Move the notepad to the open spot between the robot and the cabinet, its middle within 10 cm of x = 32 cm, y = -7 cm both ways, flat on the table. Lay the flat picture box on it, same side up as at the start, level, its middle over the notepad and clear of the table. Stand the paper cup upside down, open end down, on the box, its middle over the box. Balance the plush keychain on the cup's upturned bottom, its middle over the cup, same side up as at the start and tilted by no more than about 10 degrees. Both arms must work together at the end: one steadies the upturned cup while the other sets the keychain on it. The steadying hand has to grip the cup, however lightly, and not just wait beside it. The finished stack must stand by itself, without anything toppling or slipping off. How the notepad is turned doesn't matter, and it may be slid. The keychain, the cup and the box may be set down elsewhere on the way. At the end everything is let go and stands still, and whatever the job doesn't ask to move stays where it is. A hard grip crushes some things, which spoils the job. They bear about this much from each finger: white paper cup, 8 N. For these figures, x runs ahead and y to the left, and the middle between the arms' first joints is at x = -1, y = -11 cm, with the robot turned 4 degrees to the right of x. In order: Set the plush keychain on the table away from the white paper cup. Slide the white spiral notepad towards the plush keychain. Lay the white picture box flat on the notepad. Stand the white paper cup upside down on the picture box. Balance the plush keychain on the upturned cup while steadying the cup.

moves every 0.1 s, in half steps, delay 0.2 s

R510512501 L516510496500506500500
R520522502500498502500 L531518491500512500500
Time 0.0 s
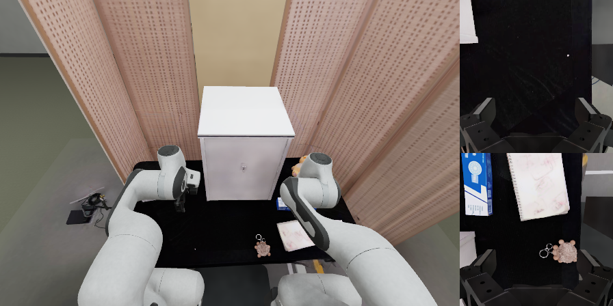C547 R578703356501600500500500400085e576619237 L453703360502600499498499400085e450618242

R549550505500494502500 L570540481502526500500
R569570507498492502500 L594554475502536500500
R583586508498492504500 L611566469502540500500
R583586510500492504500 L610564473502542500500
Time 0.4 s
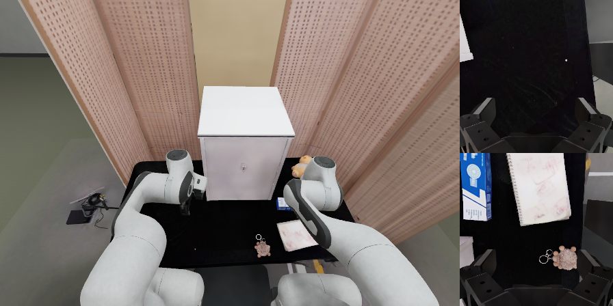C547 R584710356499600500503500400085e577618240 L463708357501600498483498401085e449618242

R583584510500492504500 L608562475500542498500
R581584508498492504500 L610564473500542498500
R581586510498492504500 L610566473500542500500
R586584512500492502500 L610566473502542500500
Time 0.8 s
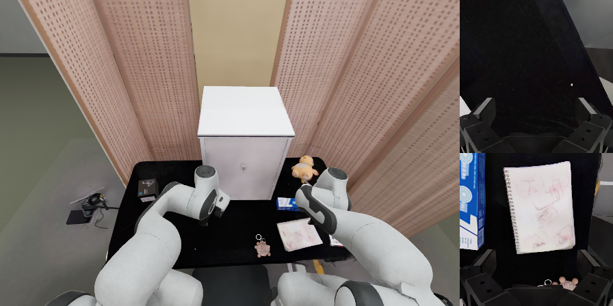C547 R601728357496600500508500400085e579613253 L485721351501600498453499412085e445616247

R583584510500492504500 L612564473500542500500
R581584510500492504500 L612564475500540498500
R577580510498492504500 L612564475500542498500
R573578511498492504500 L612564475500542498500
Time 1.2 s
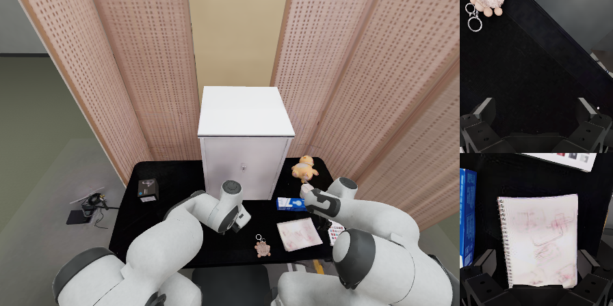C547 R618745359494600499514500401085e584611274 L508734344500600499427499431085e449612261

R551554509500494504500 L610564473500542500500
R535534509 L612562475502542500500
R508510503 L608562475502540500500
L602562478500538500500
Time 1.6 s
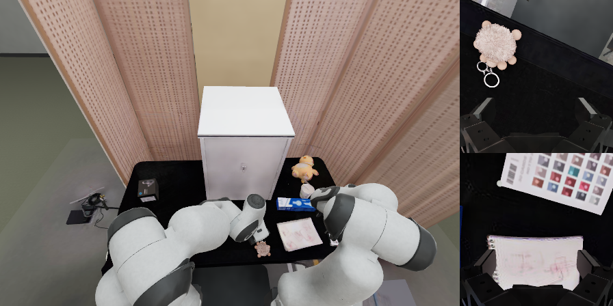C547 R632759360492600498518499402085e588614295 L531747338500600499409500458085e462611279

L575544487500528502500
L552528493500516500500
L518508498502506500500
L504502498
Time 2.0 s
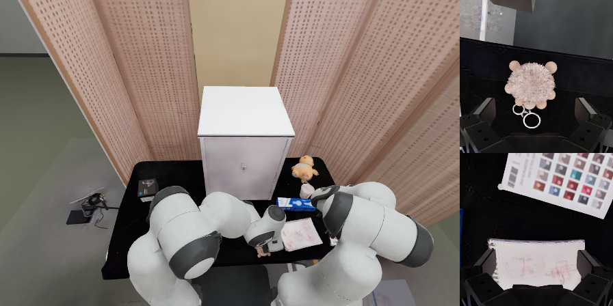C547 R632760360492600498518500402085e588614297 L549758333500600499402500481085e474615295

hold
hold
hold
R504512502 L500516496
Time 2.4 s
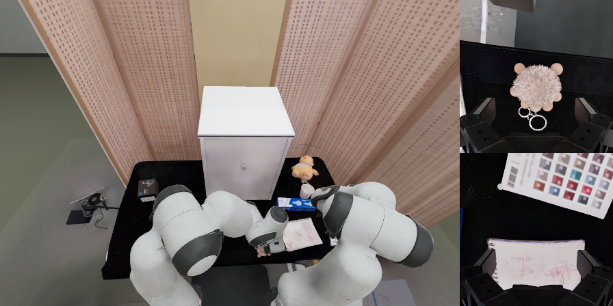C547 R632760360492600498518500402085e588614297 L551759333500600500401500483085e475616297

R510524503 L499530490
R517552504 L499548490500502500500
R521568508 L501554494
R511570505 L502546502
R498558504 L504538502
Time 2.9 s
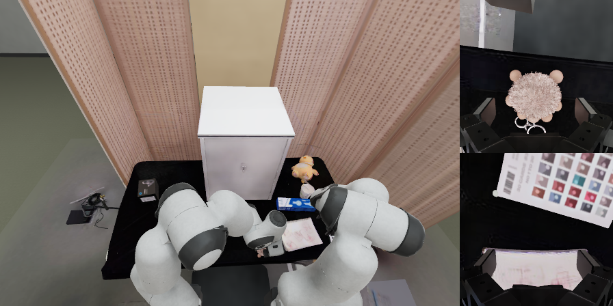C547 R634767360492600498519500402085e589617304 L550765331500600500401500484085e478618300

R488530503 L504518502
R488514501 L502506502
R494502501
hold
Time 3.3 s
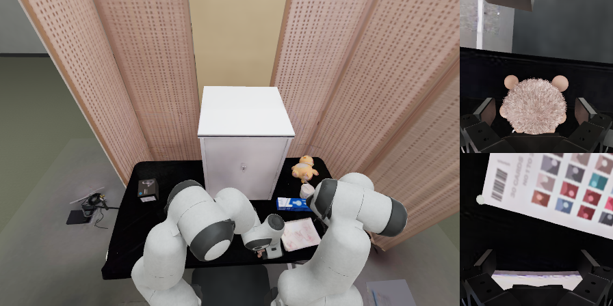C547 R634777361492600498519499402085e591623315 L550772331500600500401500484085e482621305

hold
hold
L500498500500500500460
L500498500500500500460
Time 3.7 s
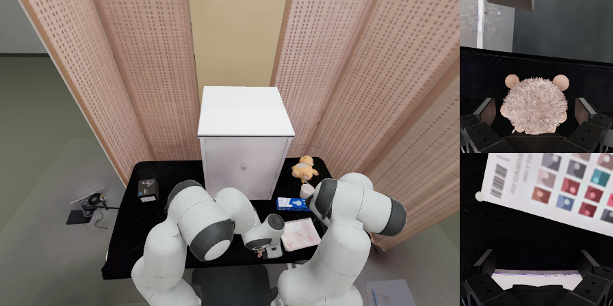C547 R634777361492600498519500402085e591623315 L550772331500600500401500484085e482621305

L500498500500500500460
L500500498500500500460
R487500493500502500500 L500500498500500500460
R477500486500508500500 L500498498500500500460
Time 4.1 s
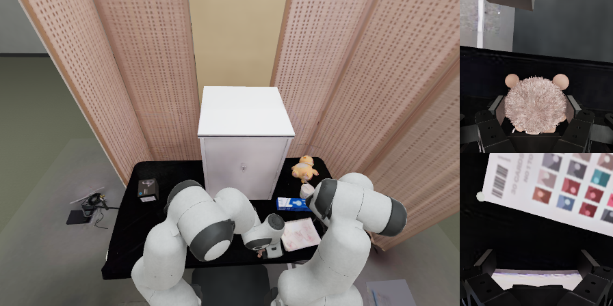C547 R634777361492600498519500402085e590623315 L550771332500600500401500484058e482621305

R455500476500514500500 L500480500500500500460
R443500473500518500500 L500462500500500500460
R425500475500518500500 L469442513500498500460
R416500480500516498500 L436436524498494500490
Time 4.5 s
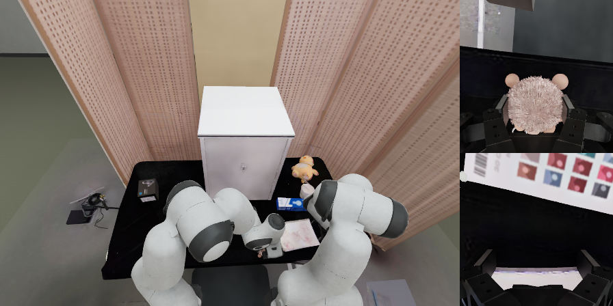C547 R628777357491600499511500401085e589621313 L550769331500600500401500484052e480620303

R410500487500512498500 L397462540498492500490
R410500489500510498500 L386488545500490500490
R411500493500508500500 L382508546500490500490
R411500497500506500500 L382506550500490498490
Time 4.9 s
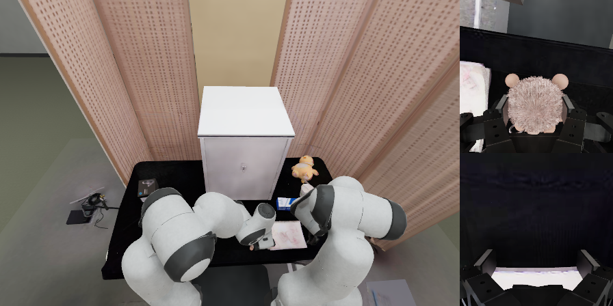C547 R610777353491600499501499400085e583618308 L536759338499600500402499479052e470614293

R409500499 L382498550500490498490
R410500501 L384500550502490498490
R410500503 L384502550502490500490
R410500503 L383502552500490500490
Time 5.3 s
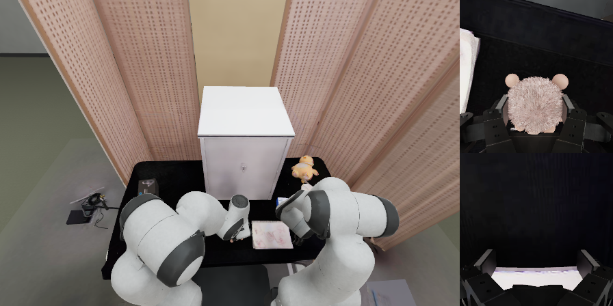C547 R592777353491600499498499400085e577617306 L511760348500600499404500471052e463612289

R412500505 L383500552500490500490
R412500505502498498500 L383500552500490500490
R410500509502496498500 L382502548500490500490
R408502509500494500500 L382502550502490500490
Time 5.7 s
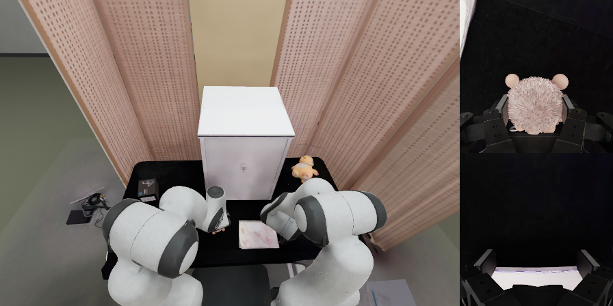C547 R573777353491600500498499400085e571617305 L486760358500600499407500462052e458611289

R411502513498490500500 L383504554500490500490
R413504515500486500500 L383504556500492502490
R433504511500486498500 L410522527500494502490
R453504509500488498500 L435536496500494502490
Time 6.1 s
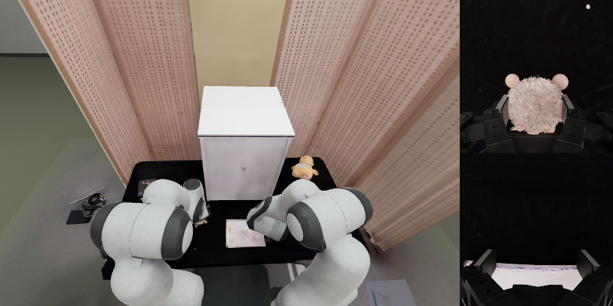C547 R555777356491600500505500400085e565617305 L461760368501600500411500455052e453612293

R480504506498494498500 L486550461
R492504503 L511548453
R500506500 L522532460
R500504500 L515518472
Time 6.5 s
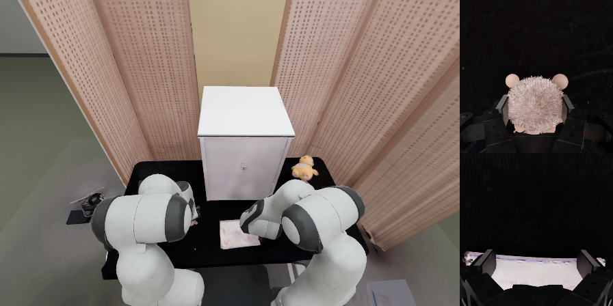C547 R547777357491600499512500401085e562618305 L451768366500600499412499452052e451613300

R500504500 L503504492
hold
hold
hold
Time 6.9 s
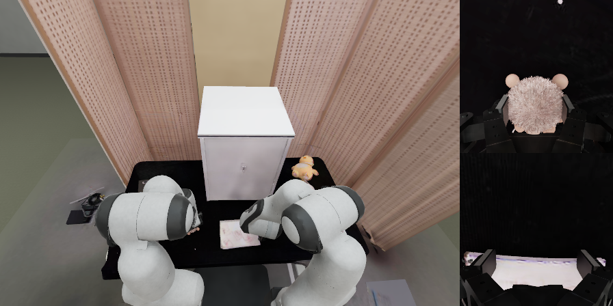C547 R546777357491600499512500401085e562618306 L454771361500600500412500452052e452614301

hold
hold
hold
hold
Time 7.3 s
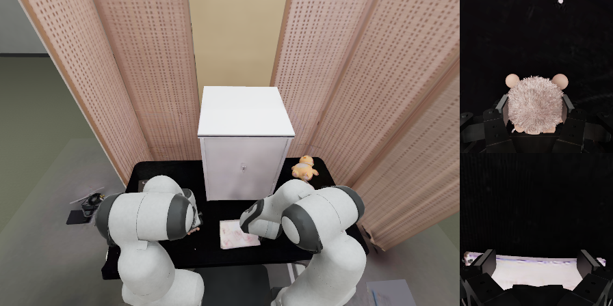C547 R546777357491600499512500401085e562618306 L454771361500600500412500452052e452614301

R502486500 L500500502500500500533
R504468500 L500500502500500500533
R528440499 L500500500500500500533
R552426497500502502500 L500500498500500500525
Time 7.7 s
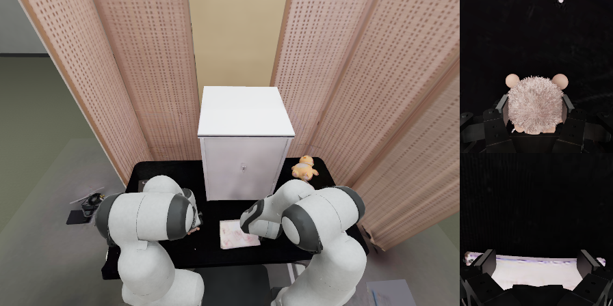C547 R547776357492600499512500401085e563617303 L454771361500600500412500452056e452614301

R596448497500506502500 L500484498500500500516
R620474496498506502500 L500468500500500500508
R634494495498506502500 L524440496498488498500
R628488497500506504500 L545426491498478498500
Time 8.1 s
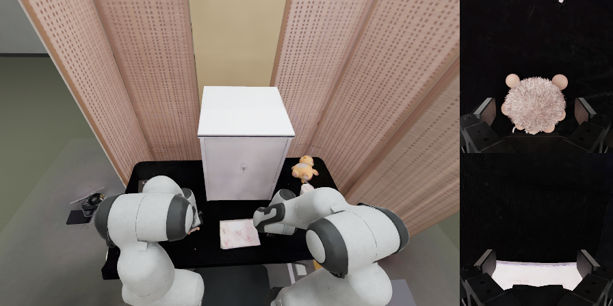C547 R560764357490599499509500400085e574612289 L454769361500600500412500452084e452613298

R622482498500506504500 L589444487498464496500
R624484496498506502500 L613472485498452496500
R627486500498504502500 L625492484497448494500
R627486500500504504500 L624488490498448496500
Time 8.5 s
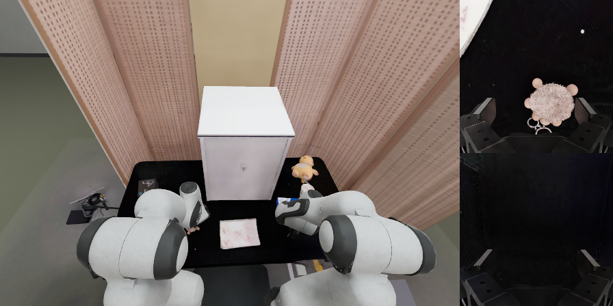C547 R587762356488599500504500400085e582611286 L465757360501600499425500434084e453610283

R626488498500506504500 L618482490497448494500
R624488498498506502500 L619482486496450496500
R625488500498506502500 L619484486497450494500
R625488502498506504500 L619484488498448496500
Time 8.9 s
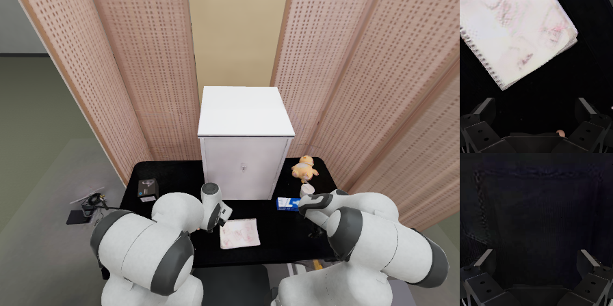C547 R617759356486599501498500400085e587612287 L493754357505600499460501408084e458611282

R627488500500506504500 L613486489498450496500
R625488500498506504500 L609488489496452496500
R621488500498506504500 L578492492498466496500
R617490501498504504500 L548494497498480498500
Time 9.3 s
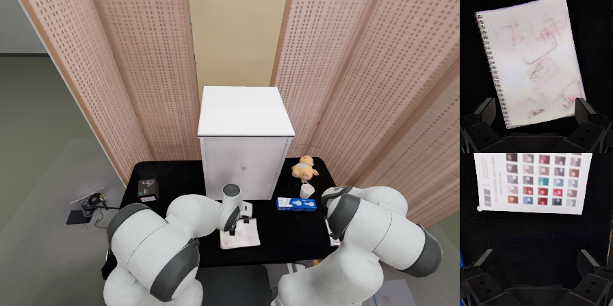C547 R640756355484599501494500400085e590614294 L514751354508600500492501400084e461611283

R585492502500502504500 L514498499500492500500
R553494503 L506500499
R517498504
R504500502
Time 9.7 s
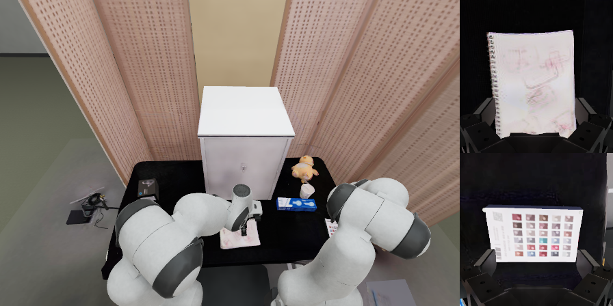C547 R661754355482598501491499400085e594618304 L523749354509600501505500400084e463611285

hold
hold
hold
hold
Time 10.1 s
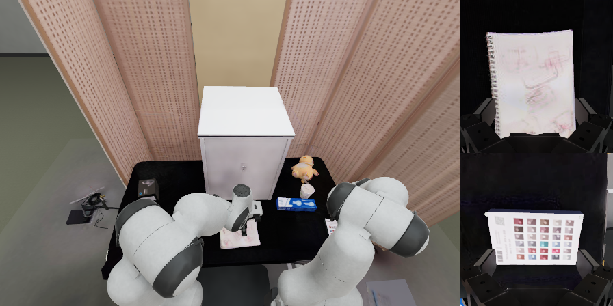C547 R663754355482598501491499400085e595619306 L523750354509600501505500400084e463611285

R510508499500502504500
R520518498501502508500
R544542496502502516500
R558558498502502522500
R556566500502500522500
R547564503502500518500
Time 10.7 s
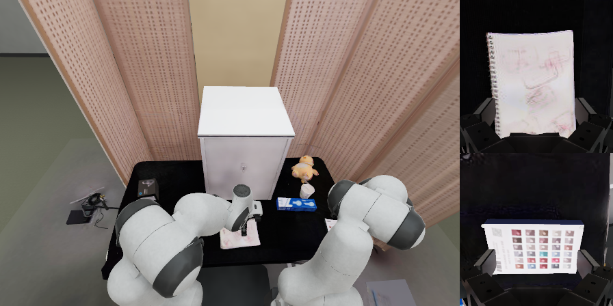C547 R668760354474597502490500401085e600624312 L523750354509600501505500400084e463611285

R515556507501500510500
R497556506
R482536504
R479516506
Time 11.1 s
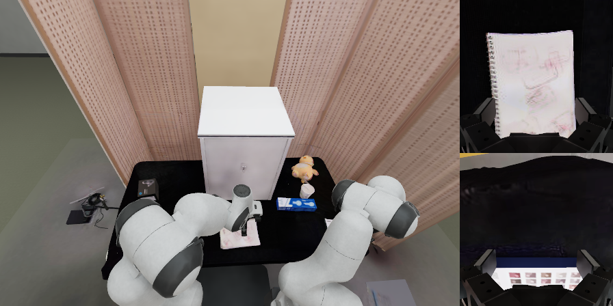C547 R675774354464593503489499401085e611636322 L523750354509600501505500400084e463611285

R488500501
R496498500
hold
hold
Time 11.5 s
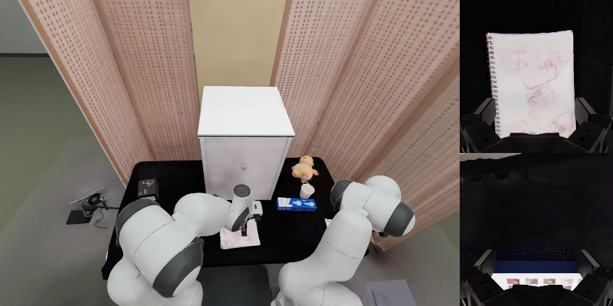C547 R672776355464593503490500401085e611637323 L523750354509600501505500400084e463611285

hold
R482500504500494500500
R465500510500490500500
R427500511500488500500
R402498510500486498500
R390498503500490498500
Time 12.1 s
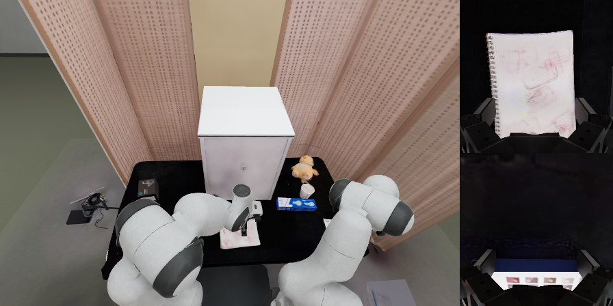C547 R665776356463593501495500400085e608635322 L523750354509600501505500400084e463611285

R392498501500494498500
R395498498
R395498498500498500500
R393498498 L516510500500498498500
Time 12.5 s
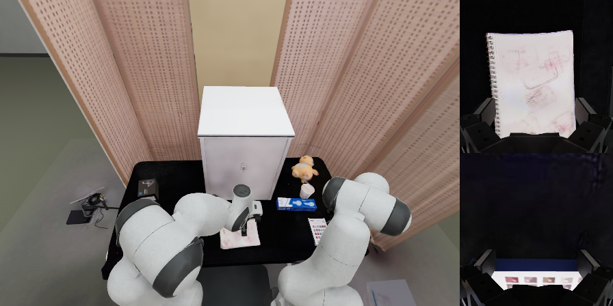C547 R645776357464593499501499400085e600628319 L523750354509600501505500400084e463611285

R391498499500498500500 L532518499500498496500
R393500497 L570540497501496490500
R393498497500498500500 L594554499501496488500
R395498496 L610566499501496486500
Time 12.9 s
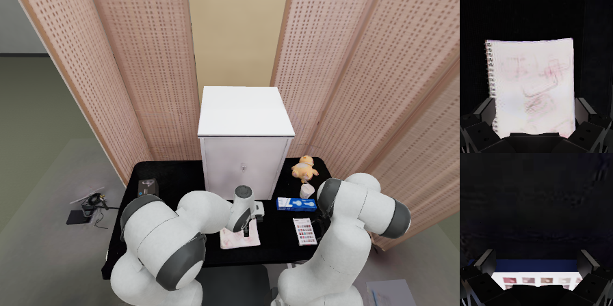C547 R620776357464593498503499400085e592622314 L530753353512599501507500400084e467614293

R393498498502498498500 L611566501501494486500
R395500498502496498500 L577562504503496490500
R393500497500494500500 L546564499
R421500498500492500500 L519554504
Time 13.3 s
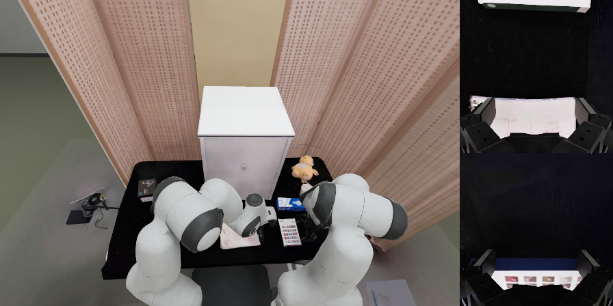C547 R601776356464593498505500400085e586619310 L549766353521598501509499400084e475621309

R448498501500492500500 L513542507
R480498500 L506518503
R494498499
L500494500
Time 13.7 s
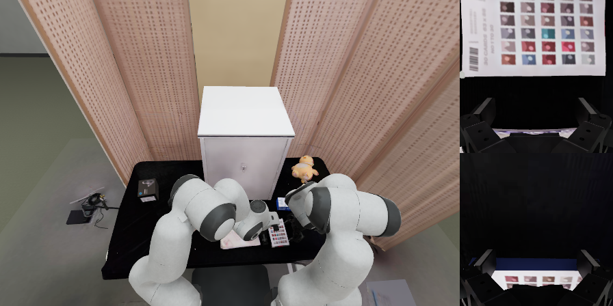C547 R587776356465593496510499401085e581618308 L553776353522598502510500400084e483628317

L500496500
hold
hold
hold
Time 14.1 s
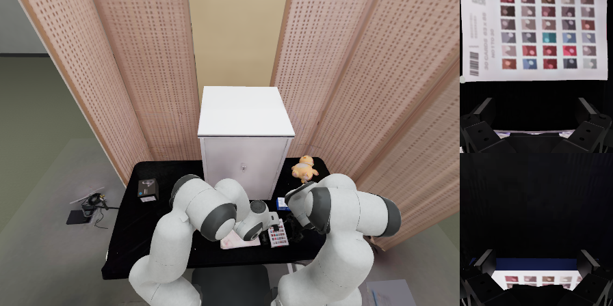C547 R586776356464593496510499400085e581618308 L554776353522598502510500400084e483628317

hold
R496500500 L512500501500498498500
R494500501 L522502502
R492500501 L530504503
R490500501 L530506501
R492484501 L516490502
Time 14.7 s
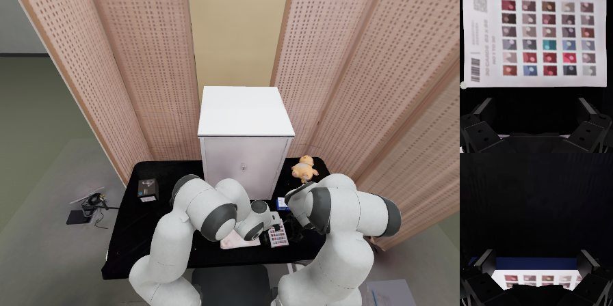C547 R586776356464593496510499401085e581618308 L556776353523597502510500401084e484628317

R490470499 L512470503
R461460496 L484458500
R435462490 L457456494
R404482487 L427478491
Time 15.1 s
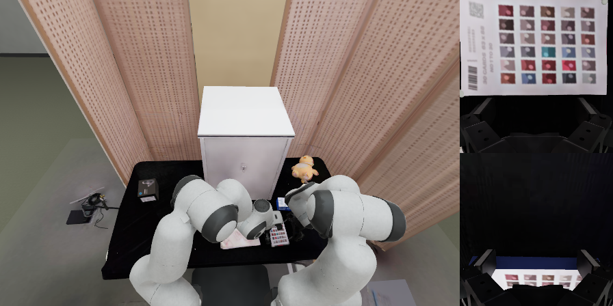C547 R586772357465594497510500401085e580616304 L557773354522598502510500401084e483627315

R396496488 L419492492
R392506487 L415500490
R394506488 L417498492
R394502488 L417494492
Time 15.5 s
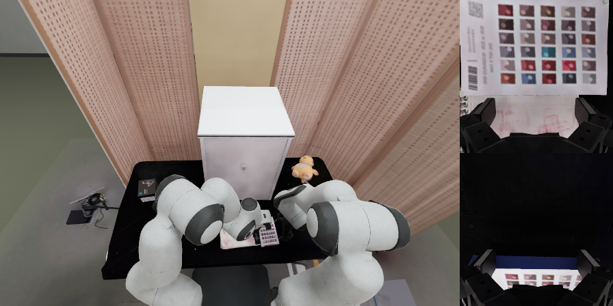C547 R566769354465593496510500401085e576613297 L537770351521598502510499401084e472621311

R394502488 L417494494
R392502489 L417496494
R393504491 L417496494
R415514492 L439504496
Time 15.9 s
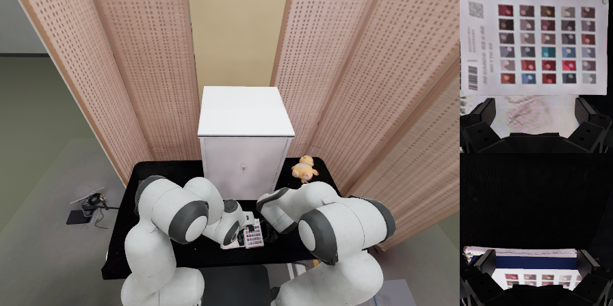C547 R549769352464593496510500401085e570614297 L520770349522598502510499401084e463618310

R435520494 L458512498
R470528497 L494518501
R484526500 L508522503
R492514501 L517514506
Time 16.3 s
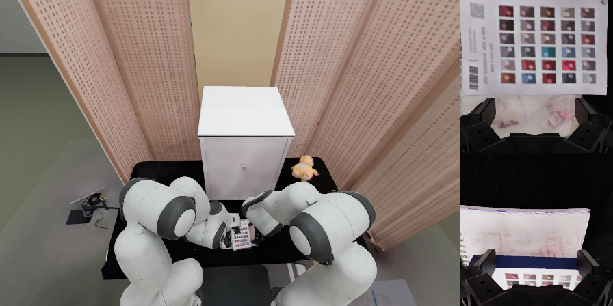C547 R535772351465594496510499401085e565615300 L505772348522598502510500401084e455617310

R490504501 L515504505
R488498501 L513498505
R488498499 L513498505
R488498499 L513498505
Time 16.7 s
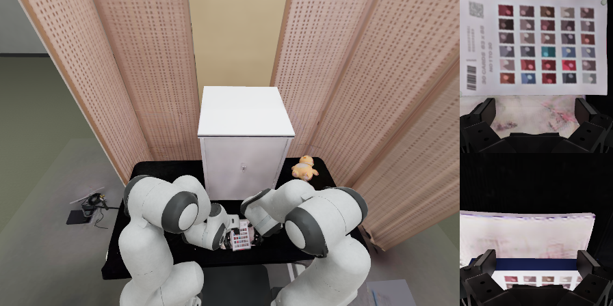C547 R535774351465594496510499401085e564616303 L506775348522598502510500401084e455619313

R488498499 L513498505
R488498499 L513498505
R488498499 L513498505
R502490502 L498490504
R514480503 L486482505
R537446508500500498500 L476446520500502502500
R558420512501498494500 L473418533499502506500
R585428524503490488500 L485388532498506522500e450458360
R606456534502486484500 L486366523496508539500e430466358
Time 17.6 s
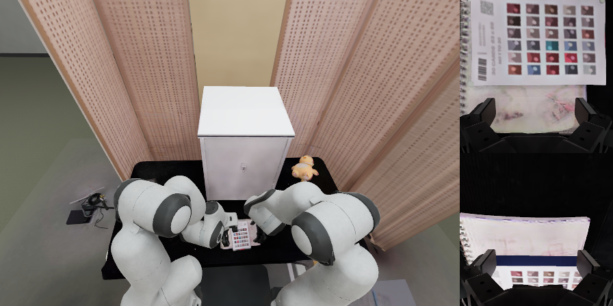C547 R540768353466594496511500401085e567614297 L503770350523597502510500401084e451617309

R621480544502484478500 L478368520499510546500e431474368
R615474547502484480500 L469368527501508552500e438478378
R607466546504484480500 L455386533507506550500e453482392
R611468543504484480500 L451410535510502543500e469486411
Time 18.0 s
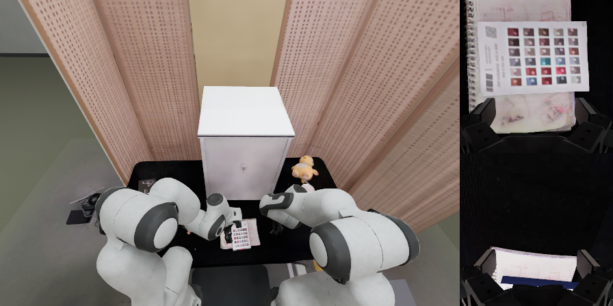C547 R562758360478597497521501402085e575611285 L507761349520598496506495400084e445614299

R611474549504484481500 L455434533512500535500e481490434
R608476554502482484500 L468458521508498521500e490494459
R603484566503480486500 L495484507504498504500
R602488574501480488500 L508502495
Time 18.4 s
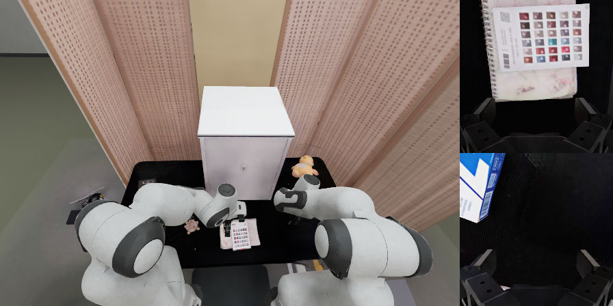C547 R585751370492600499533501406085e578611285 L501749353500600499505499400084e440612289

R593498583501478492500 L506500499
R589500588502476496500 L505496506
R582506594500476498500 L505496506
R578508597498476500500 L504498502
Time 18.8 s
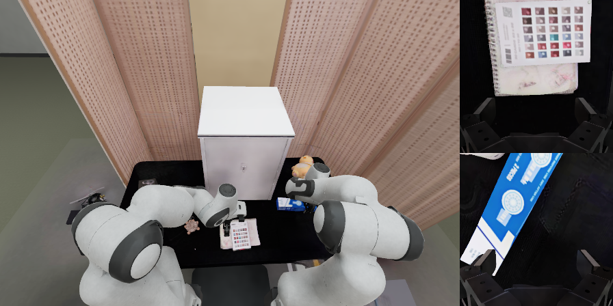C547 R605749385500600500548500412085e582614297 L501749353500600500506500400084e440612287

R572510599498476500500
R568510596500478502500
R549508568500484502500
R529504545500490502500
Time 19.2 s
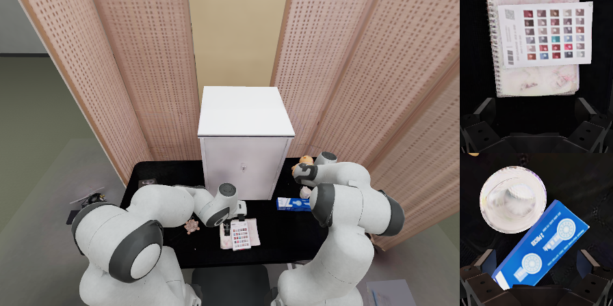C547 R622750404501600499563499422085e586621312 L502749353500600500506500400084e440612287

R506502518
R497500508
R496504502
R496502502
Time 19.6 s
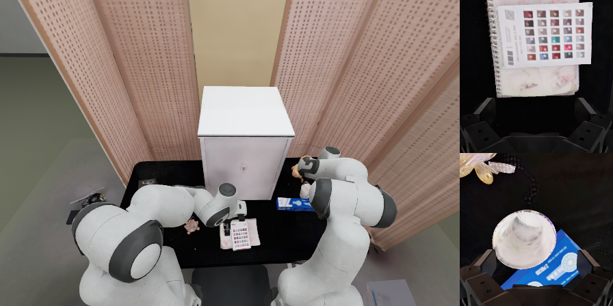C547 R628751412501600500568499427085e589625319 L502749353500600500506500400084e440612287

R496502502
R496502502
R498502502
hold
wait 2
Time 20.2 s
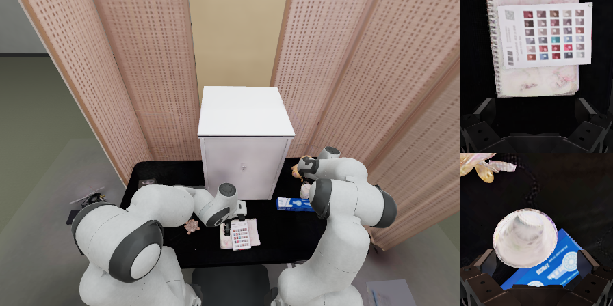C547 R628751412500600500568499427085e589625319 L502749353501600500506500400084e440612287

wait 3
R500502502500510500500
R500502504500520500500
R501506508500540500500
R499508510500556500500
R497508510500564498500
R497508510498566498500
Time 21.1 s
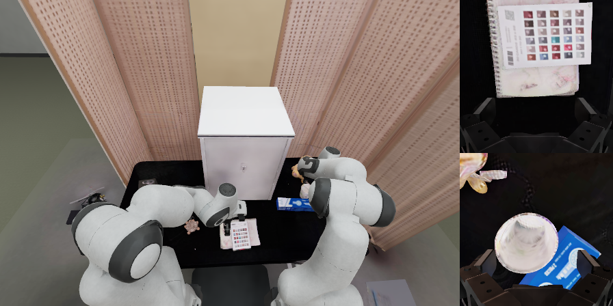C547 R628752413499600500550500413085e589626321 L502748353501600500506500400084e440612287

R499508510498566500500
R501508512500568500500
R503516510500552498500
R499522506500534498500
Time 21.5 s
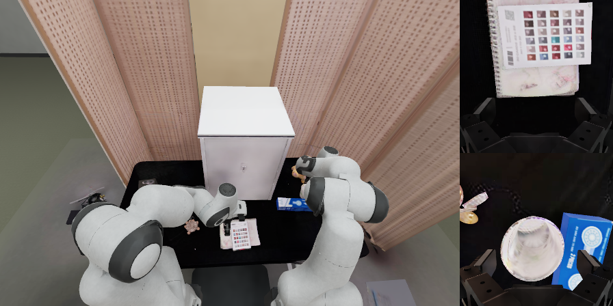C547 R627754415499600500502500400085e587628324 L502748353501600500506500400084e440612287

R498536502500516500500
R502544500
R502542500
R500538502
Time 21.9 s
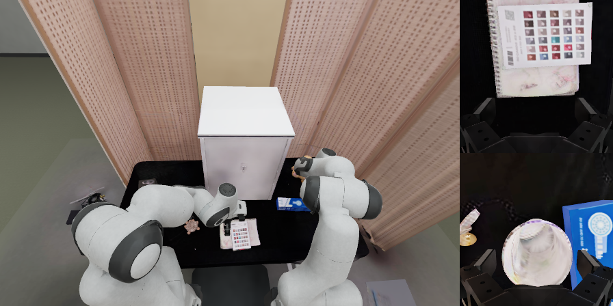C547 R627760416500600500481500402085e586631327 L502748353501600500506500400084e440612287

R498516502
hold
R500494500
hold
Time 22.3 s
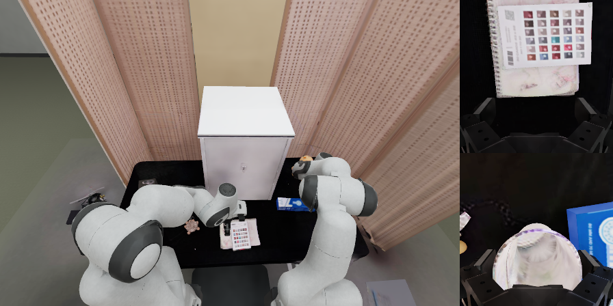C547 R627766416500600500481500402085e587634330 L502748353501600500506500400084e440612287

hold
hold
hold
R500498500500500500484
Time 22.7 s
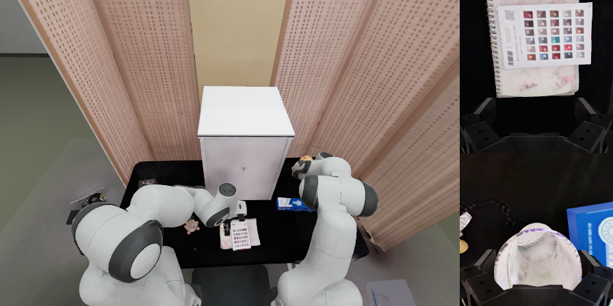C547 R627766416500600500481500402085e587634330 L502748353501600500506500400084e440612287

R500500500500500500484
R500500500500500500487
hold
R500480500
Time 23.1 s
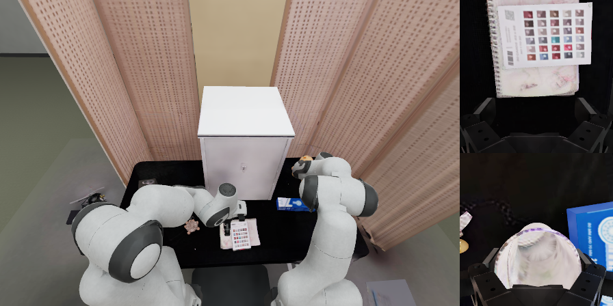C547 R627765416500600500481500402071e587633330 L502748353501600500506500400084e440612287

R500462500
R500428498
R500410496
R474428462498498498500
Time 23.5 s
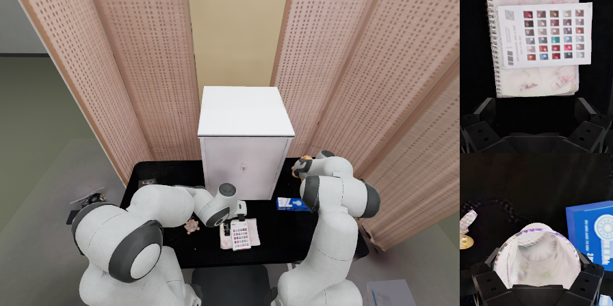C547 R627758417499600500481500402069e586630326 L502748353501600500506500400084e440612287

R449456429498494498500
R426494399500492498500
R423502397502492498500
R421502397502492500500
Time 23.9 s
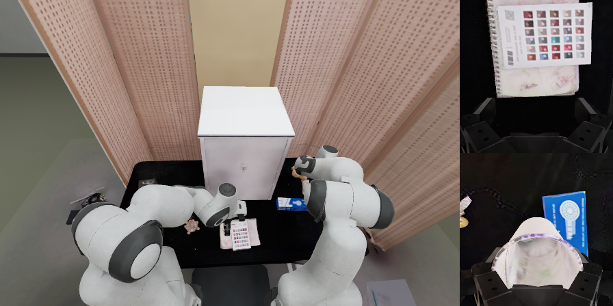C547 R620747407499600499484499401069e584622315 L502748353501600500506500400084e440612287

R418502400502490500500
R409502409502490500500
R405504413500492498500
R396502426502492498500
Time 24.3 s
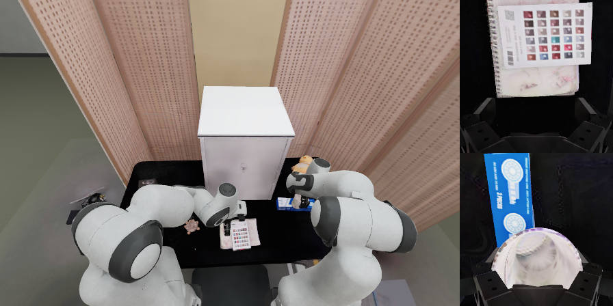C547 R603748386499600499492499400069e581614297 L502748353501600500506500400084e440612287

R393502430502490498500
R387504437502490500500
R386506441500492500500
R397512452500492500500
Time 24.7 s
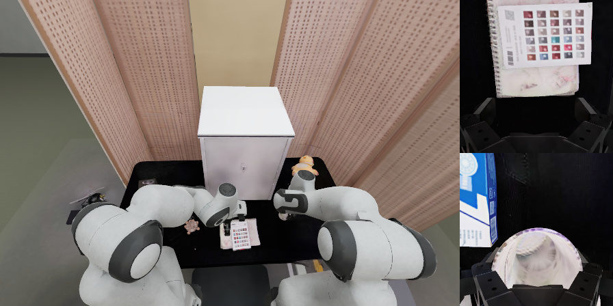C547 R581749370500600499499499400069e579611282 L502748353501600500506500400084e440612287

R407520455500494500500
R451536477
R485546495
R505552508
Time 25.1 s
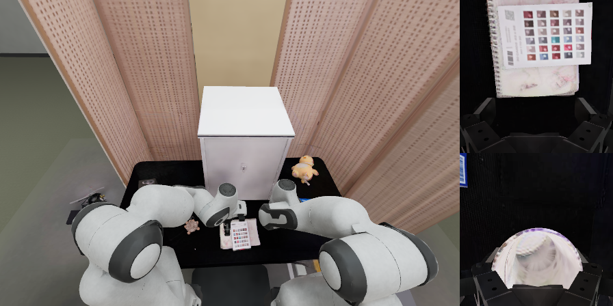C547 R561752360500600499505499400069e576610277 L502748353501600500506500400084e440612287

R503550506
R496540502
R498536502
R498520504
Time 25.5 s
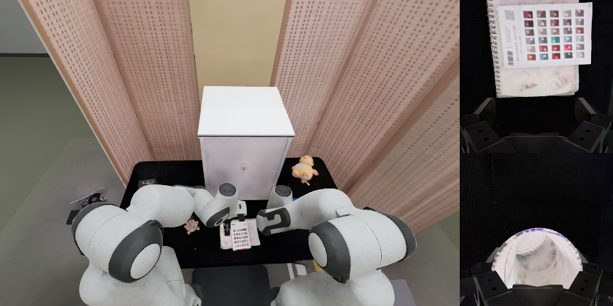C547 R560762359500600499505499400069e574611287 L502749353501600500506500400084e440612287

R498508504
R498498504
hold
hold
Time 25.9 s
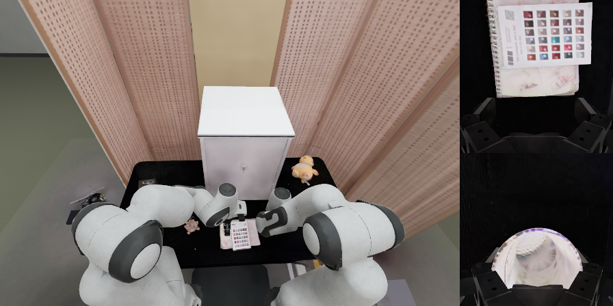C547 R560765360500600499505499400069e573612293 L502748353501600500506500400084e440612287

R498498500500500500516
R498498500500500500516
R500484500500500500513 L516500502
R500470500500500500505 L533502505
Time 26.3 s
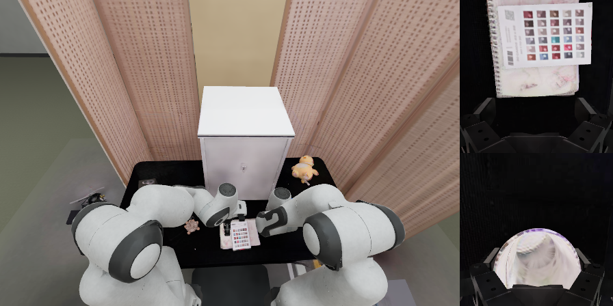C547 R560765360500600499505499400076e573612292 L502748353501600500506500400084e440612288

R508438501501500506500 L575504511
R516418500499500510500 L604508516
R550428501497500534500 L626508518
R579450502497500555500 L626510518
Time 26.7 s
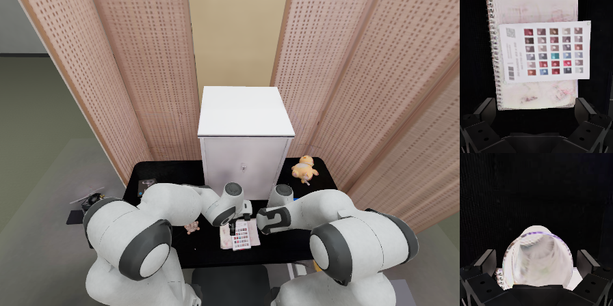C547 R561757360498600500505500400085e576611284 L511748354501600500506500400084e448612290

R601472510497500569500 L620508518
R604470512497498571500 L622508516
R592466517499498568500 L620506516
R590476515498498560500 L616508517e611542481
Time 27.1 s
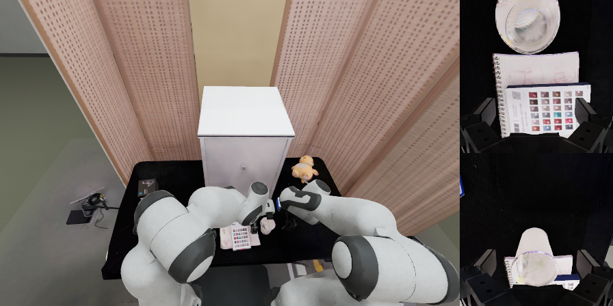C547 R576747360463593498504499400085e584611276 L537750357501600501505500400084e472615291

R557490510498498538500 L580506514e583536482
R535494509498498522500 L555504509
R512498503499500508500 L515504507
R506498497 L501500506
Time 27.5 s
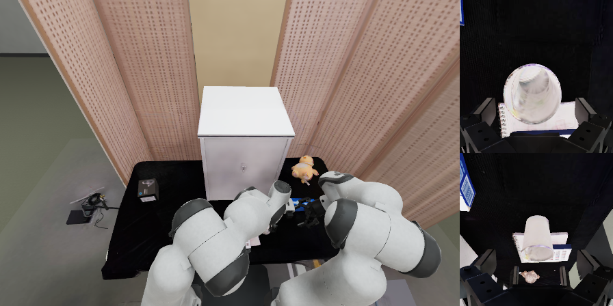C547 R591742363431573497505500400085e587613291 L558751359501600500505500400084e490621288

R506502499
L502504496
hold
R502504500
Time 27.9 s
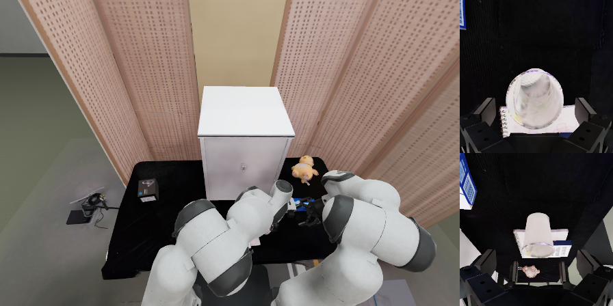C547 R592741363429570497505500400085e587613294 L559751360500600500505500400084e492622288

R502504498
R502502500
hold
hold
L496512502
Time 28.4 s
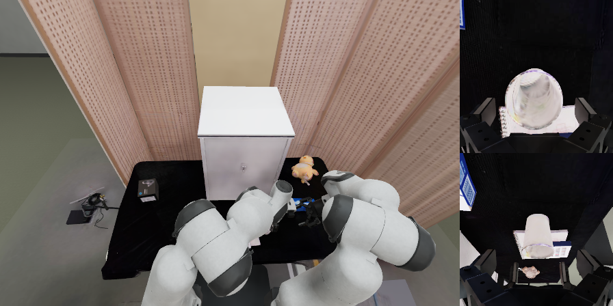C547 R592742363429571496505500400085e587613294 L559751360500600500505500400084e492622288

L492524501
L492538501
L496542500
L500542502
L500542502
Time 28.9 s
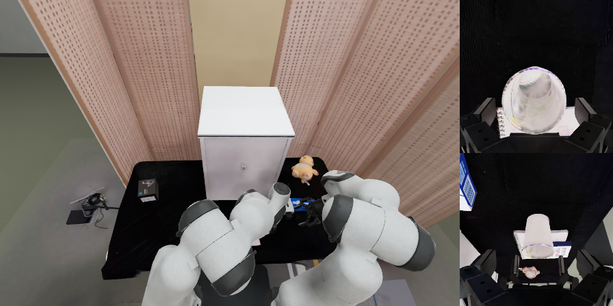C547 R592742363429571496505500400085e587613294 L557756360500600500506500400084e495624289

L502536502
L504530502
L504514502e518512494
L502502502e509506493
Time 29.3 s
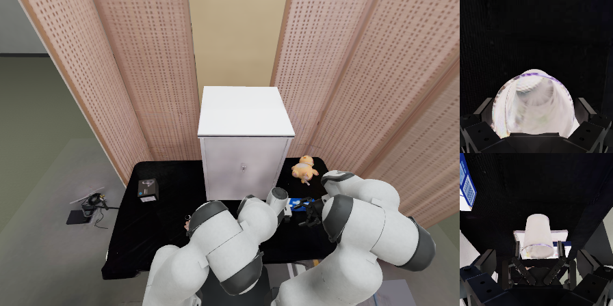C547 R592742363429571496505500400085e587613294 L557764360500600500506500400084e500627290

L502496500
hold
hold
hold
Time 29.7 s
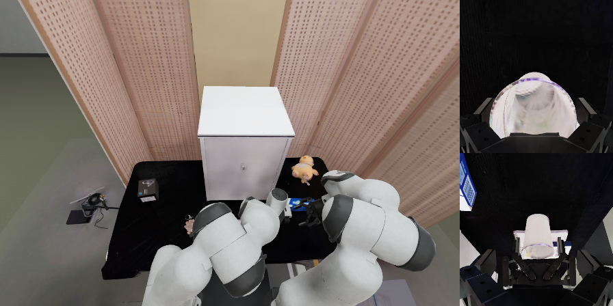C547 R592742363429571496505500400085e587613294 L558766360501600500506500400084e501629289

hold
hold
L500500500500500502484
L500500500500500502484
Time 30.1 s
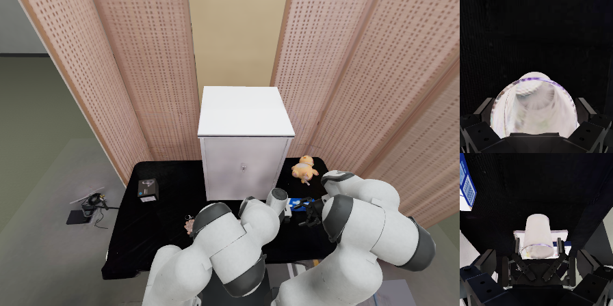C547 R592742363429571496505500400085e587613294 L558766360501600500506500400084e501628289

L500500502500500500487
hold
L496482500
L496464498
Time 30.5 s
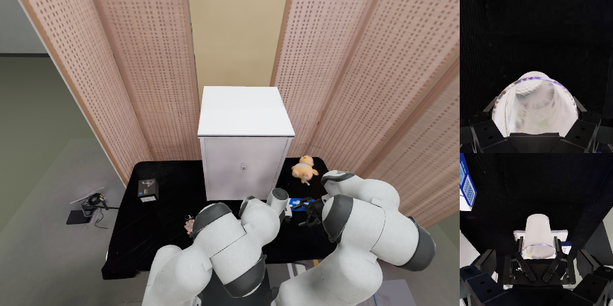C547 R592742363429571496505500400085e587613294 L558765360500600500505500400068e501628289

R480498500500500504500 L476424498499500494500
R462496500499500510500 L458398498499500488500
R418494500500500520500 L420402500499500474500
R390492501501500526500 L400420502502500462500e305436523
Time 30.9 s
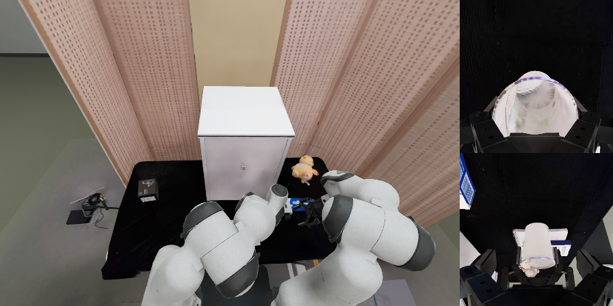C547 R590741363428569496505499400085e586613295 L555755360503600500505500400068e492623289

R367492499499500530500 L384442503503500453500
R367490501499500530500 L382442506503502453500
R372490503501500530500 L395458498502502460500e277518518
R372492503501502530500 L405472495503502468500e296538508
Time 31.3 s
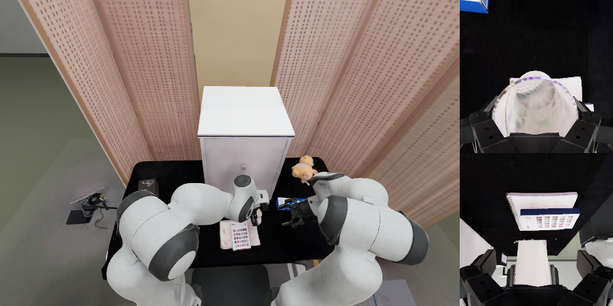C547 R566739362416554495506499400085e584614296 L535739362530595502506500400068e455613291

R374492502499502530500 L429488491502502478500e351540499
R378490504499502530500 L443492496500500484500
R412494505500500520500 L480498500
R442498504501500512500
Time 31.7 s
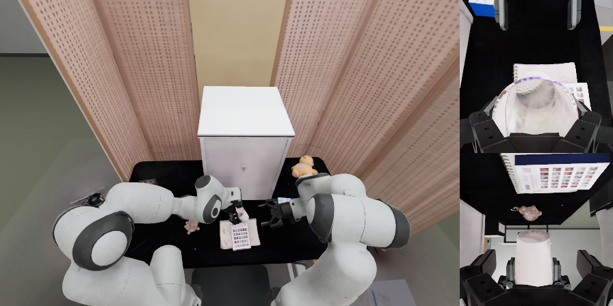C547 R540737362406534495506499400085e579615302 L517734362550587502505500400068e421617291

R480496504 L506498497
R496496504
hold
hold
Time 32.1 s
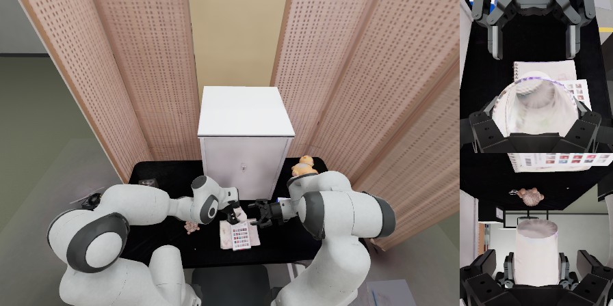C547 R529736362404526494506499400085e575617306 L516734361550586502505499400068e419618290

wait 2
R486504499
R472508499
R443516496
R429520495
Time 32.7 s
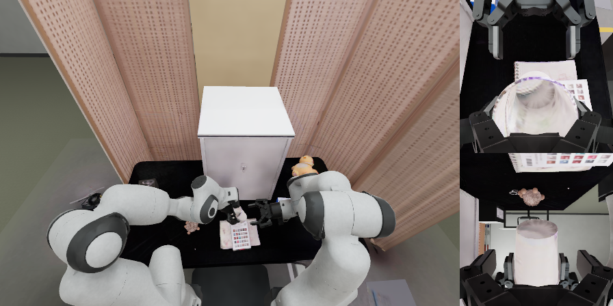C547 R528736362404526494506500400085e575617306 L516734361550586502505500400068e419618290

R435518496
R450514501
R466510503
R468510501
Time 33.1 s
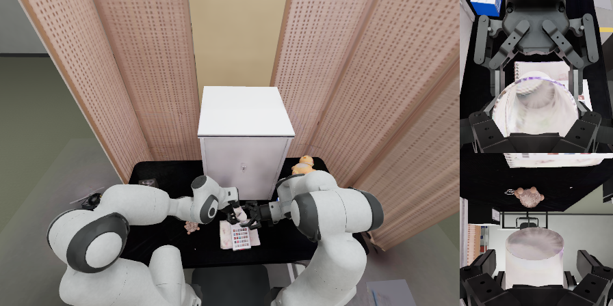C547 R515740361404526494506500400085e570618308 L516734361550586502505500400068e419618290

R480506500
R492502501
hold
hold
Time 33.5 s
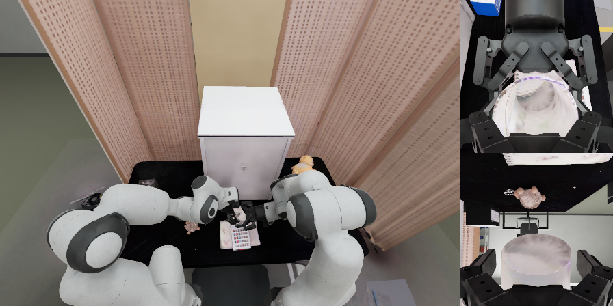C547 R510742361404526494506500400085e568619309 L516734361550586502505500400068e419618290

hold
hold
R500498500500502502473
R500498500500502500473
R502498500500500500476
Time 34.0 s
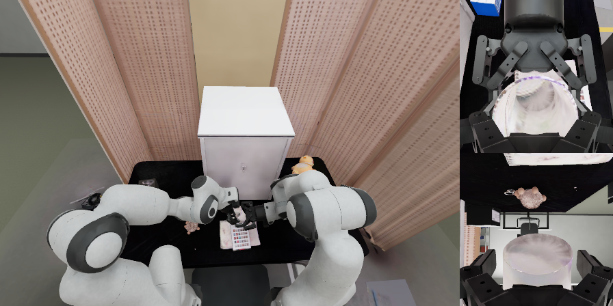C547 R510741361404526495506500400084e568619309 L516734361550586502505500400068e419618290

R500498500500500500485
R500498500500500500493
hold
hold
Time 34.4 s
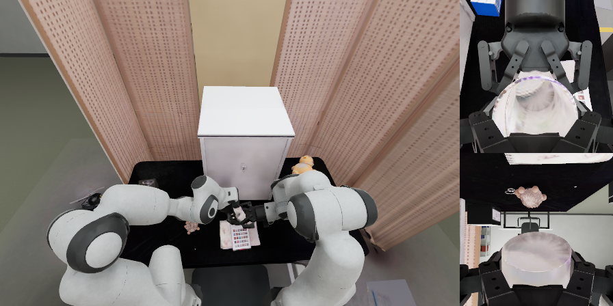C547 R510741361404526495505500400058e568618309 L516734361550586502505500400068e419618290

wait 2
L500500500500500500516
L500500500500500500516
L490482499500500500513
L480464500
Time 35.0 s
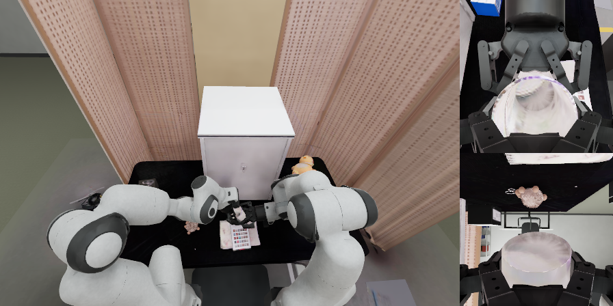C547 R511741361404526495505500400058e568618308 L516734361550586502505500400076e418618289

L441454498503512506500
L411458497505524512500
L389508499510542519500
L390552501513558525500
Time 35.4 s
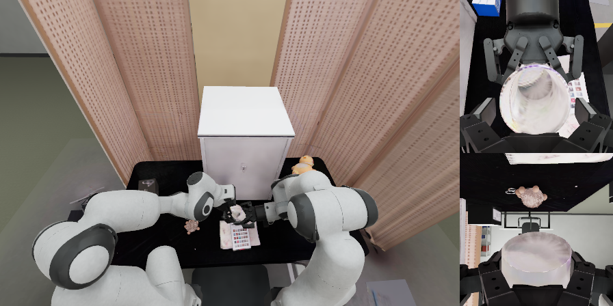C547 R511741361404526495505500400058e568618308 L508728361548588501499502400084e414619282

R500502500488502499500 L391586499513562529500
R500502498478506500500 L392578507515560529500
R500502498454512499500 L388572507515560527500e512494517
R500502498433518497500 L384576503515560527500e514494521
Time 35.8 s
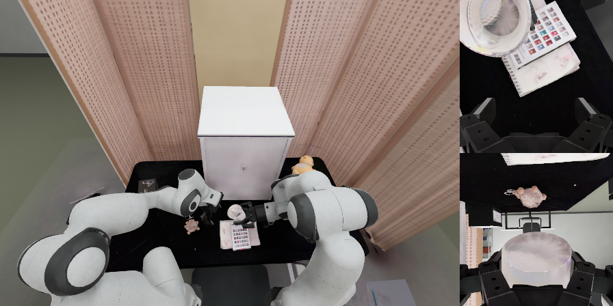C547 R511741361404526495503494400058e568618308 L485738361530595494458507409084e412620278

R500502500415522496500 L390576503515558527500
R500502500403526496500 L396576504516558524500
R500502498399526496500 L422556504512542519500
R500502498401526496500 L450536503507526511500
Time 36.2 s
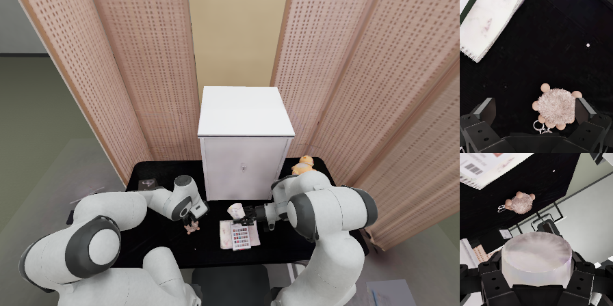C547 R511742360404526495489443418058e568618309 L462753361508600496422504437084e417618282

R500502498401526496500 L482512504503512506500
R500504498399526496500 L492506503e494502505
R501512488399526496500 Le486506499
R502518480399526496500
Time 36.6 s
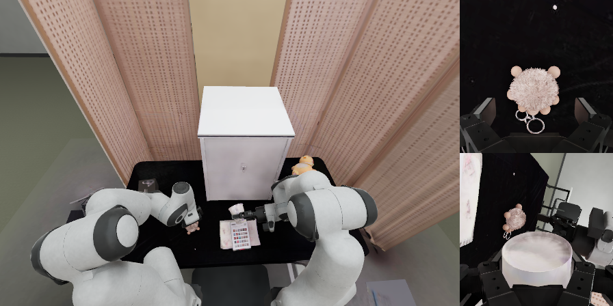C547 R511742360403526495475405483058e568619309 L453760362500600500413500451084e423616286

R504522476401528496500
R504522478401528496500
R502522478401526496500
R502524478401526496500
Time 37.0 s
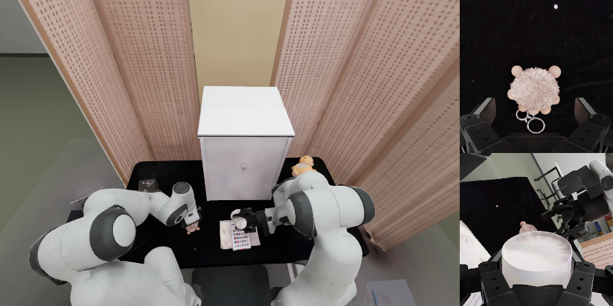C547 R512746356403526496477422558058e568620311 L453760362500600500413500451084e422616286

R502520482411524497500
R502516482423520498500
R501510490447514497500
R499506494470508499500 Le486506497
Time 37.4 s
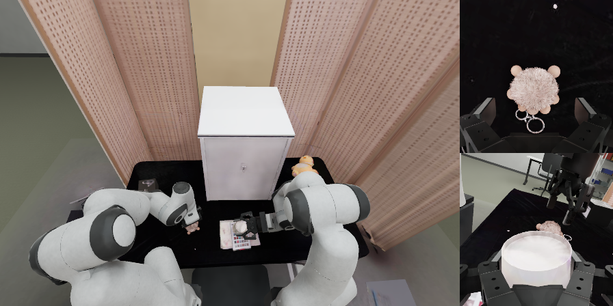C547 R512751351404526496490480597058e567621314 L453760362499600500413499451084e422616286

R500502498486504499500 Le486506497
hold
hold
hold
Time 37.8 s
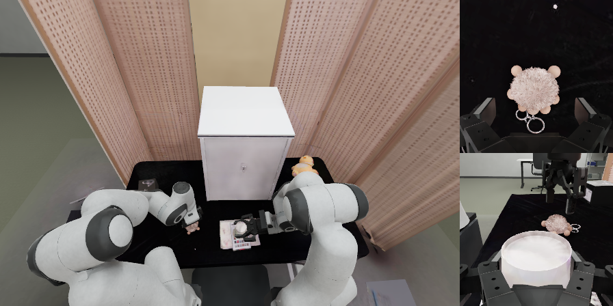C547 R512752349404526496495500600058e567622315 L453760362500600500413500451084e420617286

hold
R502510502 L504514500
R502520502 L506528497500502500500
R502526502 L506542497
R502524500 L504546498
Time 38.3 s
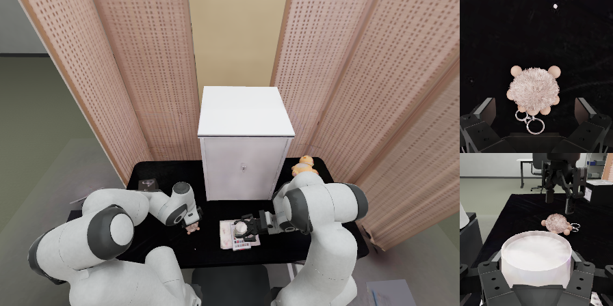C547 R513753349404526496496500600058e567622316 L453761362500600499412499452084e422617288

R502516502 L500542500
R500512502 L502536500e497514547
R498506502 L500520500e478514524
L498508502
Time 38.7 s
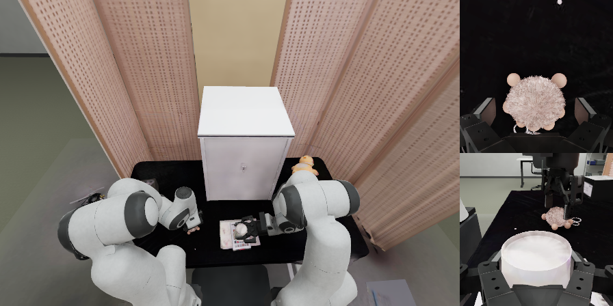C547 R513757349404526496496501600058e566625320 L454770361499600500412499452084e431616299

hold
hold
hold
hold
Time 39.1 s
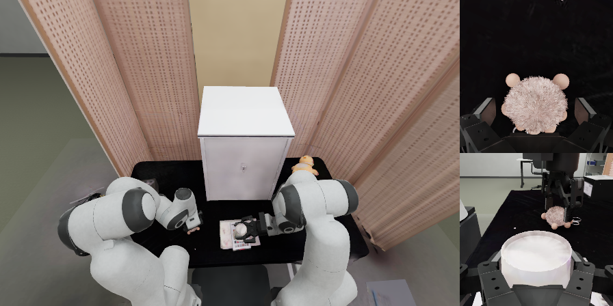C547 R513758350404526496496500600058e566626321 L454771361500600500412500452084e428617301

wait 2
L500500498500500498460
R500502500 L500500500500500498460
L500500498500500500460
L502500500500500500460
L500500500500500500460
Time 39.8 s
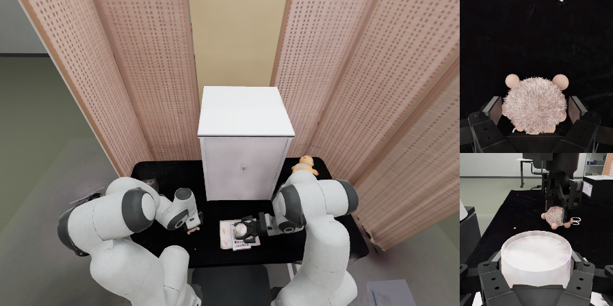C547 R513758350404526496496500600058e566626321 L454771361500600499412500452067e428617301

R500502500 L498498500500500500460
L498480500500500500460
R500502500 L500462500500500500460
L514426495500492502460
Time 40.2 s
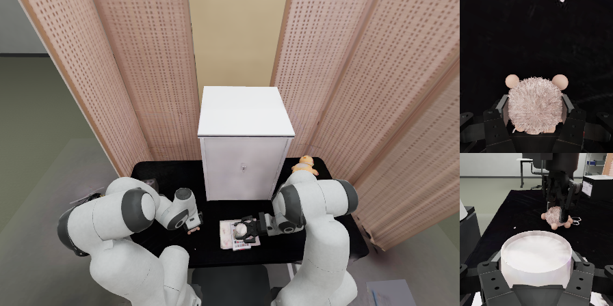C547 R513758350404526496496500600058e566626321 L454771361500600500412500452052e428617300

L531398491500484500490e401516371
L575388487502462500490e396522382
L597390484504444502490e428520407
L620424474501436506490e493502469
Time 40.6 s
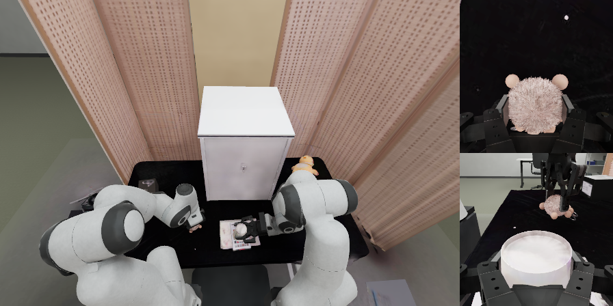C547 R513758350404526496496500600058e566626321 L461756360502600499419501442051e424616287

L632458469498438504490
L625464480498440502490
L615456485500440500490
L614458479498438500490
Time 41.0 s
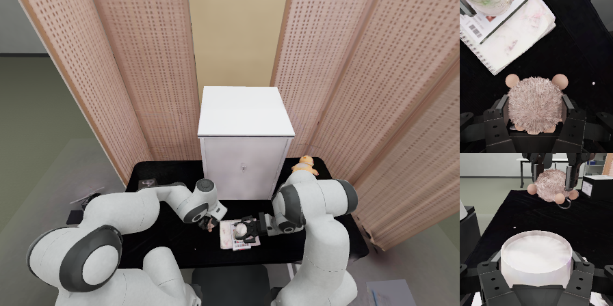C547 R513758350404526496496500600058e566626321 L483744355500600500449500414051e419617280

L620458478500438502490
L613472483500450502490e561484530
L603484488500460502490e567488532
L568506497498478500490
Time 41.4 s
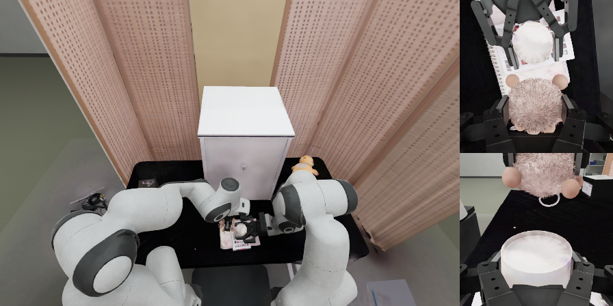C547 R513758350404526496496500600058e566626321 L507736351501600500491500400051e430613284

L545520504500494500490
L519516506
L506504501
L500496502
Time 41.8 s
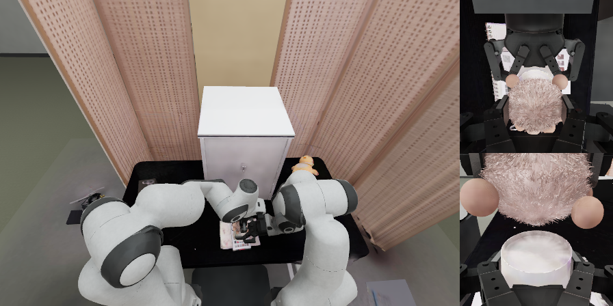C547 R513758350404526496496500600058e566626321 L520737350500600500505500400051e441612288

hold
hold
hold
hold
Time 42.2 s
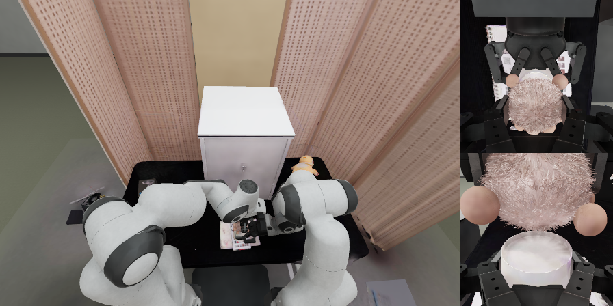C547 R513758350404526496496500600058e566626321 L521737350500600500505500400051e442611289

L504510498
L508520497
L510528497
L508528499
L504520500
L502516500
L502508500
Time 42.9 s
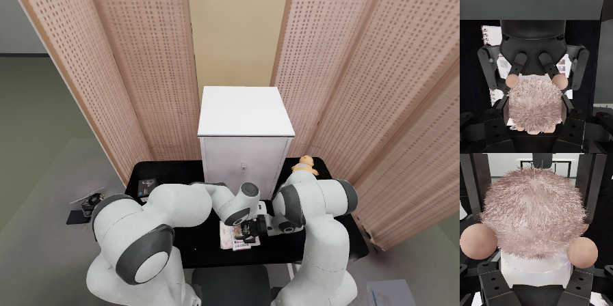C547 R513758350404526496496500600058e566626321 L522742349500600500505500400051e447611290

L502504502
hold
hold
hold
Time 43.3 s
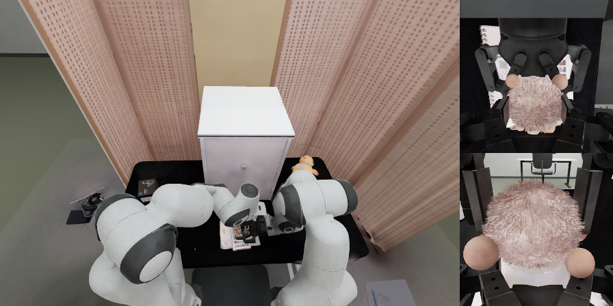C547 R513758350404526496496500600058e566626321 L522743349500600500505500400051e448611290

L502502500500500500534
L502500500500500500534
L500500500500500500534
L500498500500500500526
L500488500500500500518
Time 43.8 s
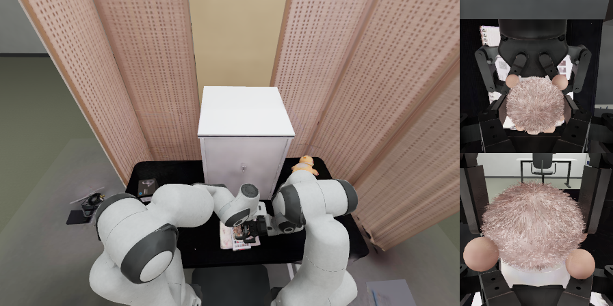C547 R513758350404526496496500600058e566626321 L522743349500600500505500400063e448611290

L500474500500500500508
L498448498
L496430498
L496440498
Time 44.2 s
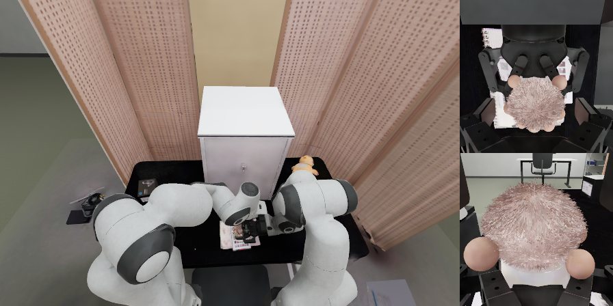C547 R513758350404526496496500600058e566626321 L523740350501600500505500400085e446611289

L496460500
L496488498
L498494500
L496496500
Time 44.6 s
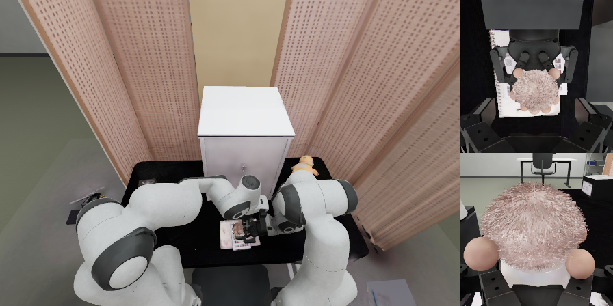C547 R513758350404526496496500600058e566626321 L523730350501600500505500400085e437612287

L496498500
hold
hold
hold
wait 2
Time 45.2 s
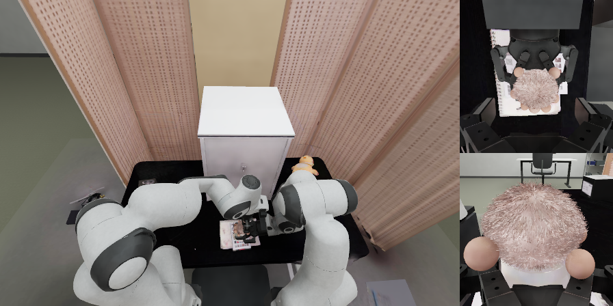C547 R513758350404526496496500600058e566626321 L522730350500600500505500400085e437612287

hold
hold
R500500500500500500527 L488488499
R500500500500500500527 L476474498
R500498500502500500525 L449448497
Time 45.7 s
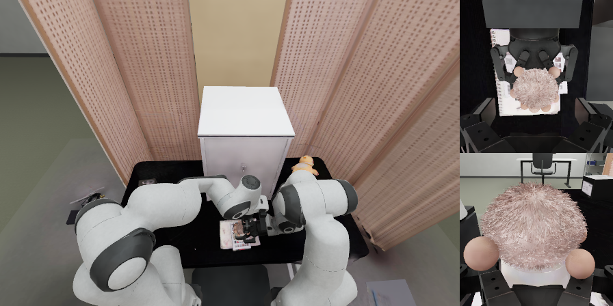C547 R513758350404526496496500600059e566626321 L522730349500600500505500400085e435612286

R500494502502500502516 L431432497
R512490503500500502508 L439442496
R524490502 L461462496e439524488
R555484503 L490492497e479510508
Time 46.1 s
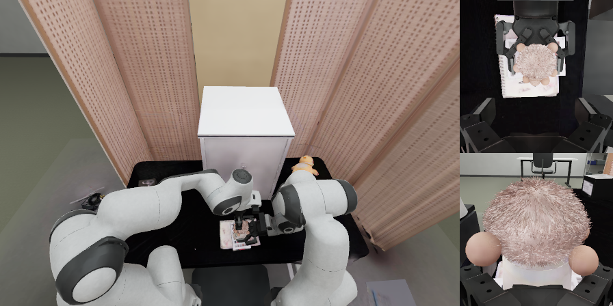C547 R513758349404526496495500600085e566626321 L512719349501600500506500400085e423615282

R571478503
R581474504
R579476502
R556484500
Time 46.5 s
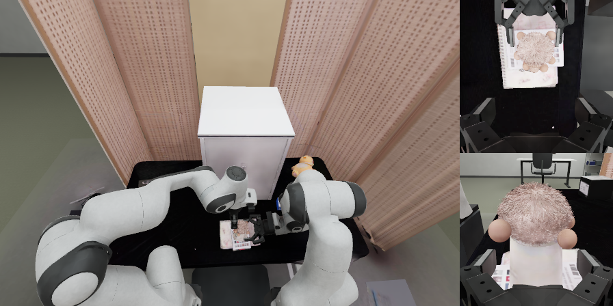C547 R524756350404526496496500600085e570625320 L508716349500600500505500400085e416618280

R536488500
R512494501
R502496500
hold
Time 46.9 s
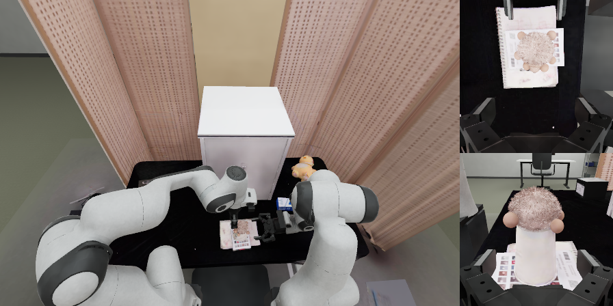C547 R535753351403526496496500600085e576623318 L508716349500600500505500400085e416618280

hold
hold
hold
hold
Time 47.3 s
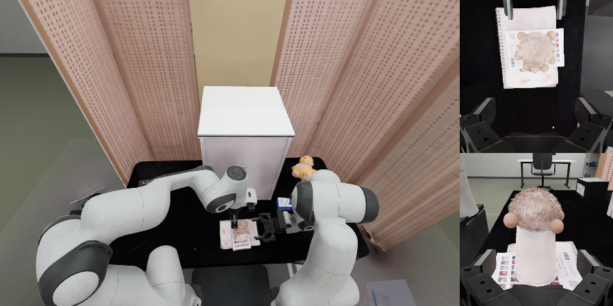C547 R535753351403526496496500600085e576623318 L508716349500600500505500400085e416618280

hold
hold
hold
hold
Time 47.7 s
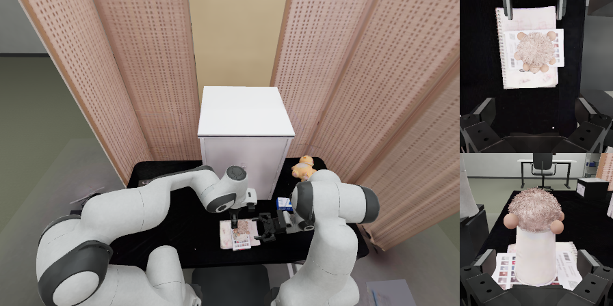C547 R535752351403526496495500600085e576623318 L508716349500600500505500400085e416618281

hold
hold
hold
hold
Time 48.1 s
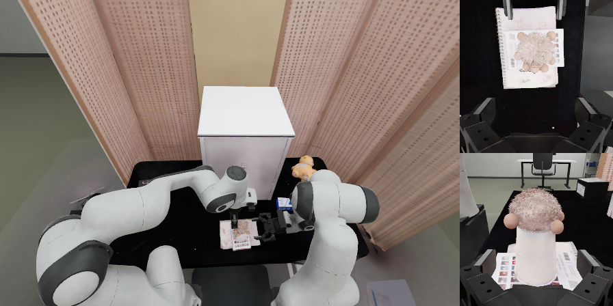C547 R535752351403526496495500600085e576623318 L508716349500600500505500400085e416618281

done
